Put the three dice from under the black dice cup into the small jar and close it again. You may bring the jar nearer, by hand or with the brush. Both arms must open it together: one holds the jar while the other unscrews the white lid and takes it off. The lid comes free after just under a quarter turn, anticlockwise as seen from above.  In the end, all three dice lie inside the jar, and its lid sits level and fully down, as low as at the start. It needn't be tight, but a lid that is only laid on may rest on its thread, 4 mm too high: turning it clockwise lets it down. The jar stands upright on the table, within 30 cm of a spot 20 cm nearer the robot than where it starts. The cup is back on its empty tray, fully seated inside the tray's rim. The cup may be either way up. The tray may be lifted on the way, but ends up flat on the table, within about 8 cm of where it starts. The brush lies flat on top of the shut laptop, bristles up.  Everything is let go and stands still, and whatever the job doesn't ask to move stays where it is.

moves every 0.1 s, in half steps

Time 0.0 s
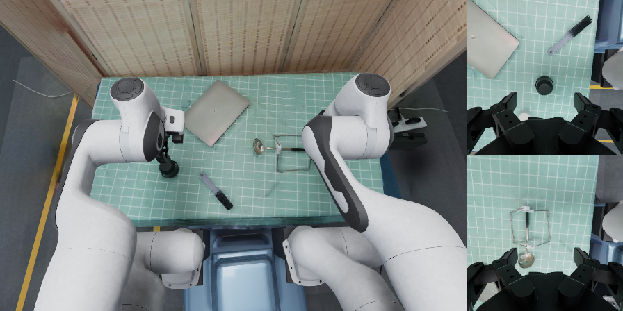C572 R567692321499600500501500400085e571608203 L443694319500600498502498400085e446607203

R477512493500484500471 L490526500
R454526484500470500471 L482550500
R412548471500448500474 L464598498
R394560463502430500484 L453622500
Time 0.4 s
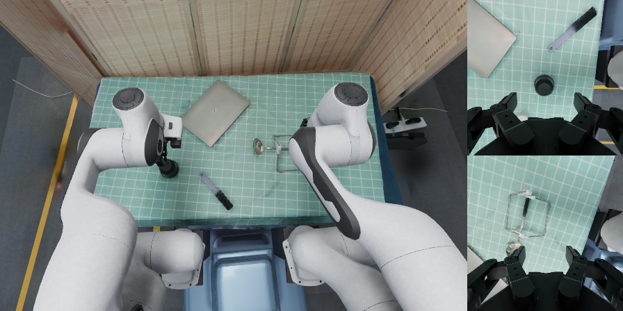C572 R556699317499600499531499405059e575608203 L438707319500600498502498400085e446605207

R380566460502424500494 L449636501
R383566462502426500500 L451634502504500501500
R385566465500426500500 L456630503
R383566464500424502500 L457632501
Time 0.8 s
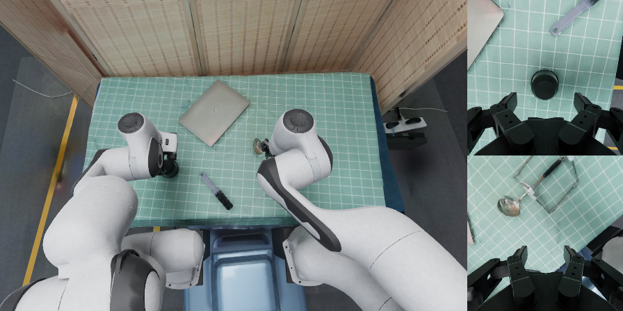C572 R531712309500600499578500437056e581606210 L429734318500600499502499400085e444600225

R381566464500426502500 L469602501
R383564462500426502500 L480572506
R383568464500426500500 L495526505
R382568466500430500500 L498506502
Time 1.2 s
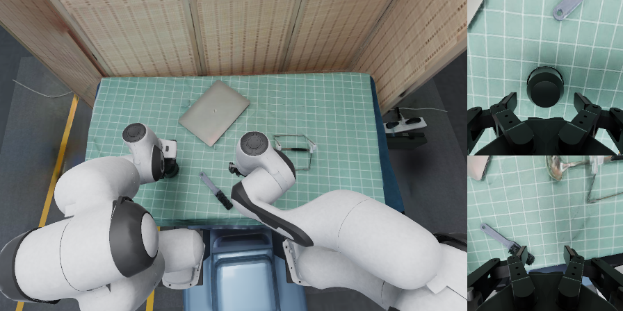C572 R507726301500600500599500488056e575601227 L425747318499600500502500400085e441600243

R386574467500428500500
R390582468500426500500
R406594473500424500500
R416600480500422500500
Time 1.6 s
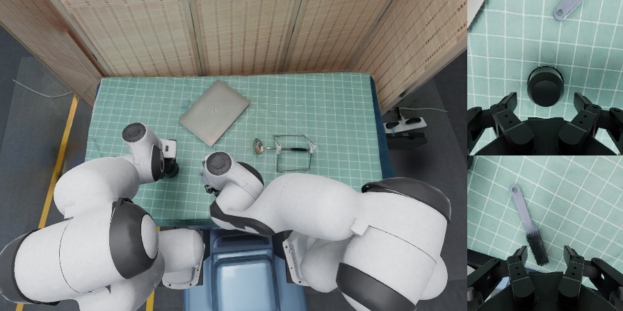C572 R486744293501600500590500544056e557601246 L425747318499600500502500400085e441599242

R443584488500438500500
R462562494500456500500
R487526501500478500500
R496506501
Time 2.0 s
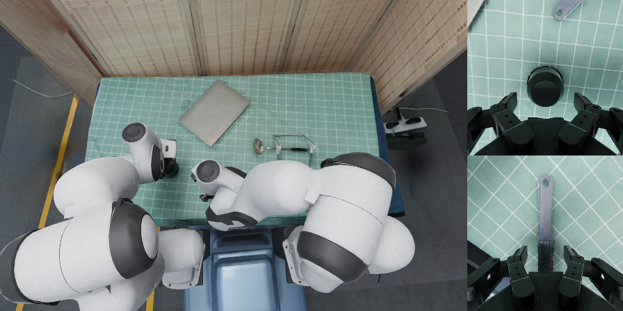C572 R480755292501600499575500566056e545605257 L425747318500600500502500400085e441599242

hold
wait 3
R500504500 L500506500
R500508500 L500512500
R500512500 L500518502
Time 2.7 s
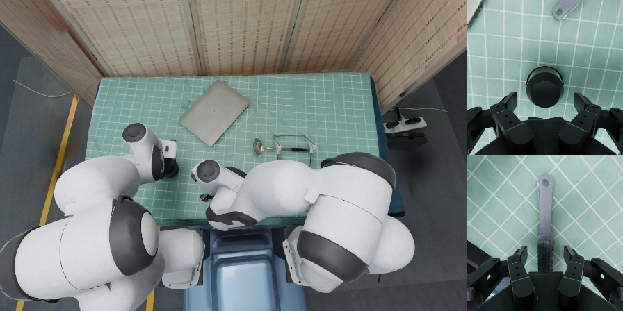C572 R480755292501600499575500566056e545605258 L425748318500600499502499400085e441600244

R500514502 L500518502
R499512504 L500516502
R499512504 L498514502
R498512502 L500516502
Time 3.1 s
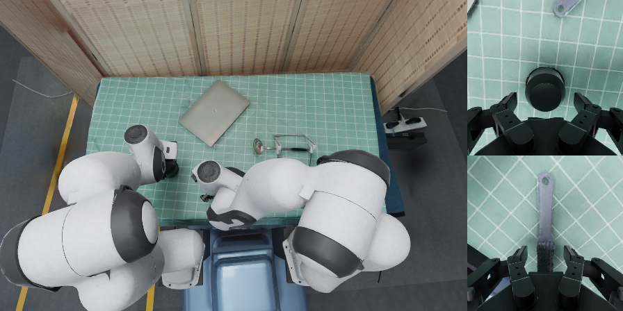C572 R480757292501600499575500566056e543606259 L425751318500600499502499400085e441600248

R498514502 L500516502
R498514502 L500516502
R497512503 L500516502
R498512502 L498516500
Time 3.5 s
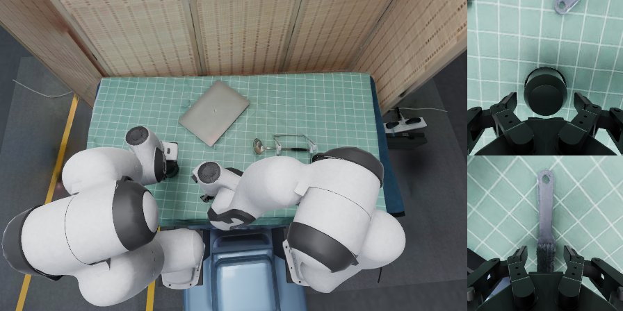C572 R480759292501600499575500566056e542607261 L425754318500600499502499400085e440601251

R500512502 L500516500
R500512502 L500514502
R499512504 L500514502
R498512502 L500514502
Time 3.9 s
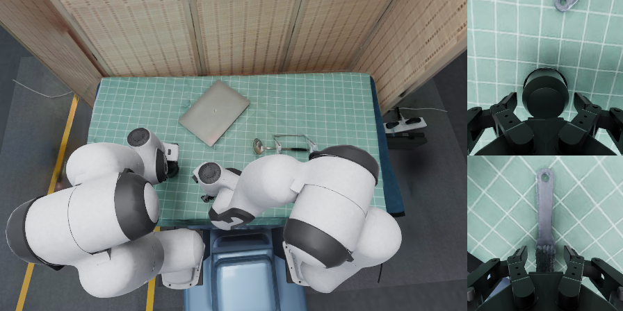C572 R480762292501600499575500566056e540608262 L425757318500600499502499400085e440602256

R498514502 L500516500
R498514502 L500516502
R497512503 L500516502
R497510503 L500514502
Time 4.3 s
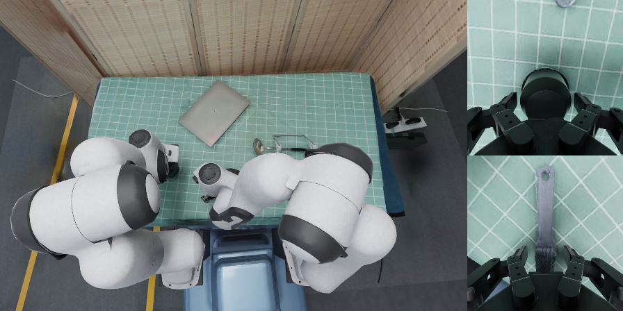C572 R480764292501600499575500566056e539609264 L425760318500600499502499400085e440603259

R498506502502500500460 L500508500502500498460
R498504502502500500460 L502502500502500498460
R500502500502500500460 L500498500502500500460
R500502500500500500460 L500498500500500500460
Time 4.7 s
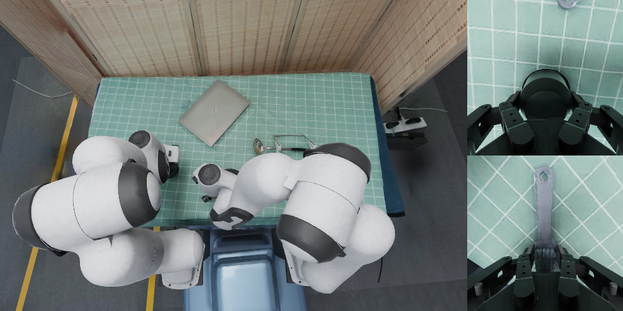C572 R480764292501600500575500566033e538609264 L425760318500600500502500400069e440603260

R500502502500500500467 L500500498500500500460
R500502502500500500468 L498500498500500500460
R500502502500500500468 L500500500500500500460
R501474504500502500468 L500478500
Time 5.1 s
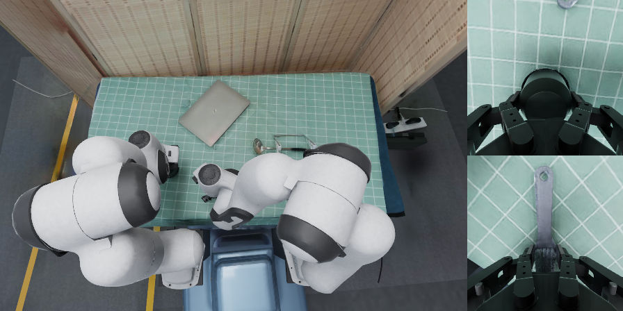C572 R480764292500600500575500566033e539609263 L425760318500600500502500400069e440603259

R501448506500506500490 L500456500
R496418546500530500490 L491436533
R493412580500550500490 L482436564
R490452623498554500490 L474468603
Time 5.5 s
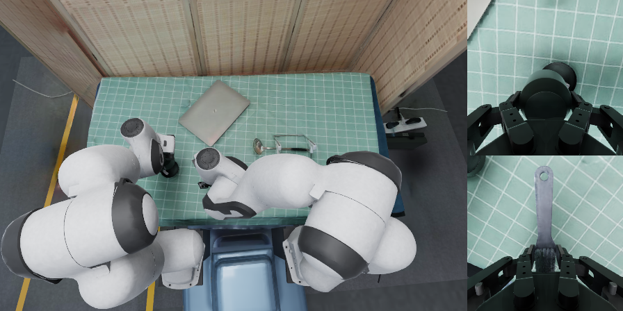C572 R479749305500600500590500544033e546606260 L422748327500600501502501400069e440601253

R489490637498552498490 L472498619
R486514638498550498490 L471526623
R482506639500550498490 L472530621
R482492639500552500490 L480540582
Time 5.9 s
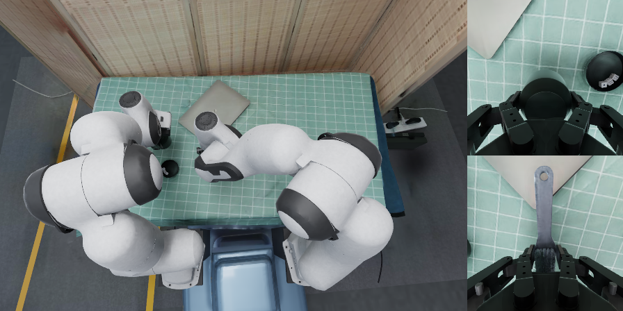C572 R477750334500600500600500507033e540612272 L416752351500600500502500400069e438607271

R482494637498550500490 L488556545
R482502637498550500490 L498556510
R482502639498552500490 L499536506
R480502639500550500490 L501510506500500498516
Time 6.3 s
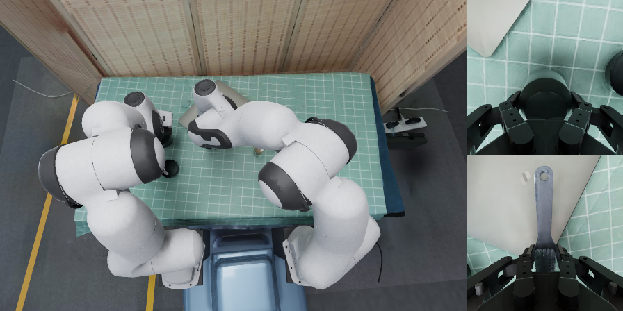C572 R475751363500600500595500469033e535623285 L416761354500600500502500400069e437613281

R482504639498546500490 L499502504500500498516
R483526617498544500490 L500502502500500500516
R484542593498544500490 L500502500500500500509
R488542546500526500490
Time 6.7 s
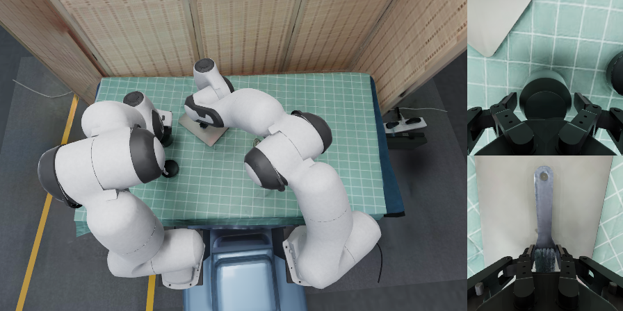C572 R473758385500600500581499441033e530638296 L416761355501600500502500400085e437613281

R488530516500508500490
R493506496500502502528
R495500497500500502528
R497500497500500500528
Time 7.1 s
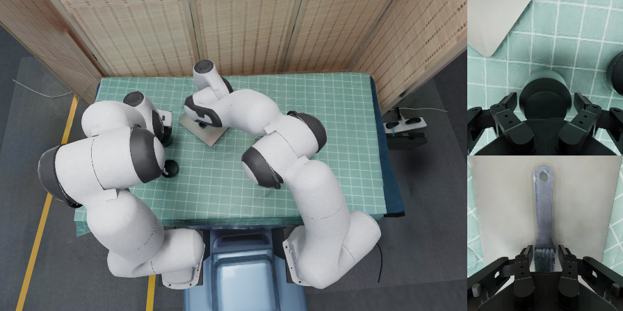C572 R472761386500600500580500440040e528641298 L416761355501600500502500400085e437613281

R496498499500500500520
R496494499500500500511
R498494500
hold
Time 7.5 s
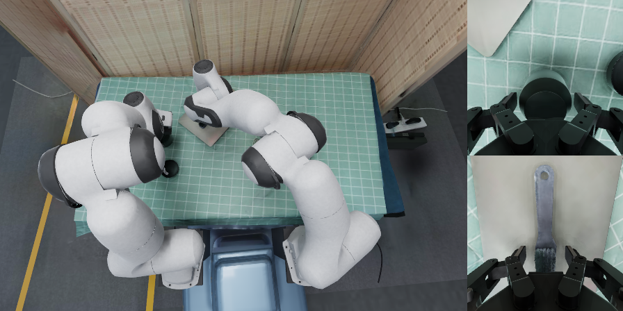C572 R472761386500600500580500440060e528641298 L415761355501600500502500400085e437613281

hold
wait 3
R500474500 L500476500
R500450500 L500452500
R498428498486506517500 L476418487500492500483
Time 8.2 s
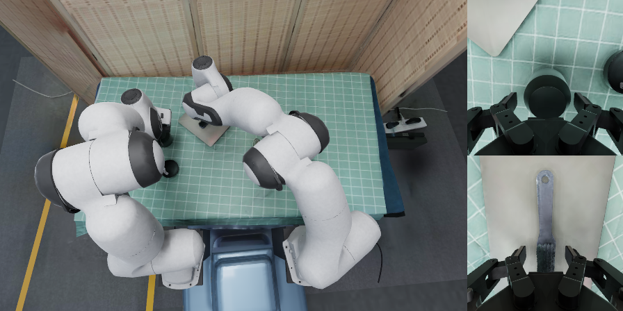C572 R471754386499600498579500439060e530638298 L415755355501600501503501400083e437610277

R499428496474514533500 L453406473498482502483
R500440502462518553500 L410442452498476502487
R497444503456522562500 L389482445498474502500
R482448498453522566500 L383526444500472502500
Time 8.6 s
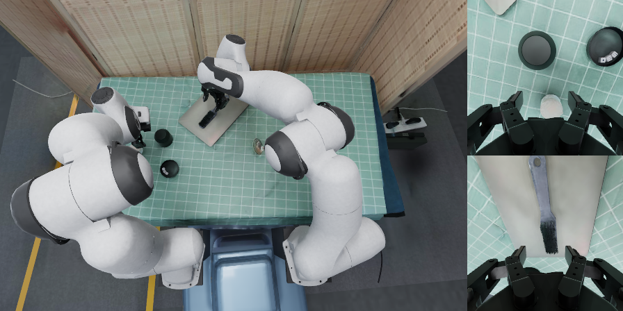C572 R471740385461589475567508426060e544636303 L396745346500600500521500402068e434606267

R482450500455522564500 L394536450500472500500
R477454501455522564518 L438542472500480500500
R477456501455524566518 L470548487500488500500
R476460505455524564515 L497530503
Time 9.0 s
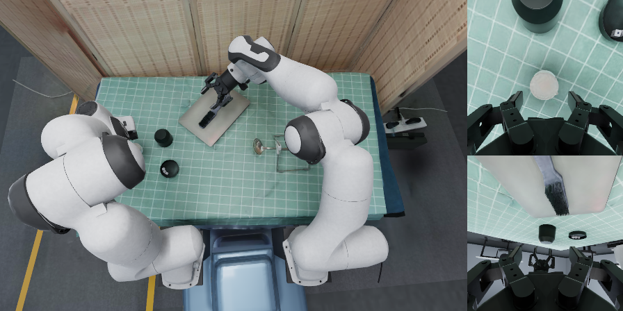C572 R467731385422550461548508413076e557643311 L384754340500600500534500406068e430609272

R474462505455524564505 L503510503
R473470502464520554500 L500492502
R476476505470516545500 L500494498
R487484503485508523500
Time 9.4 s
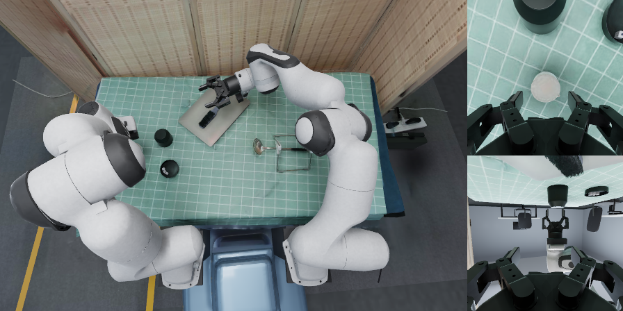C572 R463726385407510465535499406078e565653316 L384754341500600500534500406068e430609273

R495490505496504507500
R501494506
R500494502
hold
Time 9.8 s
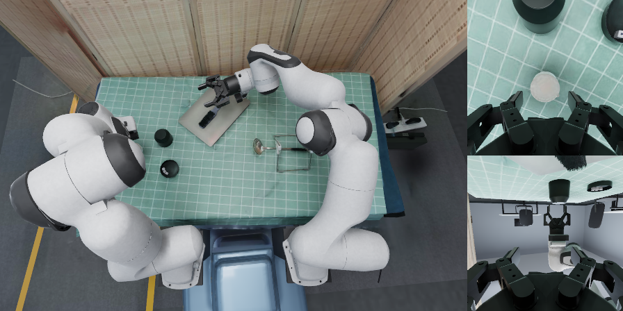C572 R462724385406509466534499406078e566653317 L384754341500600500534500406068e430609273

hold
hold
hold
hold
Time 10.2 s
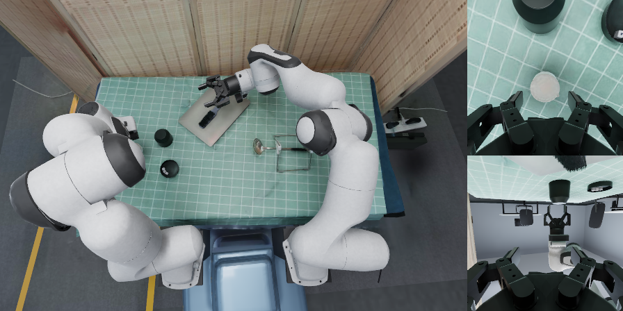C572 R463724385406509466534499406078e566653317 L384754341500600500534500406068e429610274

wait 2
L503512503
L505526503
L505536505
L501538504
L497520505500500500460
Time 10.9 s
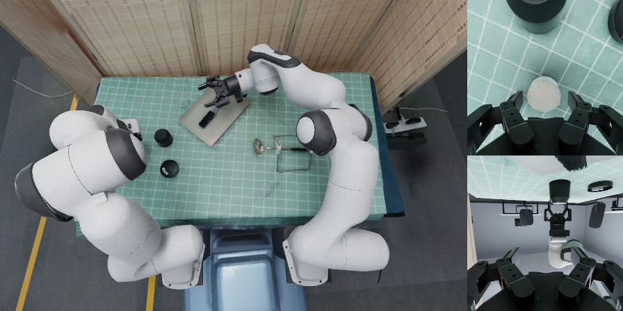C572 R463724385406509466534499406078e566653317 L385760341500600500534500406068e429612277

L497506503500500500460
L497498503502500500460
L500498500500500498460
L500500500500500498460
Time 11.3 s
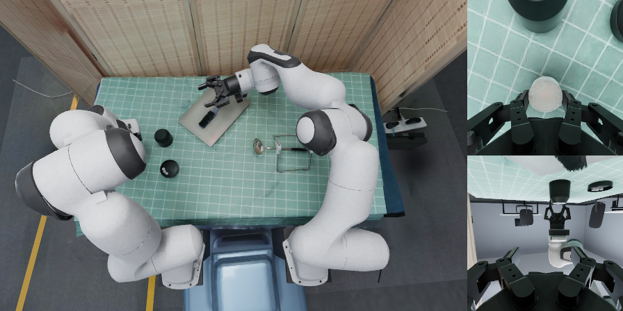C572 R463724385406509466534499406078e566653317 L385760341500600500534500406048e428612278

L500500502500500500460
L500500502500500500460
hold
hold
L500474500
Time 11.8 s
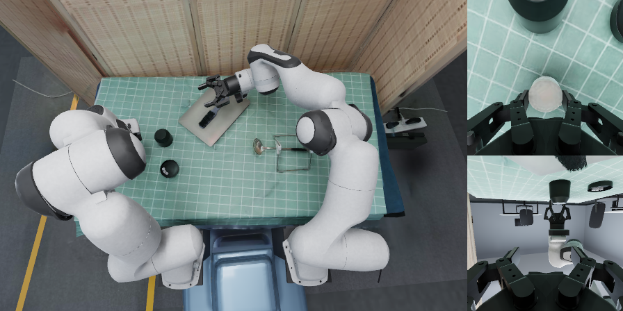C572 R463724385406509466534499406078e566653317 L385760341500600500534500406048e429611276

L502448502
L514400509500506500490
L528376512500510500490
L559382529500512500490
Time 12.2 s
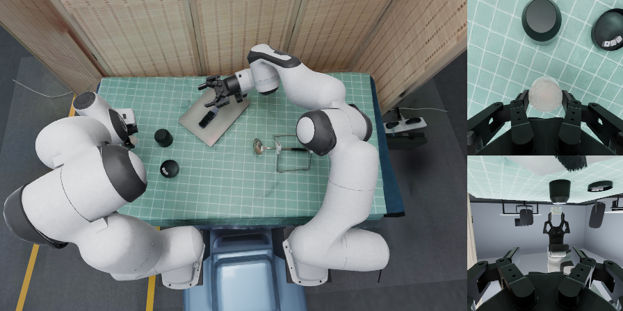C572 R463724385406509466534499406078e566653317 L389740344500600501529501404048e433605265

L579402542498512500490
L601442561498512502490
L608462570498510502490
L611472571500510500490
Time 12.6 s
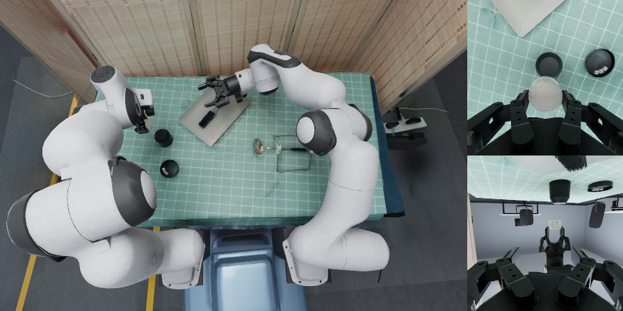C572 R463724385406509466534499406078e566653317 L410728357500600500521500402048e439603260

L610474569500510500490
L609472571500510500490
L611472571498510500490
L598480566498508500490
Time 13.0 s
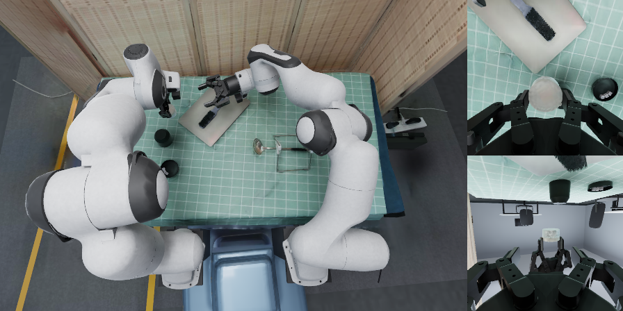C572 R463724385406509466534499406078e566653317 L433722371500600500513500401048e443604265

L588486558498508500490
L562496542500506500490
L552498534500504500490
R475504491 L523498517
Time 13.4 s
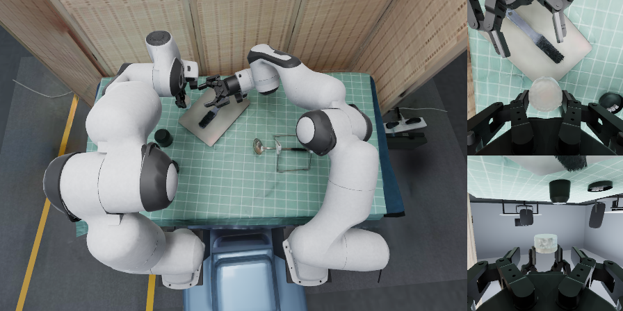C572 R462724385406509466534499406078e565653317 L446721380501600500509500400048e445607271

R450508483 L505498505
R426514474 L494498499
R424514473
R445508480
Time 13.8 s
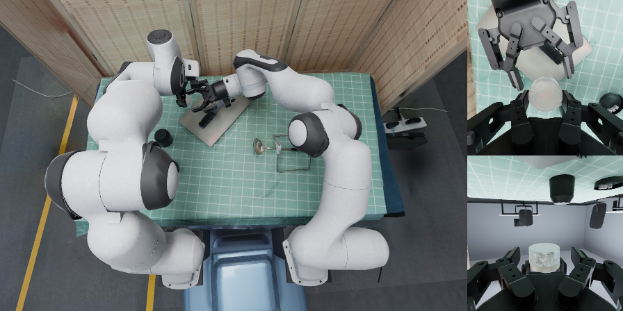C572 R448727380406509466534499406078e560654317 L446721380501600500509500400048e445607272

R462504488
R484500497500500500460
R496500499500500500460
R504500501500500500460
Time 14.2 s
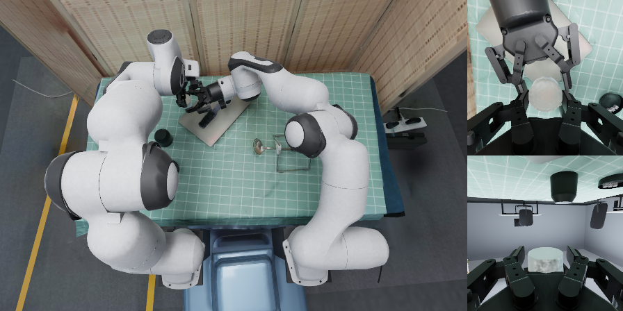C572 R445727379406509466534499406060e558655317 L446721380500600500509500400048e445607272

R502500500500500500460
R500500498500498500460
R500500498500498500460
R500500498500498500460
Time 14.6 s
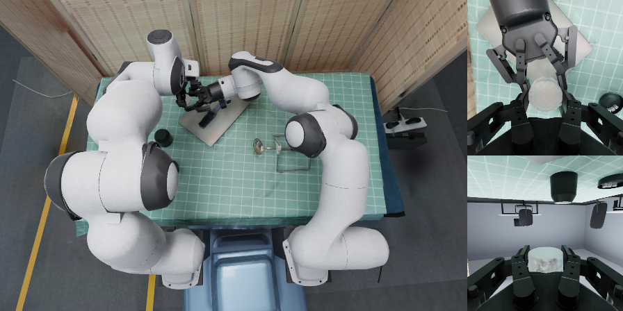C572 R445727379406508466534499406048e558655317 L446721380500600500509500400048e445607272

R500500498500500500460
L500500500500474500490
L500500500500446500490
L500500500500424500490
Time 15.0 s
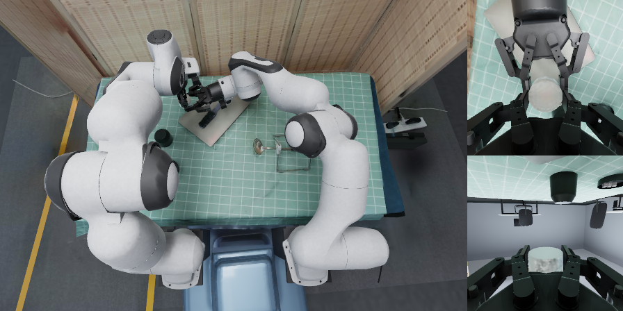C572 R445727379406508466534499406048e558655317 L446721380500600500536500407048e446607272

L502500500500416500490
L502500502500410502490
L502500502500404502490
L500500502500406500490
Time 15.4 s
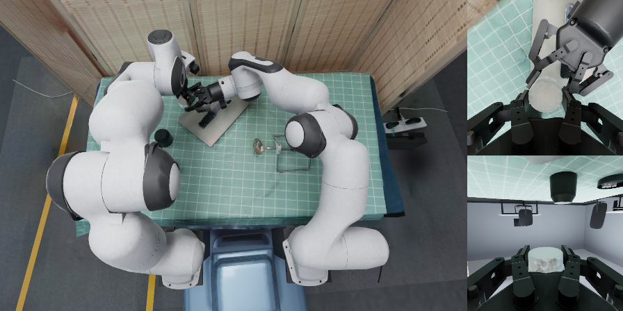C572 R445727379406509466534499406048e558655317 L447721379500600500587500450048e446607272

L500500502500412500490
L500502502500424500490
L500502502500434502490
L500488502500464502490
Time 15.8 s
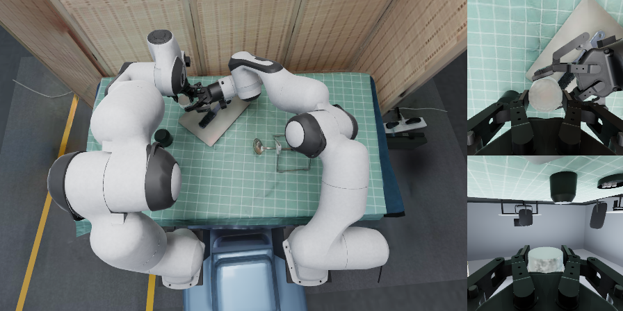C572 R445727379406509466534499406048e558655317 L447721379500600499600500500048e447607271

L499474504500492500490
L501462476
L503460447
L508484395
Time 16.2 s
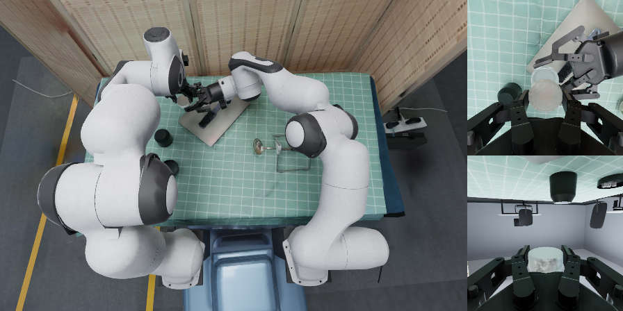C572 R445727379406508466534499406048e558655317 L447714372501600499600499502048e446604263

L510504369
L513518354
L513516357
L511536375
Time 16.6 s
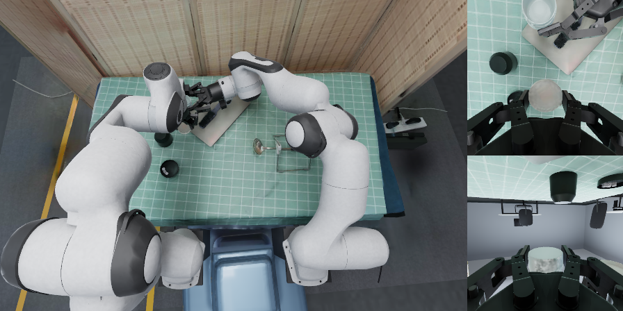C572 R445727379406508466534499406048e558655317 L450717344501600499600499502048e443599241

L507564391
L503612439
L500634480
L500646508
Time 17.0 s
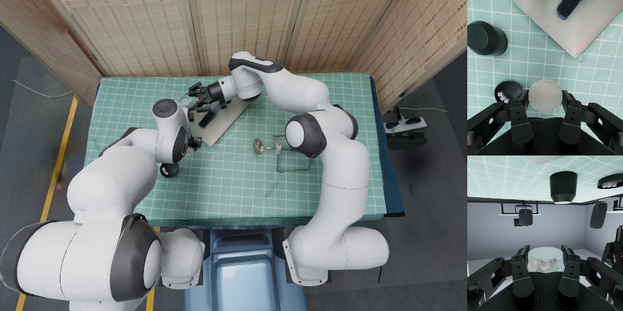C572 R445727379406508466534499406048e558655317 L451739331500600499600500502048e444600243

L502644509
L503618507
L501600504
L501564506
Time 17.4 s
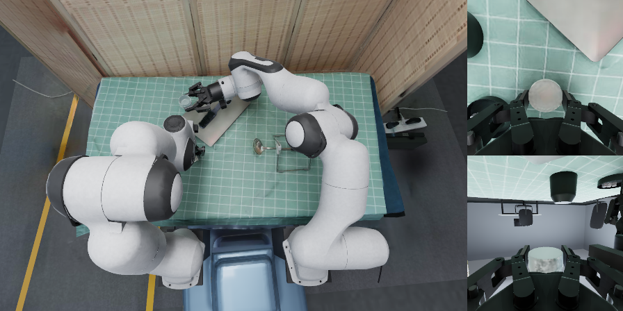C572 R445727379406509466534499406048e558655317 L451763332500600499600500502048e448606269

L501540506
L499512506502500500517
L497504503502500500517
L500502502500500500517
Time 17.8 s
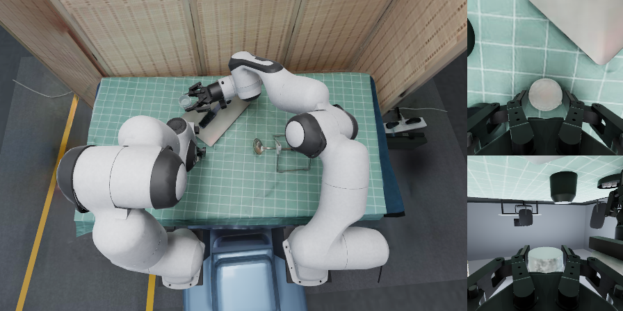C572 R445727379406508466534499406048e558655317 L451766332500600500600500502054e449608274

L498502500500500500511
hold
hold
hold
L494482499500484500500
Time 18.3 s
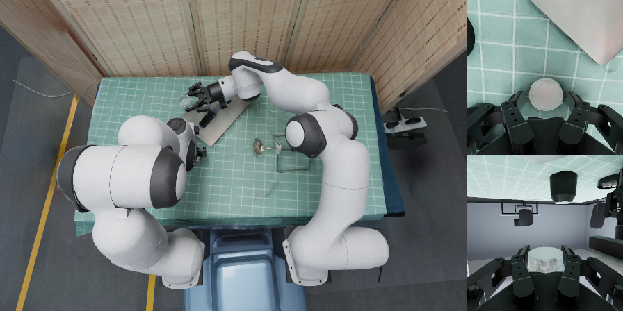C572 R445727379406508466534499406048e558655317 L451766332500600500600500501066e449608274

L490460498500468500500
L466446487500448500460
L445450478498432500460
L423474469498428502460
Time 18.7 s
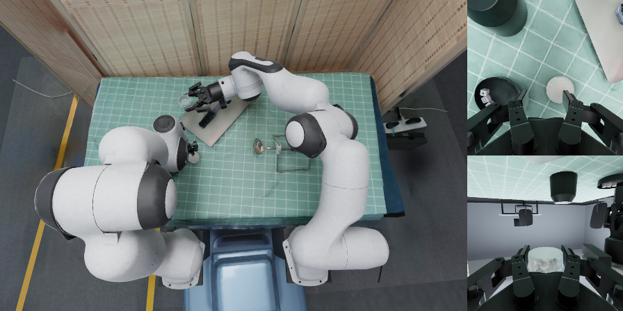C572 R445727379406508466534499406048e558655317 L442757330500600500590500544047e446604263

L420488472500428502462
L447510480500440502471
L470526487500452500481
L495522497500476500490
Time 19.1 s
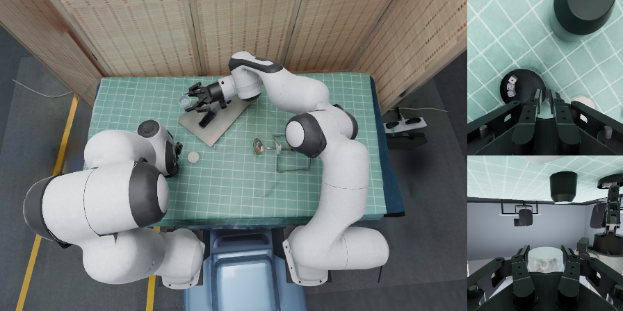C572 R445727379406508466534499406048e558655317 L432759326500600499565500576014e443603262

L502508502
L503494503
L502496500
hold
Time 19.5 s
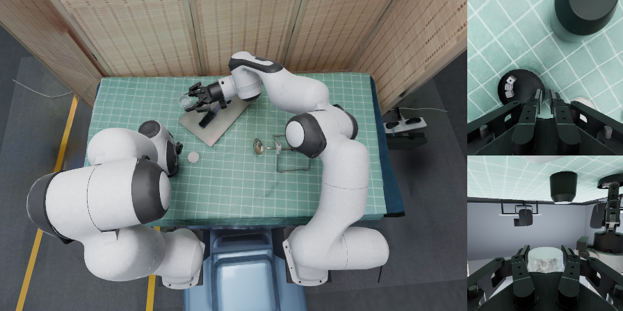C572 R445727379406508466534499406048e558655317 L432759327500600500565500576014e443604264

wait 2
L500506500
L500512498
L500516498
L502512500
L502510502
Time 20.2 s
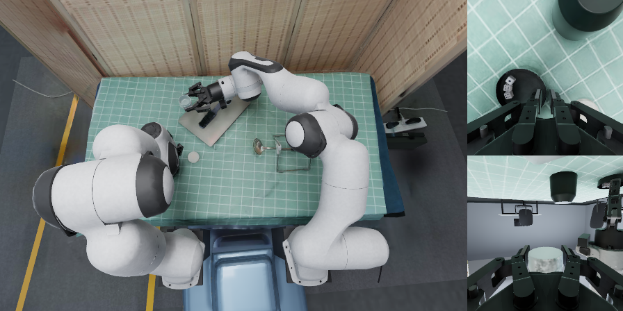C572 R445727379406508466534499406048e558655317 L432762326500600500564501576014e444605267

L502512502
L502516500
L502512500
L500504502500498500486
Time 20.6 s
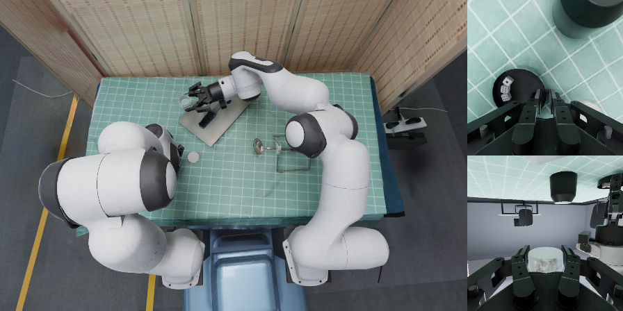C572 R445727379406508466534499406048e558655317 L432764326500600499564501576014e445606270

L500500502500498498486
L500500502500500498490
hold
hold
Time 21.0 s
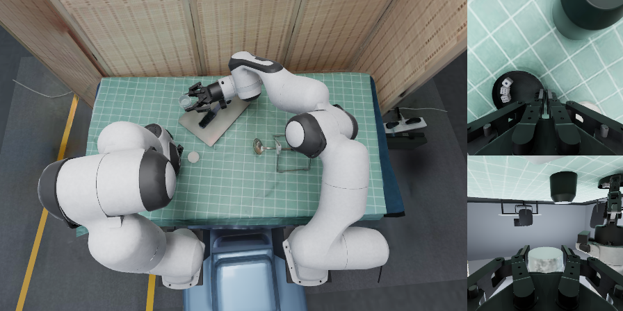C572 R445727379406508466534499406048e558655317 L432764326500600500564500577004e444606269

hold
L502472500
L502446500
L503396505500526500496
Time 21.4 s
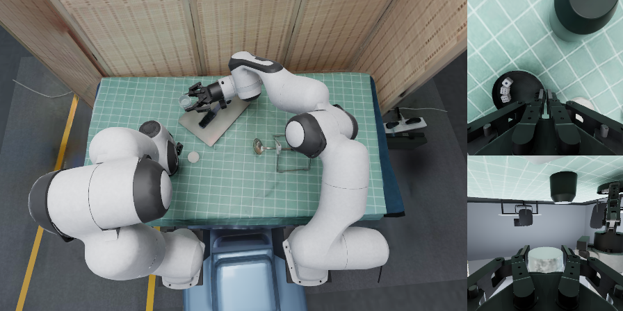C572 R445727379406508466534499406048e558655317 L433757327500600500567500574003e443604261

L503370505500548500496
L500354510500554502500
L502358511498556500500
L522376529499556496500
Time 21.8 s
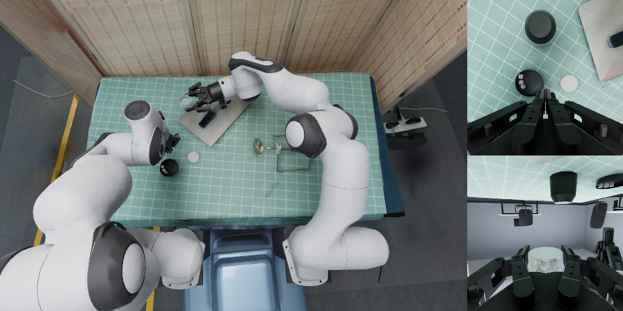C572 R445727379406508466534499406048e558655317 L433728330500600500591500542001e437600233

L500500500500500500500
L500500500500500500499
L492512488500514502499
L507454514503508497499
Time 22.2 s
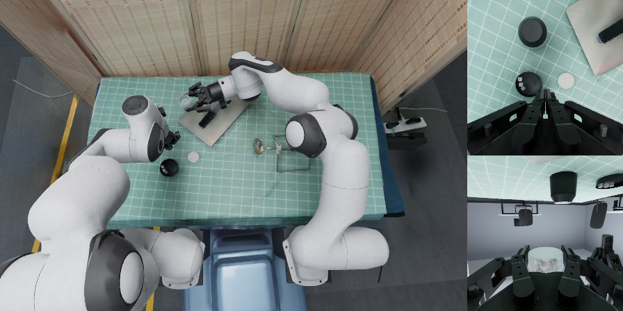C572 R445727379406508466534499406048e558655317 L434725331501600501593499537001e437600231

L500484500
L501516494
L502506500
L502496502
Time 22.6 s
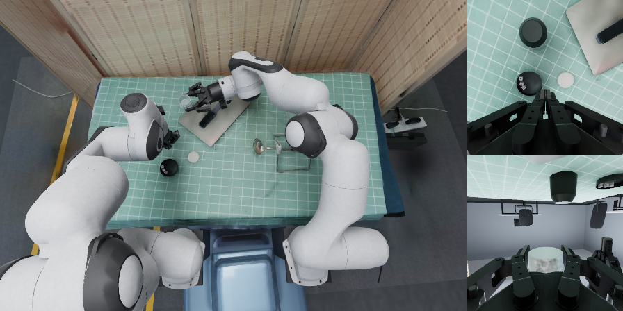C572 R445727379406508466534499406048e558655317 L434725331501600500593499537001e437600230

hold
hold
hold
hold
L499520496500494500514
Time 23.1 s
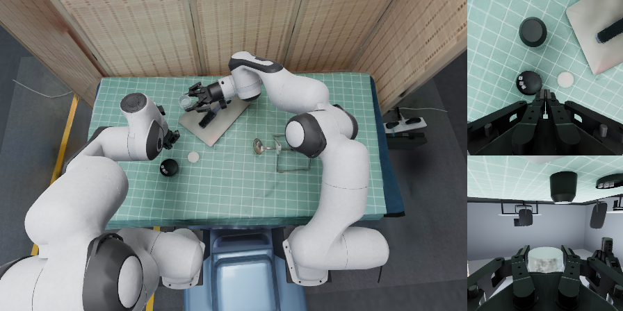C572 R445727379406508466534499406048e558655317 L434725330501600500593499538003e437600231

L497540493500486500513
L493580486500472502510
L491604484500464502500
L491616484500464502500
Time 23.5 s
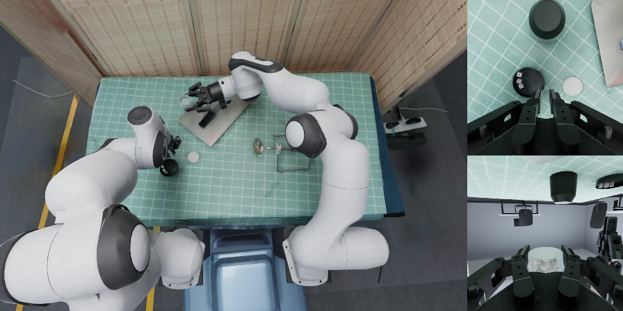C572 R445727379406508466534499406048e558655317 L432742327501600499583500556014e439600243

L495610487502464500500
L497578495502472500500
L501554496502480500500
L503520503500490500500
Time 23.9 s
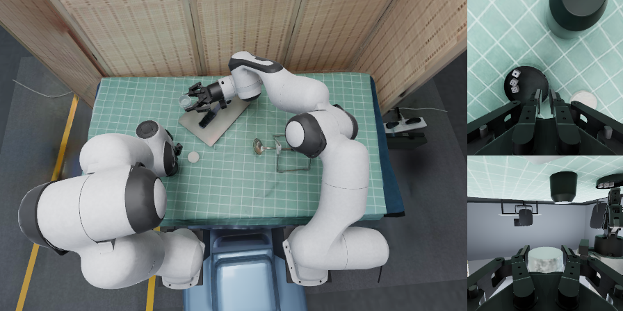C572 R445727379406508466534499406048e558655317 L432757325500600499571500571014e442603260

L502504502
L499496504
hold
hold
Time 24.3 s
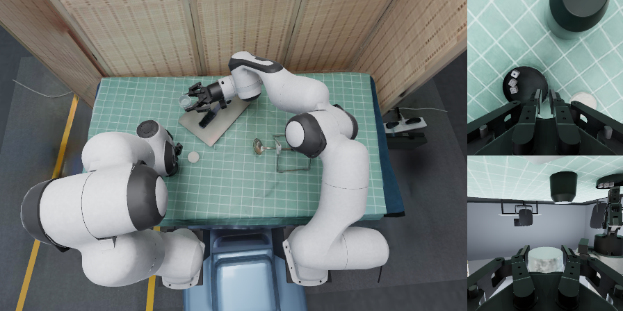C572 R445727379406508466534499406048e558655317 L432757326500600499570500571014e443603261

hold
L502504502
L503510505
L505514507
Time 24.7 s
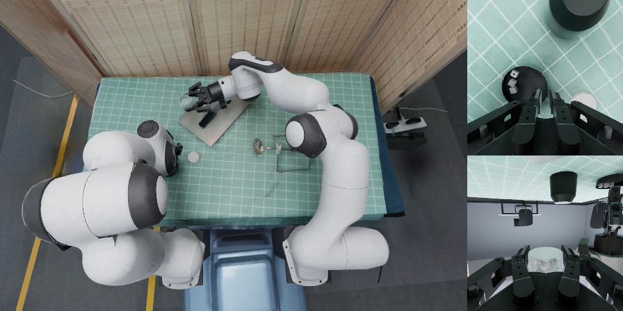C572 R445727379406508466534499406048e558655317 L432758326500600499570500571014e443603262

L504516509
L503510507
L501510504
L500514502
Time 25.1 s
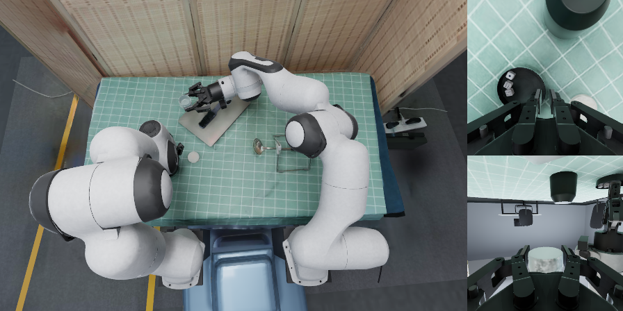C572 R445727379406508466534499406048e558655317 L432760326500600499570500571014e444604265

L500518502
L500518502
L499508504502502500486
L499502504502502500486
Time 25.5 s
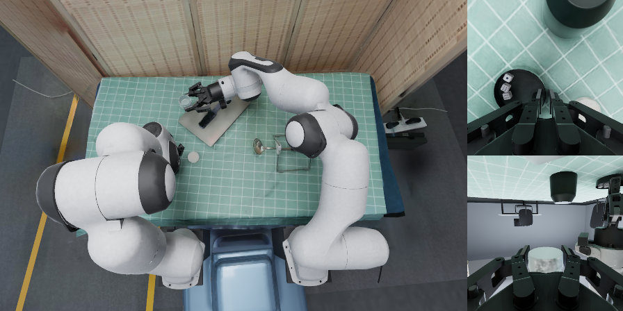C572 R445727379406508466534499406048e558655317 L432763327500600499571500571011e445606268

L500500502500500500489
hold
hold
hold
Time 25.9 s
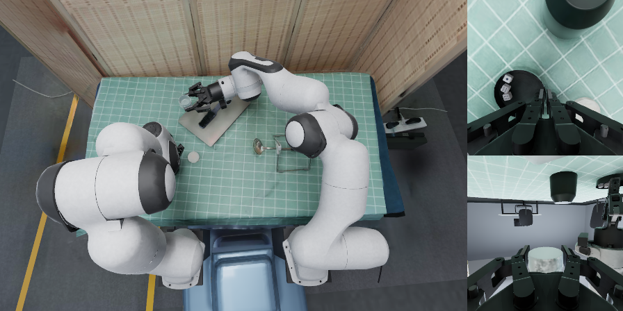C572 R445727379406508466534499406048e558655317 L432763327500600499571500571004e445606268

hold
L500500500500500500514
L500502500500500500508
L500508500500500500506
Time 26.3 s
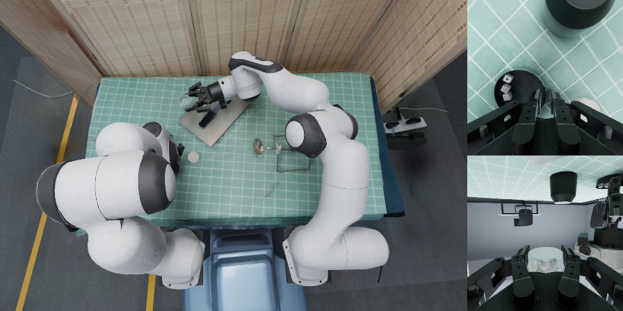C572 R445727379406508466534499406048e558655317 L432763327500600499571500571013e445606269

L500512500
L502510502502500500488
L502502502502500500488
L500498500500500500491
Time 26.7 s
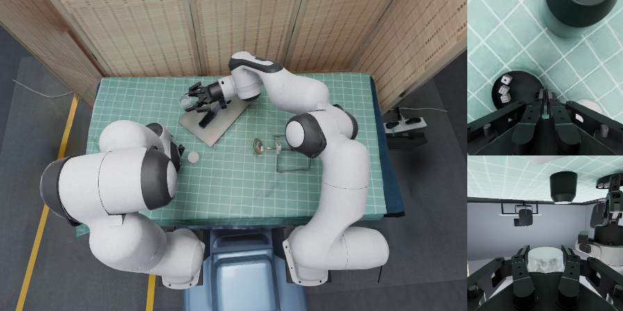C572 R445727379406508466534499406048e558655317 L432765327500600500571500571004e445607271

hold
hold
hold
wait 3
L500472500
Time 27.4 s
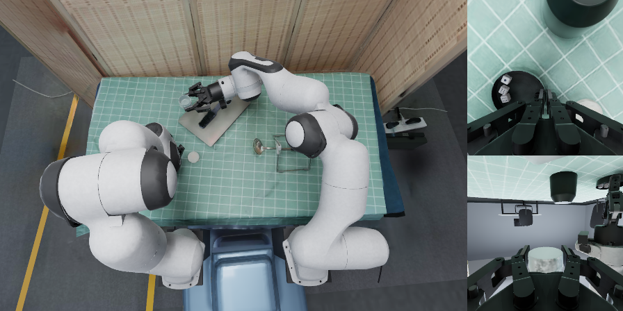C572 R445727379406508466534499406048e558655317 L432764327500600499571501571004e444606268

L502446500
L503396505500520498496
L501372506500540500496
L498356510500544500496
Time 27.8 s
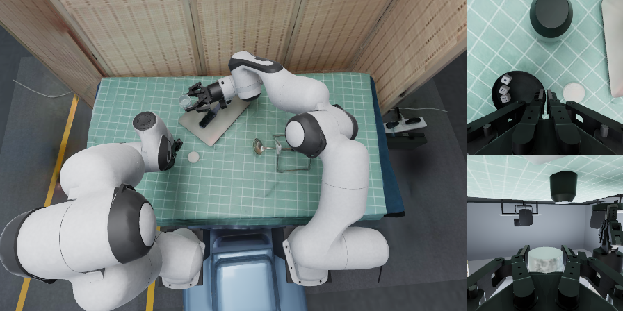C572 R445727379406508466534499406048e558655317 L433743328500600500583500556004e439600246

L500360510500544502496
L522376531499544496496
L540384552498542491496
L568420582496534481496
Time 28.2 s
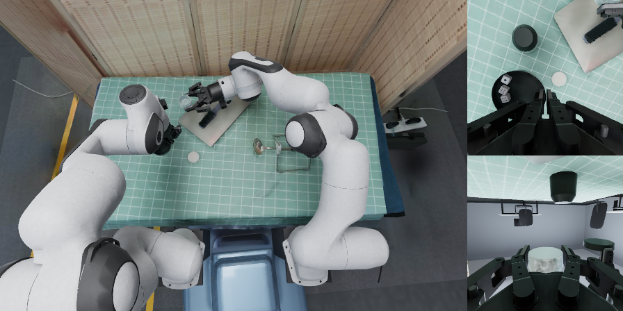C572 R445727379406508466534499406048e558655317 L439717336505600500596496528004e436600231

L581446597495526474496
L581470610494522470496
L576468611494520472496
L553460606492512459496
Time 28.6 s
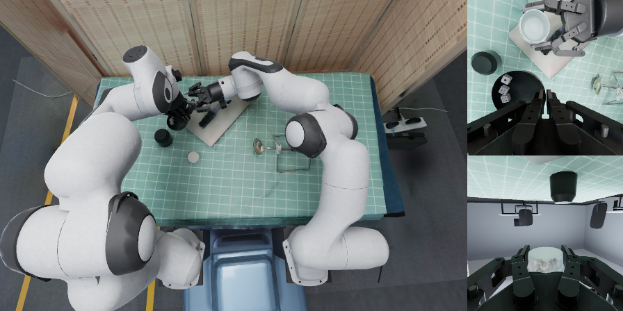C572 R445727379406508466534499406048e558655317 L455709357524597494596477514004e441601250

L535464595489504448496
L509468600488502442496
L503466609488502444496
L506472587488502444496
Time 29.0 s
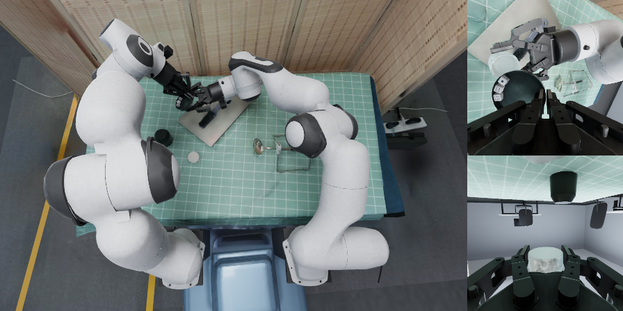C572 R445727379406508466534499406048e558655317 L458702376559579486580443518004e445609274

L498480555488502442496
L494488519490500443496
L498490510490500445496
L507496508490502451496
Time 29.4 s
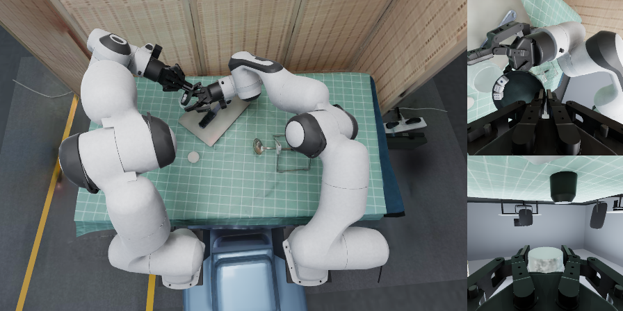C572 R445727379406508466534499406048e558655317 L457699380585549480552418524004e440619290

L504500509491502455496
L500498510495500474496
L499496506500500492496
L503494505
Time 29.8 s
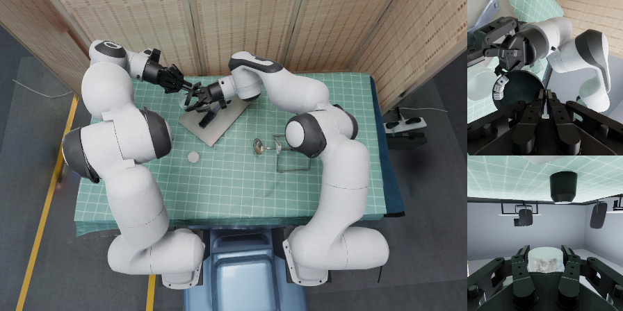C572 R445727379406508466534499406048e558655317 L457700380592534479539412527004e436625296

L503496503
L500506502
L500504502
hold
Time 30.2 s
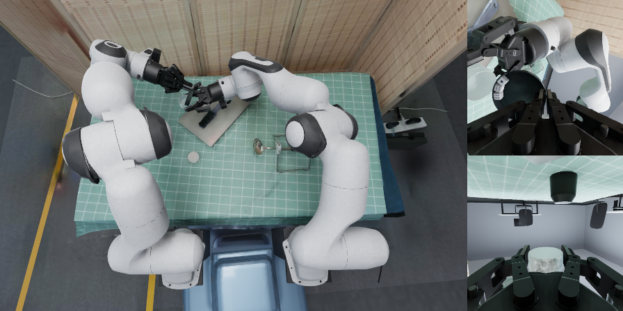C572 R445727379406508466534499406048e558655317 L457699380591535478540412526004e436626296

hold
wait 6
L493500503497500487496
L485500503495500476496
L476504505493500468496
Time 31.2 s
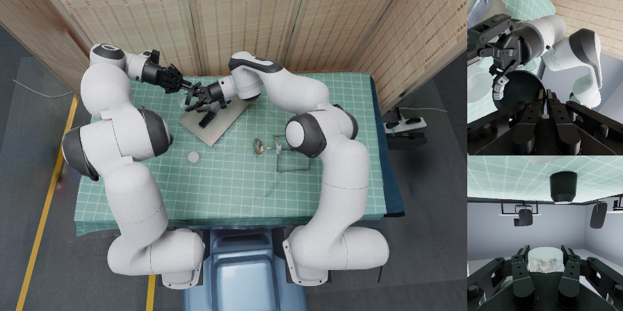C572 R445727379406508466534499406048e558655317 L456699381595524478529409529004e433629299

L476504505492500470496
L482498506494500470496
L482500506494500472496
L478502506492502470496
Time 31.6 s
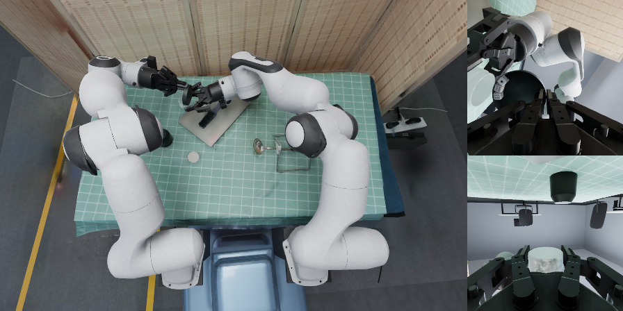C572 R445727379406508466534499406048e558655317 L451699382598502478509406533004e426639304

L478504506492502470496
L478504507494502470496
L480502508494500470496
L478502506492500470496
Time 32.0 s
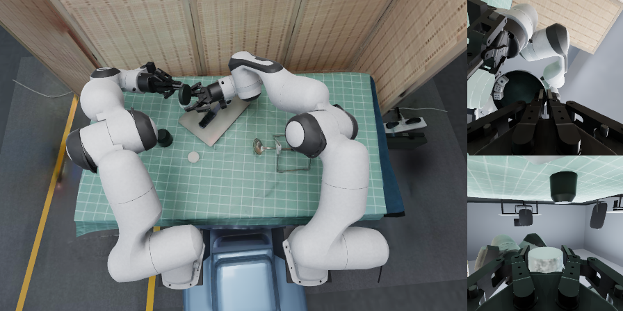C572 R445727379406508466534499406048e558655317 L447700383595479479488408538004e419650308

L478506506492500470496
L480508506494502470496
L482506506494502472496
L491504504497502485496
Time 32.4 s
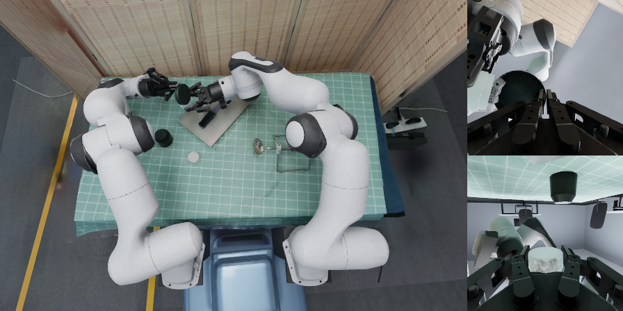C572 R445727379406508466534499406048e558655317 L443701384589459480470414542004e414661310

hold
L502496500
hold
L502504498
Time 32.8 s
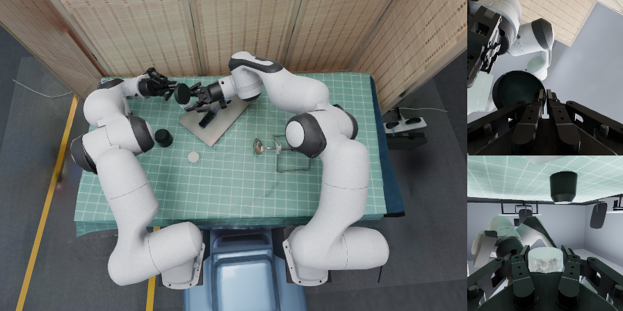C572 R445727379406508466534499406048e558655317 L443701384589459480470414542004e413662310

hold
hold
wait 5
L519488496504500521496
L537476492509500545496
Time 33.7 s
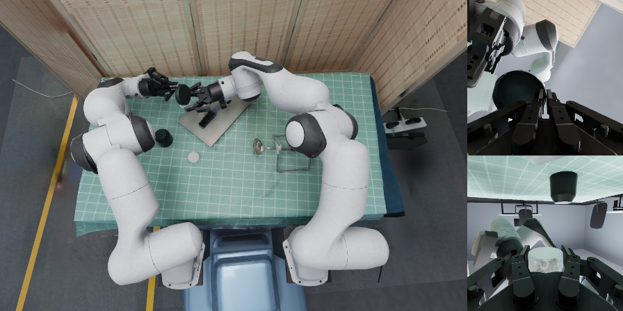C572 R445727379406508466534499406048e558655317 L445701384592468479479411541004e416657309

L543464489516500567496
L537470490517500573496
L520502492516498575496
L511512494518498576496
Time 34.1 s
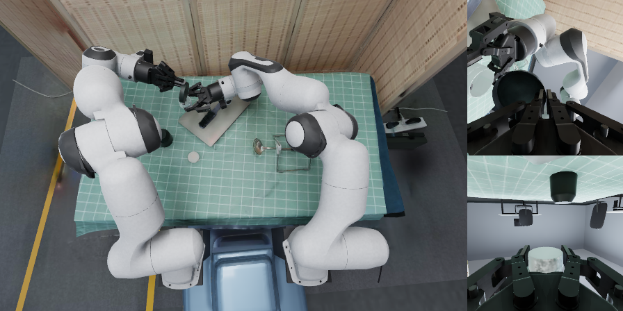C572 R445727379406508466534499406048e558655317 L450696382595522478528409529004e429632299

L506510493520498578496
L506506489518500578496
L515524442514498568496
L521544396512498558496
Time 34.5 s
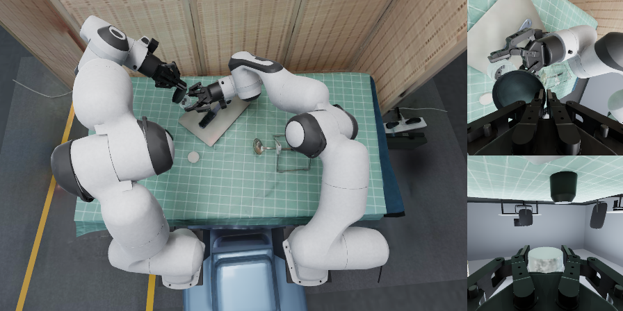C572 R445727379406508466534499406048e558655317 L452699376570570483572433519004e441613280

L518560361514498560496
L512556359518498567496
L495558374515494563496
L476572376511488552496
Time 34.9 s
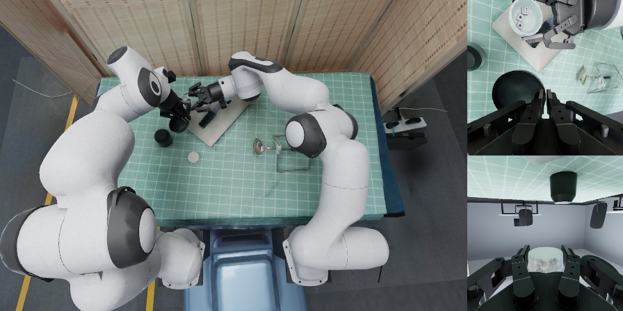C572 R445727379406508466534499406048e558655317 L454708352537592492592464515004e440600248

L437588394505482536496
L427588411503478525496
L429596423502476521496
L437606431503476523496
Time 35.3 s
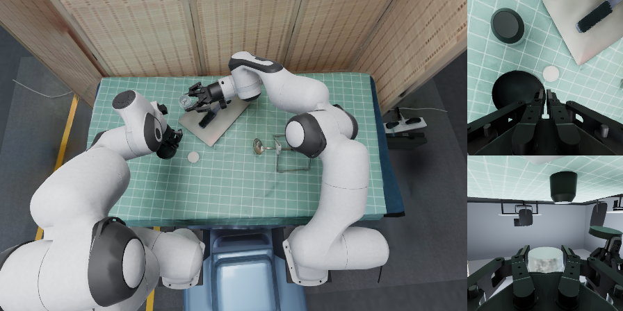C572 R445727379406508466534499406048e558655317 L438730330516599497594485530004e438600238

L465624452503476525496
L477636473503476525496
L492632492502482519496
L496618499501488513496
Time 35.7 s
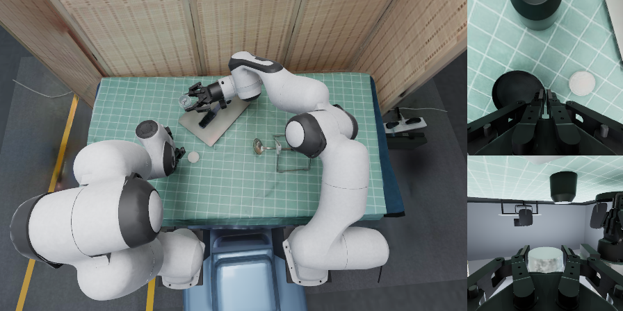C572 R445727379406508466534499406048e558655317 L434756323502600499590499544004e442602256

L499572504501492504496
L501544506
L503512505502500500514
L498502502502500500511
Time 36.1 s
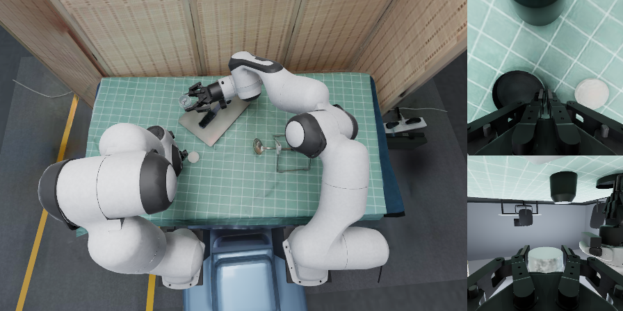C572 R445727379406508466534499406048e558655317 L434764324500600500589500545010e445606269

L500500500500498500509
hold
hold
hold
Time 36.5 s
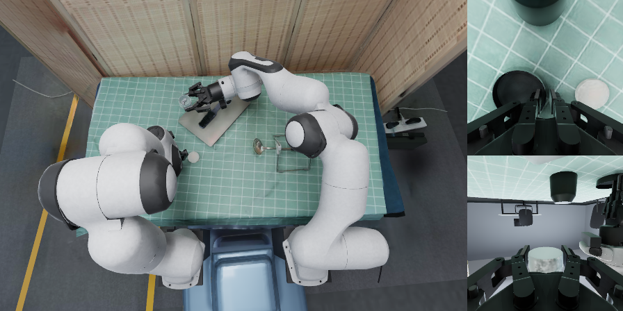C572 R445727379406508466534499406048e558655317 L434764324500600500589500545014e445605268

L505474503500508500500
L509448504500518500500
L554446526500540500540
L593466543500556500540
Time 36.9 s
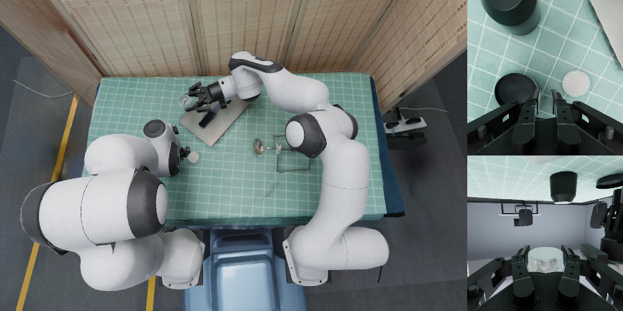C572 R445727379406508466534499406048e558655317 L440755327500600501597500525022e444603260

L593514543500552500540
L557538529498538500540
L502530509500518500532
L497508505500504500523
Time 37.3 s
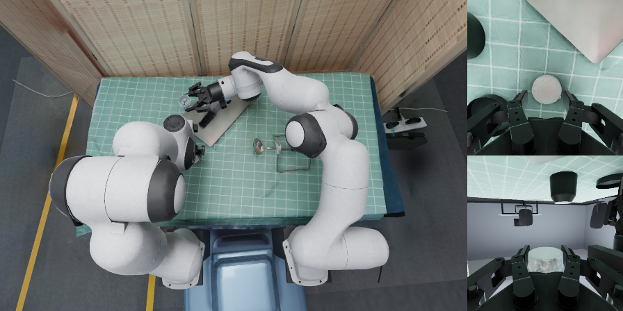C572 R445727379406508466534499406048e558655317 L450760332500600500600500502059e449605268

L502492502500500500514
L500498498500500500505
hold
hold
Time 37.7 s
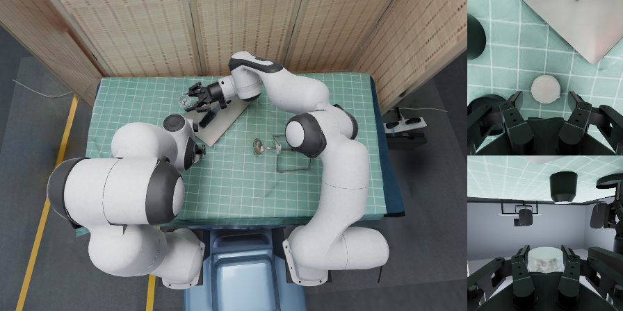C572 R445727379406508466534499406048e558655317 L451760332500600500600500502068e449605267

hold
hold
L500514502
L500528502
L502536500
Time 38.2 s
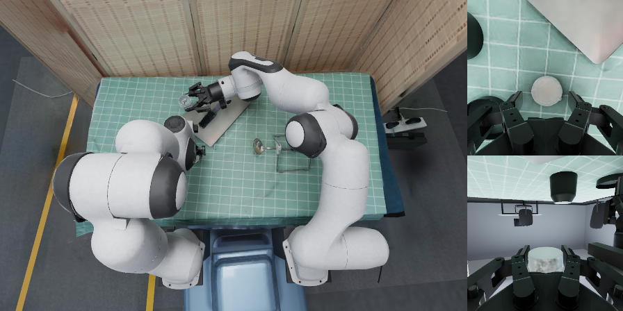C572 R445727379406508466534499406048e558655317 L450763332500600500600500502068e450607270

L504534501
L503516503500500500460
L500504502500500500460
L500496502500502500460
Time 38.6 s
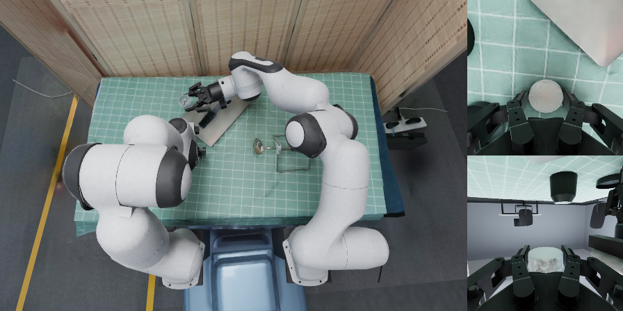C572 R445727379406508466534499406048e558655317 L451766333500600500600500502052e451609275

L500496498500502500460
L500498498500500500460
L500498498500500500460
L500498498500500500460
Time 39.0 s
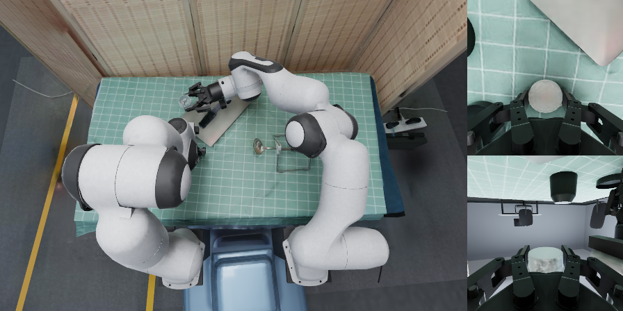C572 R445727379406508466534499406048e558655317 L451766333500600500600500502048e451608274

hold
hold
L500472500
L500446500
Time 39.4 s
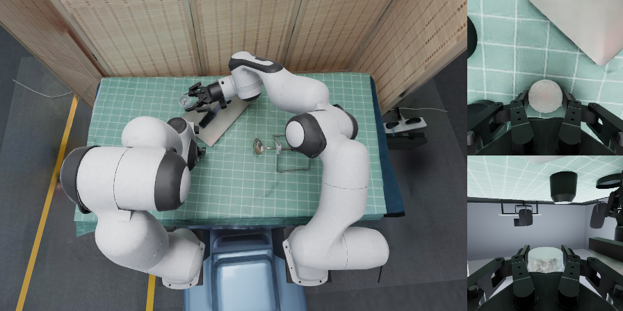C572 R445727379406508466534499406048e558655317 L451763333500600500600500502048e450607270

L500394498
L499368496
L498354498
L498358498
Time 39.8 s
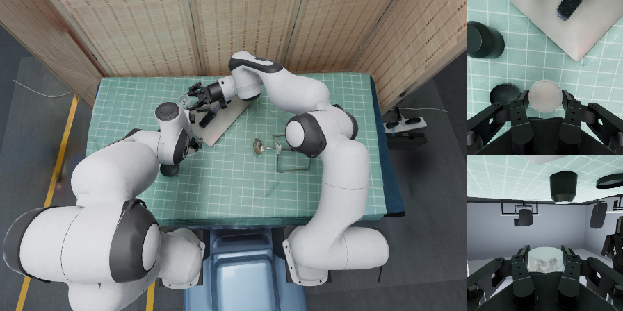C572 R445727379406508466534499406048e558655317 L451736333500600501600500502048e441600244

L499366512
L498368526
L497414579
L495462620
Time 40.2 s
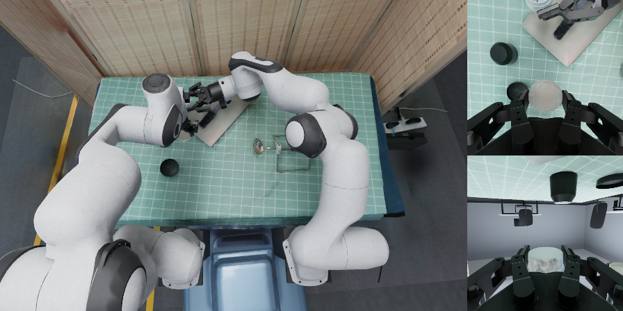C572 R445727379406508466534499406048e558655317 L450713342500600501600500502048e439600234

L496506649
L499510647
L501496609
L500498576
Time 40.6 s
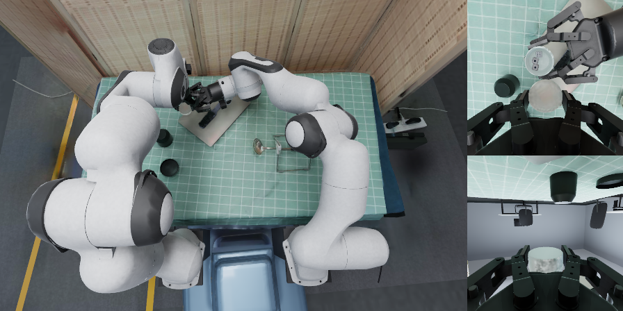C572 R445727379406508466534499406048e558655317 L450715368499600500600501502048e446602258

L501502533
L499502512
hold
hold
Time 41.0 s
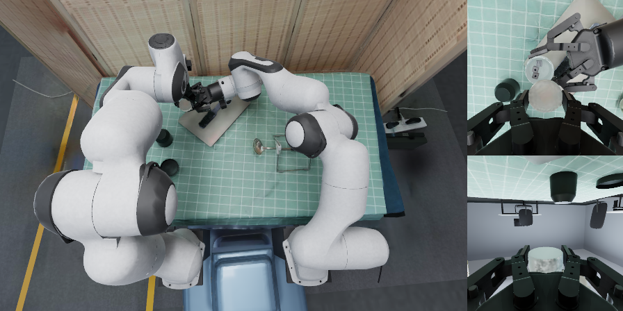C572 R445727379406508466534499406048e558655317 L450715371499600500600501502048e447603262

hold
hold
hold
L494504517
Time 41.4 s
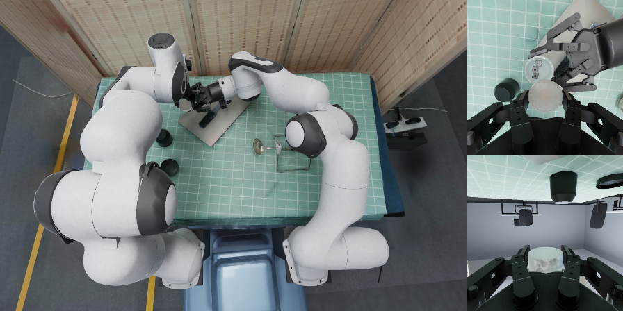C572 R445727379406508466534499406048e558655317 L450715371500600500600500502048e447603263

L490506535
L485512550
L487516550
L492516529
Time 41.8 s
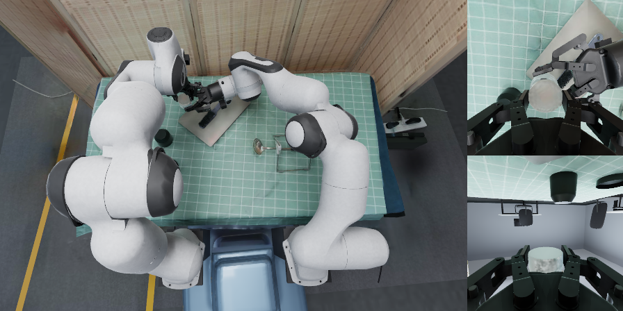C572 R445727379406508466534499406048e558655317 L447718379500600500600500502048e448606269

L496516511
L500516498
L502518500
L502514502
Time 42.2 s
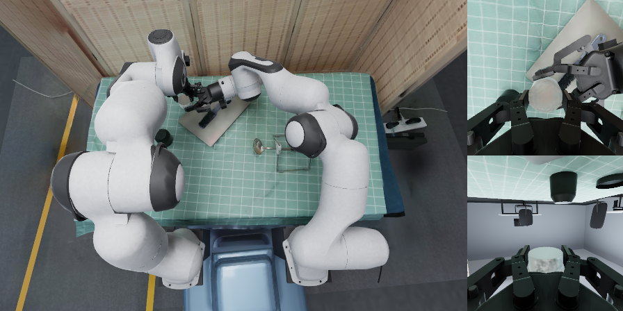C572 R445727379406509466534499406048e558655317 L447721380500600500600500502048e448607271

L502506502
hold
hold
L500500502498542500490
L502502502498584500490
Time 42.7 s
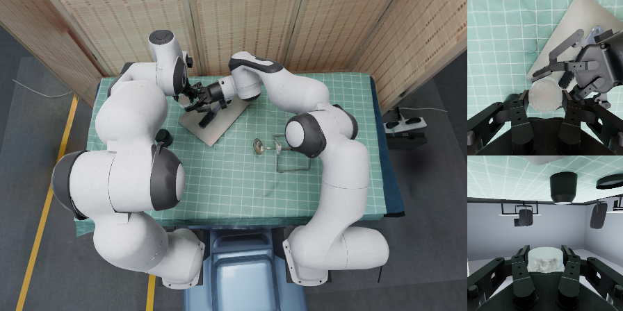C572 R445727379406509466534499406048e558655317 L447721380499600500599501489048e449607272

L502502502498596498490
L502504500500596498490
L502506500500596500490
L502506500500598500490
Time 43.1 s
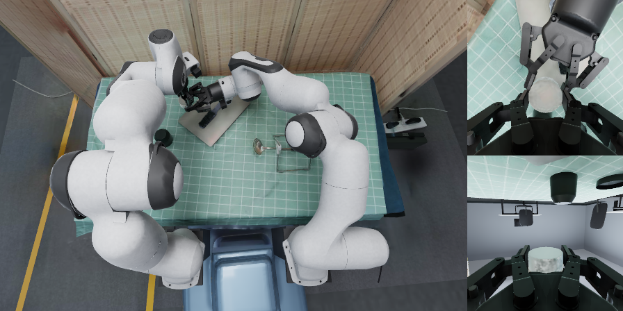C572 R445727379406509466534499406048e558655317 L447721380500600499560500420048e447607272

L502504498500598500490
L500502498500596498490
L502502498500554498490
L500500500500500500490
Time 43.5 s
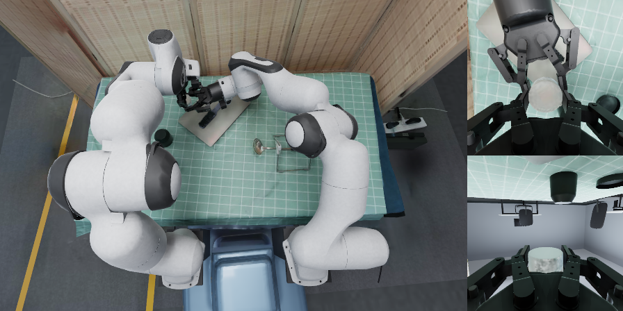C572 R445727379406508466534499406048e558655317 L447721380500600499514499401048e447607272

L500500500500500500490
L500500500500508500490
hold
hold
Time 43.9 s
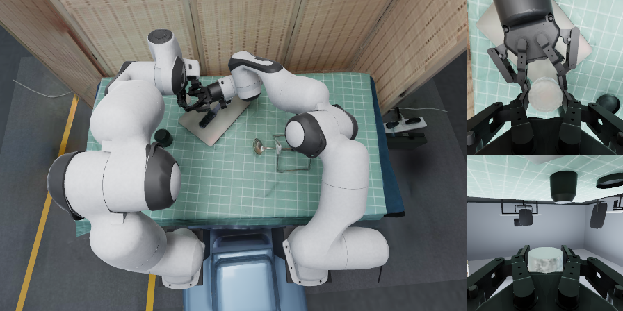C572 R445727379406508466534499406048e558655317 L446721380500600500512500401048e447607272

hold
R500502500500500500530
R500500500500500500530
R500500502500500500530
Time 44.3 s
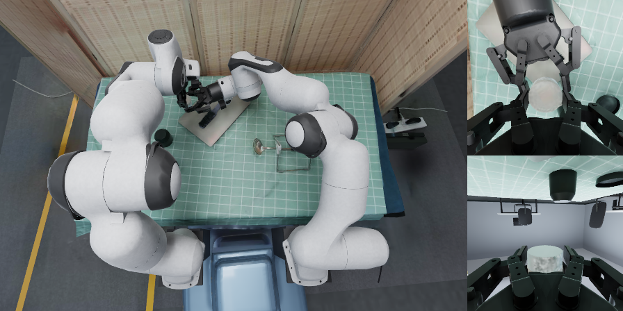C572 R445726378407508465535499406056e558655317 L447721380500600499513499401048e447607272

R503504505500500498522
R520504511500500498513 L480496488500496500490
R538502514 L461498471500494500490
R570494525 L424502445500488500490
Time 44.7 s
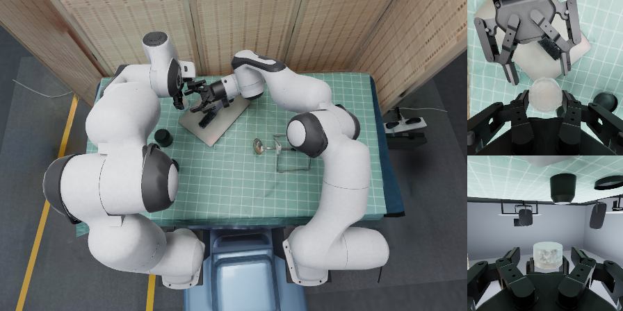C572 R450726381406509466534500406078e560655317 L441721376500600499516499401048e445606269

R591492532 L403504430502482500490
R578492527 L392506421502480500490
R551496517 L394506422500482500490
R512502503 L398506425500482502490
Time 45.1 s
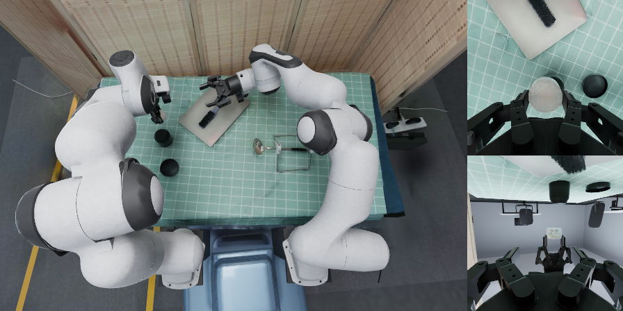C572 R464725386406508466534500406078e567654317 L419722361501600499530499405048e441602259

L395506426500482502490
L398512425502482500490
L400518425500480500490
L421560442500480502490
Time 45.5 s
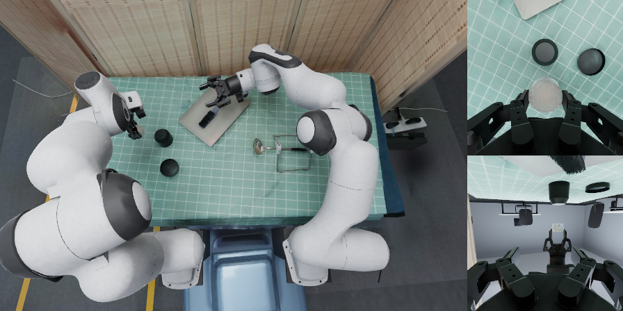C572 R464725386407508465535499406078e566654317 L398726345501600499544499410048e437602254

L441594459500480502490
L471628481502480500490
L480632489502480500490
L487606495502484500490
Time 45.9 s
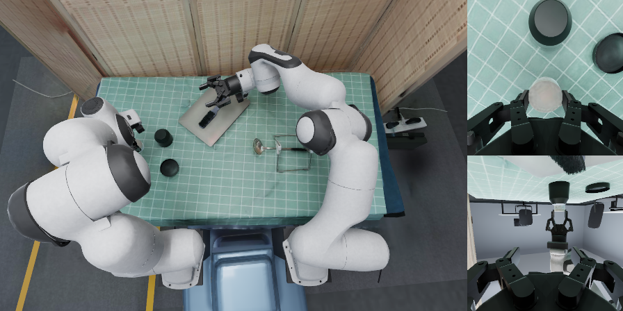C572 R464725386407509465535499406078e566654317 L391750340500600500557500418048e434606268

L490584498500488500490
L496548501500494500490
L495532503
L502512502502500500536
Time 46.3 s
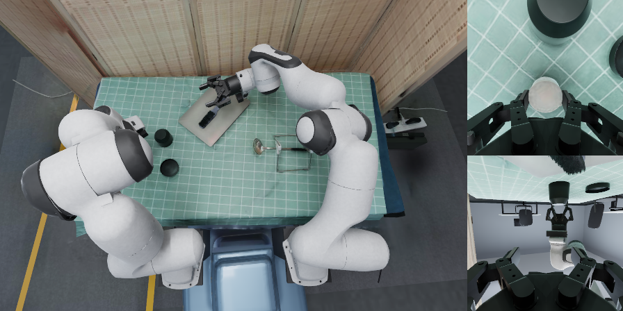C572 R464725386407509465535499406078e566654317 L390760340500600499560500420048e432611277

L500504502502500498536
L500502500500500500536
L500502500500500500529
L500500500500500500519
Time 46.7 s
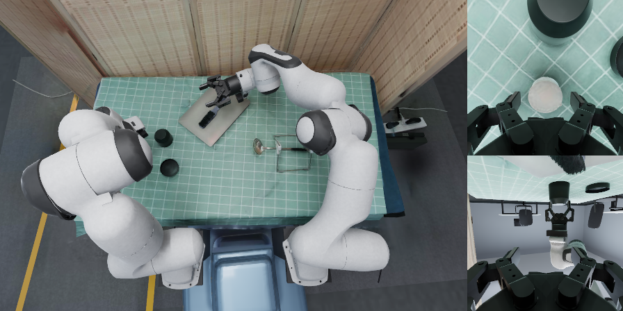C572 R464725386407509465535499406078e566654317 L390761340500600500560500420079e432611278

L500500500500500500510
hold
hold
hold
L502472500500512500500
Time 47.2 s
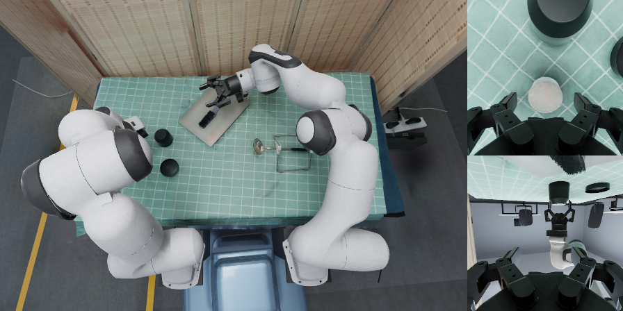C572 R464725386407509465535499406078e566654317 L390760340500600500559500419085e432611276

L503442503500522500500
L537416520498540500500
L568414533498556500500
L607460556498558500500
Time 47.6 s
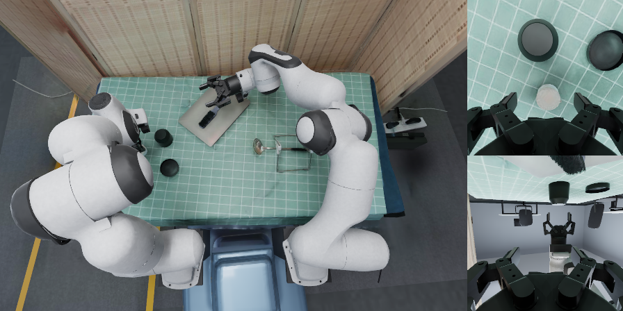C572 R464725386407509465535499406078e566654317 L400745346500600500530500405085e436606268

L619498565500554500500
L584536549500542500500
L548544533500530500500
L504526509500514500500
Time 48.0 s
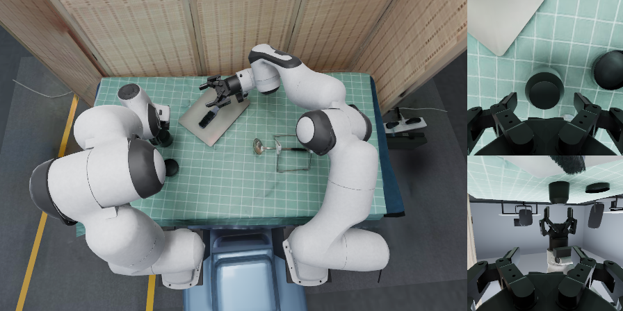C572 R464725386407509465535499406078e566654317 L416750354500600500503500400085e439608273

L500506502
L502494500
L500496498
hold
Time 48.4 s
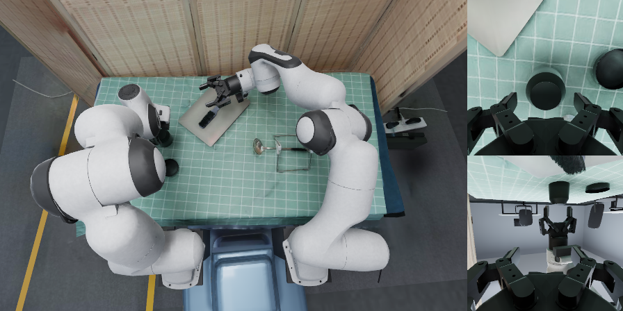C572 R464725386407509465535499406078e566654317 L415751355500600500502500400085e439608274

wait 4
L500506498
L500512500
L500516500
L500518502
L502512502
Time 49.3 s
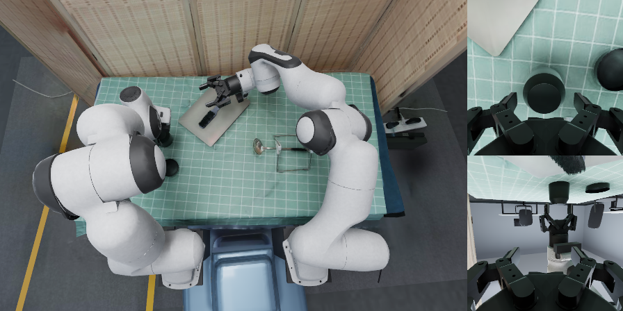C572 R464725386407509465535499406078e566654317 L415753354500600499502499400085e439609276

L501512504
L499514504
L499516504
L500518502
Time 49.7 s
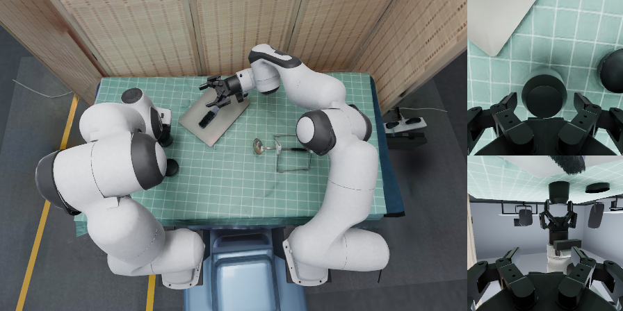C572 R464725386407509465535499406078e566654317 L416756354500600499502499400085e438610278

L499516504
L499510504
L499510504
L502512502
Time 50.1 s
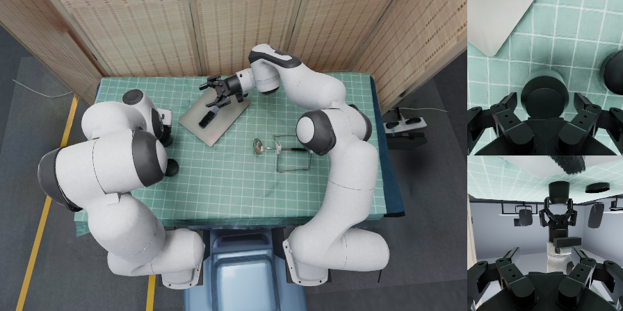C572 R464725386407509465535499406078e566654317 L416758354500600500502500400085e438612280

L500518502
L500518502
L499510504
L499502504500502500460
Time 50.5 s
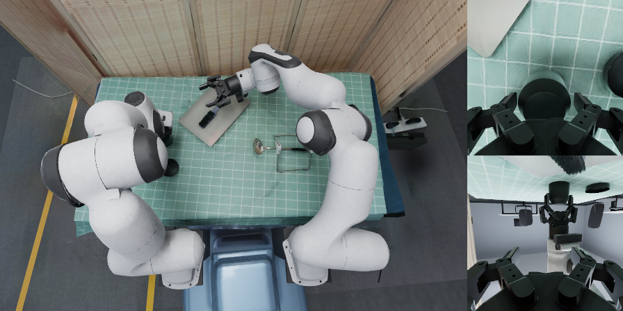C572 R464725386407509465535499406078e566654317 L416761354500600500502500400083e438613281

L499500504500502500460
L500500502500500500460
L500500500500500500460
L500502500500500500460
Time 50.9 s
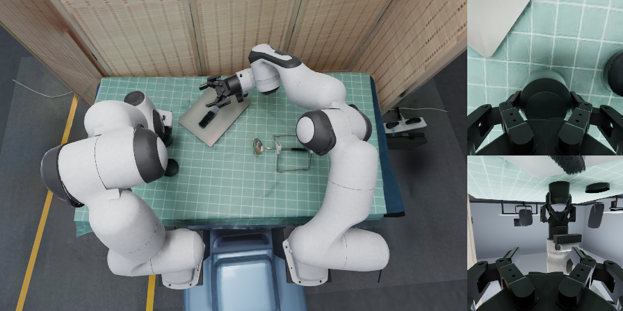C572 R464725386407509465535499406078e566654317 L416761355500600500501500400069e438613281

L500502500500500500460
L500480500502500498460
L500458498505500497490
L510438461508500492490
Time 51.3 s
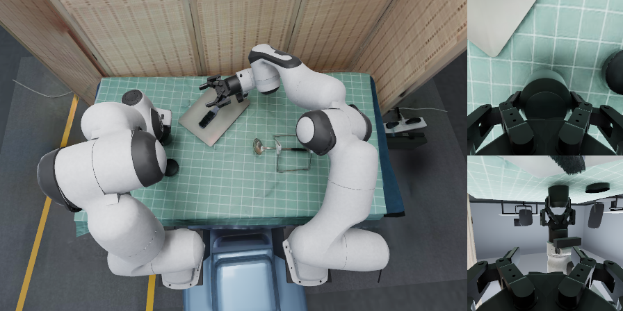C572 R464725386407509465535499406078e566654317 L415758355500600501501501400069e438611279

L521436423511500486490
L530468388513500486490
L534492381513500488490
L534508391510500490490
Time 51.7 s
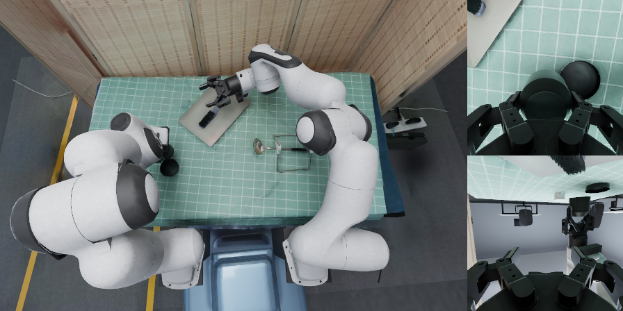C572 R464725386407509465535499406078e566654317 L421751333510599509502509400069e440602258

L531506404510502490490
L520508435510502494490
L516518454507500495490
L507512485
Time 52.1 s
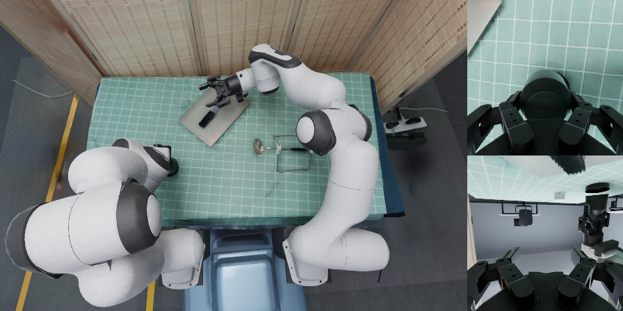C572 R464725386407509465535499406078e566654317 L425753320515598514502514401069e442601251

L502504498
L497496505
hold
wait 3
L500504500
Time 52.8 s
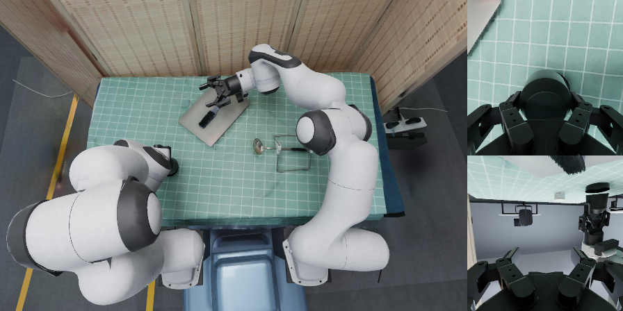C572 R464725386407509465535499406078e566654317 L425754320515598514502514401069e441601252

L498510498
L498512498
L495512497
L493508496500500502490
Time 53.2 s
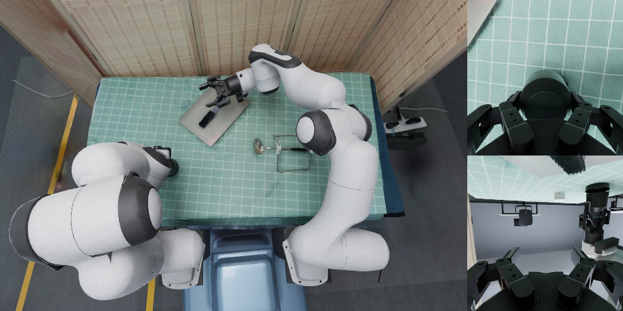C572 R464725386407509465535499406078e566654317 L425755319515598514502514401069e441601255

L493508496
L495508497495500505490
L495508495492500508490
L497510497487500514490
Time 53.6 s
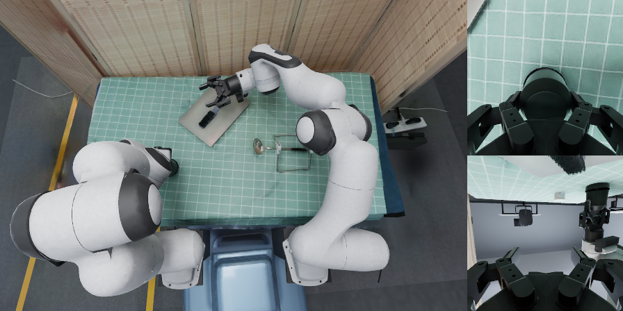C572 R464725386407509465535499406078e566654317 L424757318511599510501510401069e441602256

L498514500484500517490
L500510502489500512490
L499510504492498510490
L500510502492498508490
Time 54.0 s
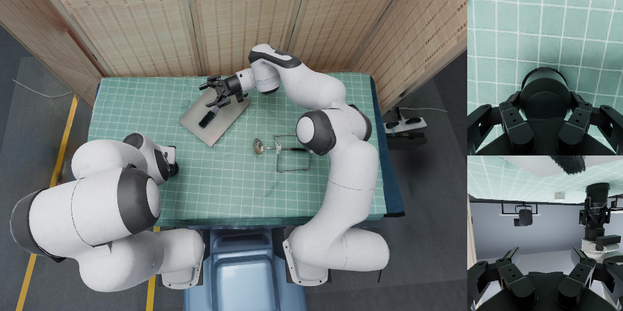C572 R464725386407509465535499406078e566654317 L424758318504600504501504400069e440602258

L501512504490500508490
L499506506495500505516
L499502504500500502516
L502502498500500500516
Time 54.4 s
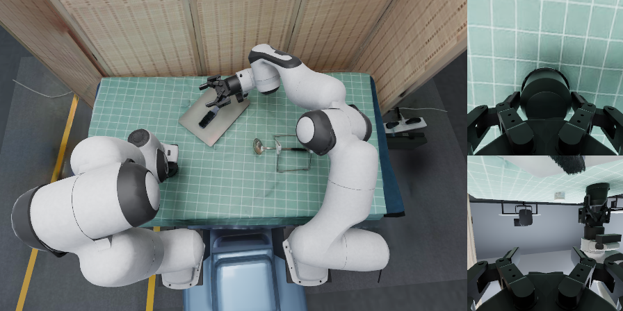C572 R464725386407509465535499406078e566654317 L424760319500600499501499400080e439603260

L502502498500500500510
hold
hold
hold
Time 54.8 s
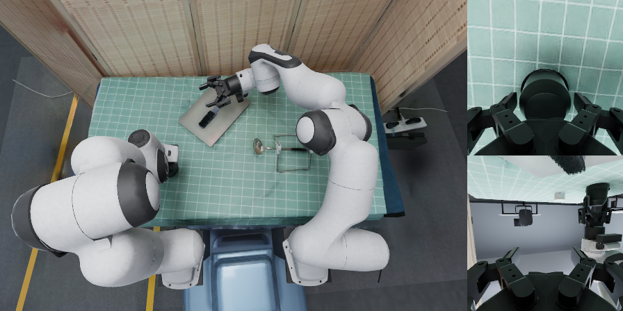C572 R464725386407509465535499406078e566654317 L424760318500600499501499400085e440603259

L500472502
L500444502
L500394498
L499370494
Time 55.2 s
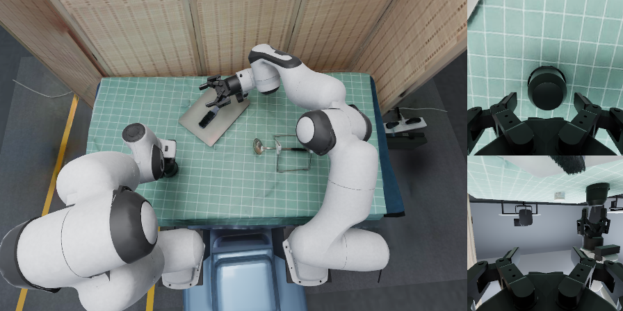C572 R464725386407509465535499406078e566654317 L424750320500600500501500400085e441600247

L499388494
L499424496
L500476498
L500496498
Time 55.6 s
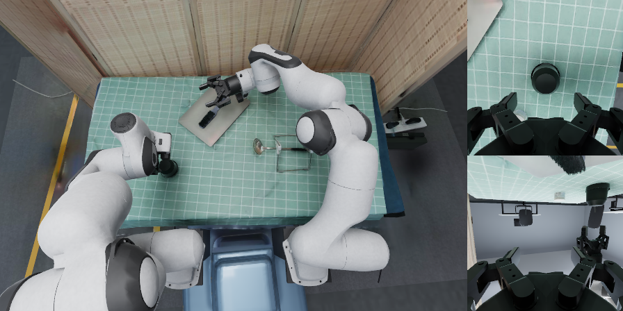C572 R464725386407509465535499406078e566654317 L424732319500600499501499400085e443600226

L498502498
hold
hold
hold
hold
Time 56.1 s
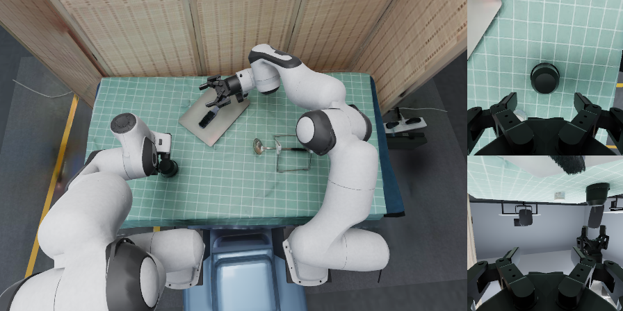C572 R464725386407509465535499406078e566654317 L424732319500600499501499400085e443600226

hold
hold
hold
hold
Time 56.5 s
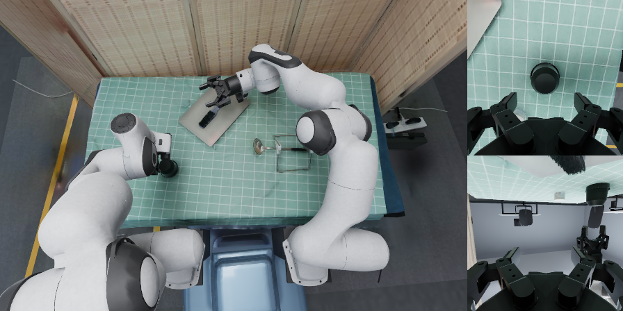C572 R464725386407509465535499406078e566654317 L424732319500600499501499400085e443600226

hold
hold
hold
hold
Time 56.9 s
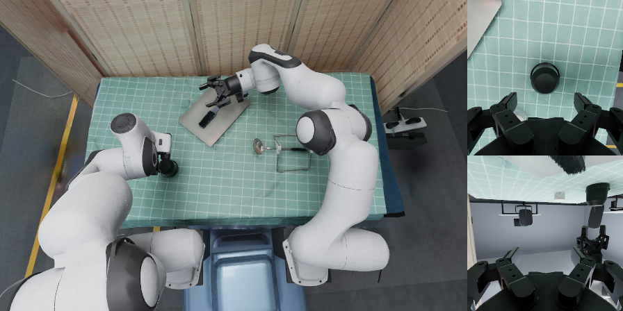C572 R464725386407509465535499406078e566654317 L424732319500600499501499400085e443600226

hold
hold
hold
hold
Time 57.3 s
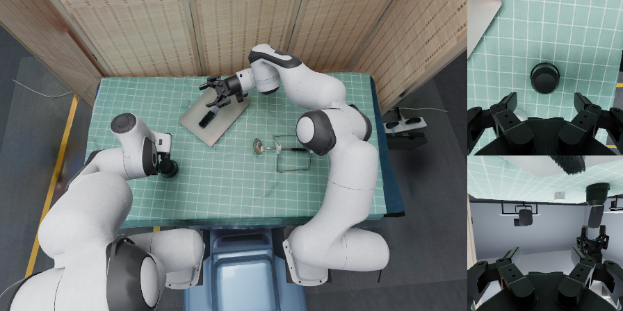C572 R464725386407509465535499406078e566654317 L424732319500600499501499400085e443600226

done
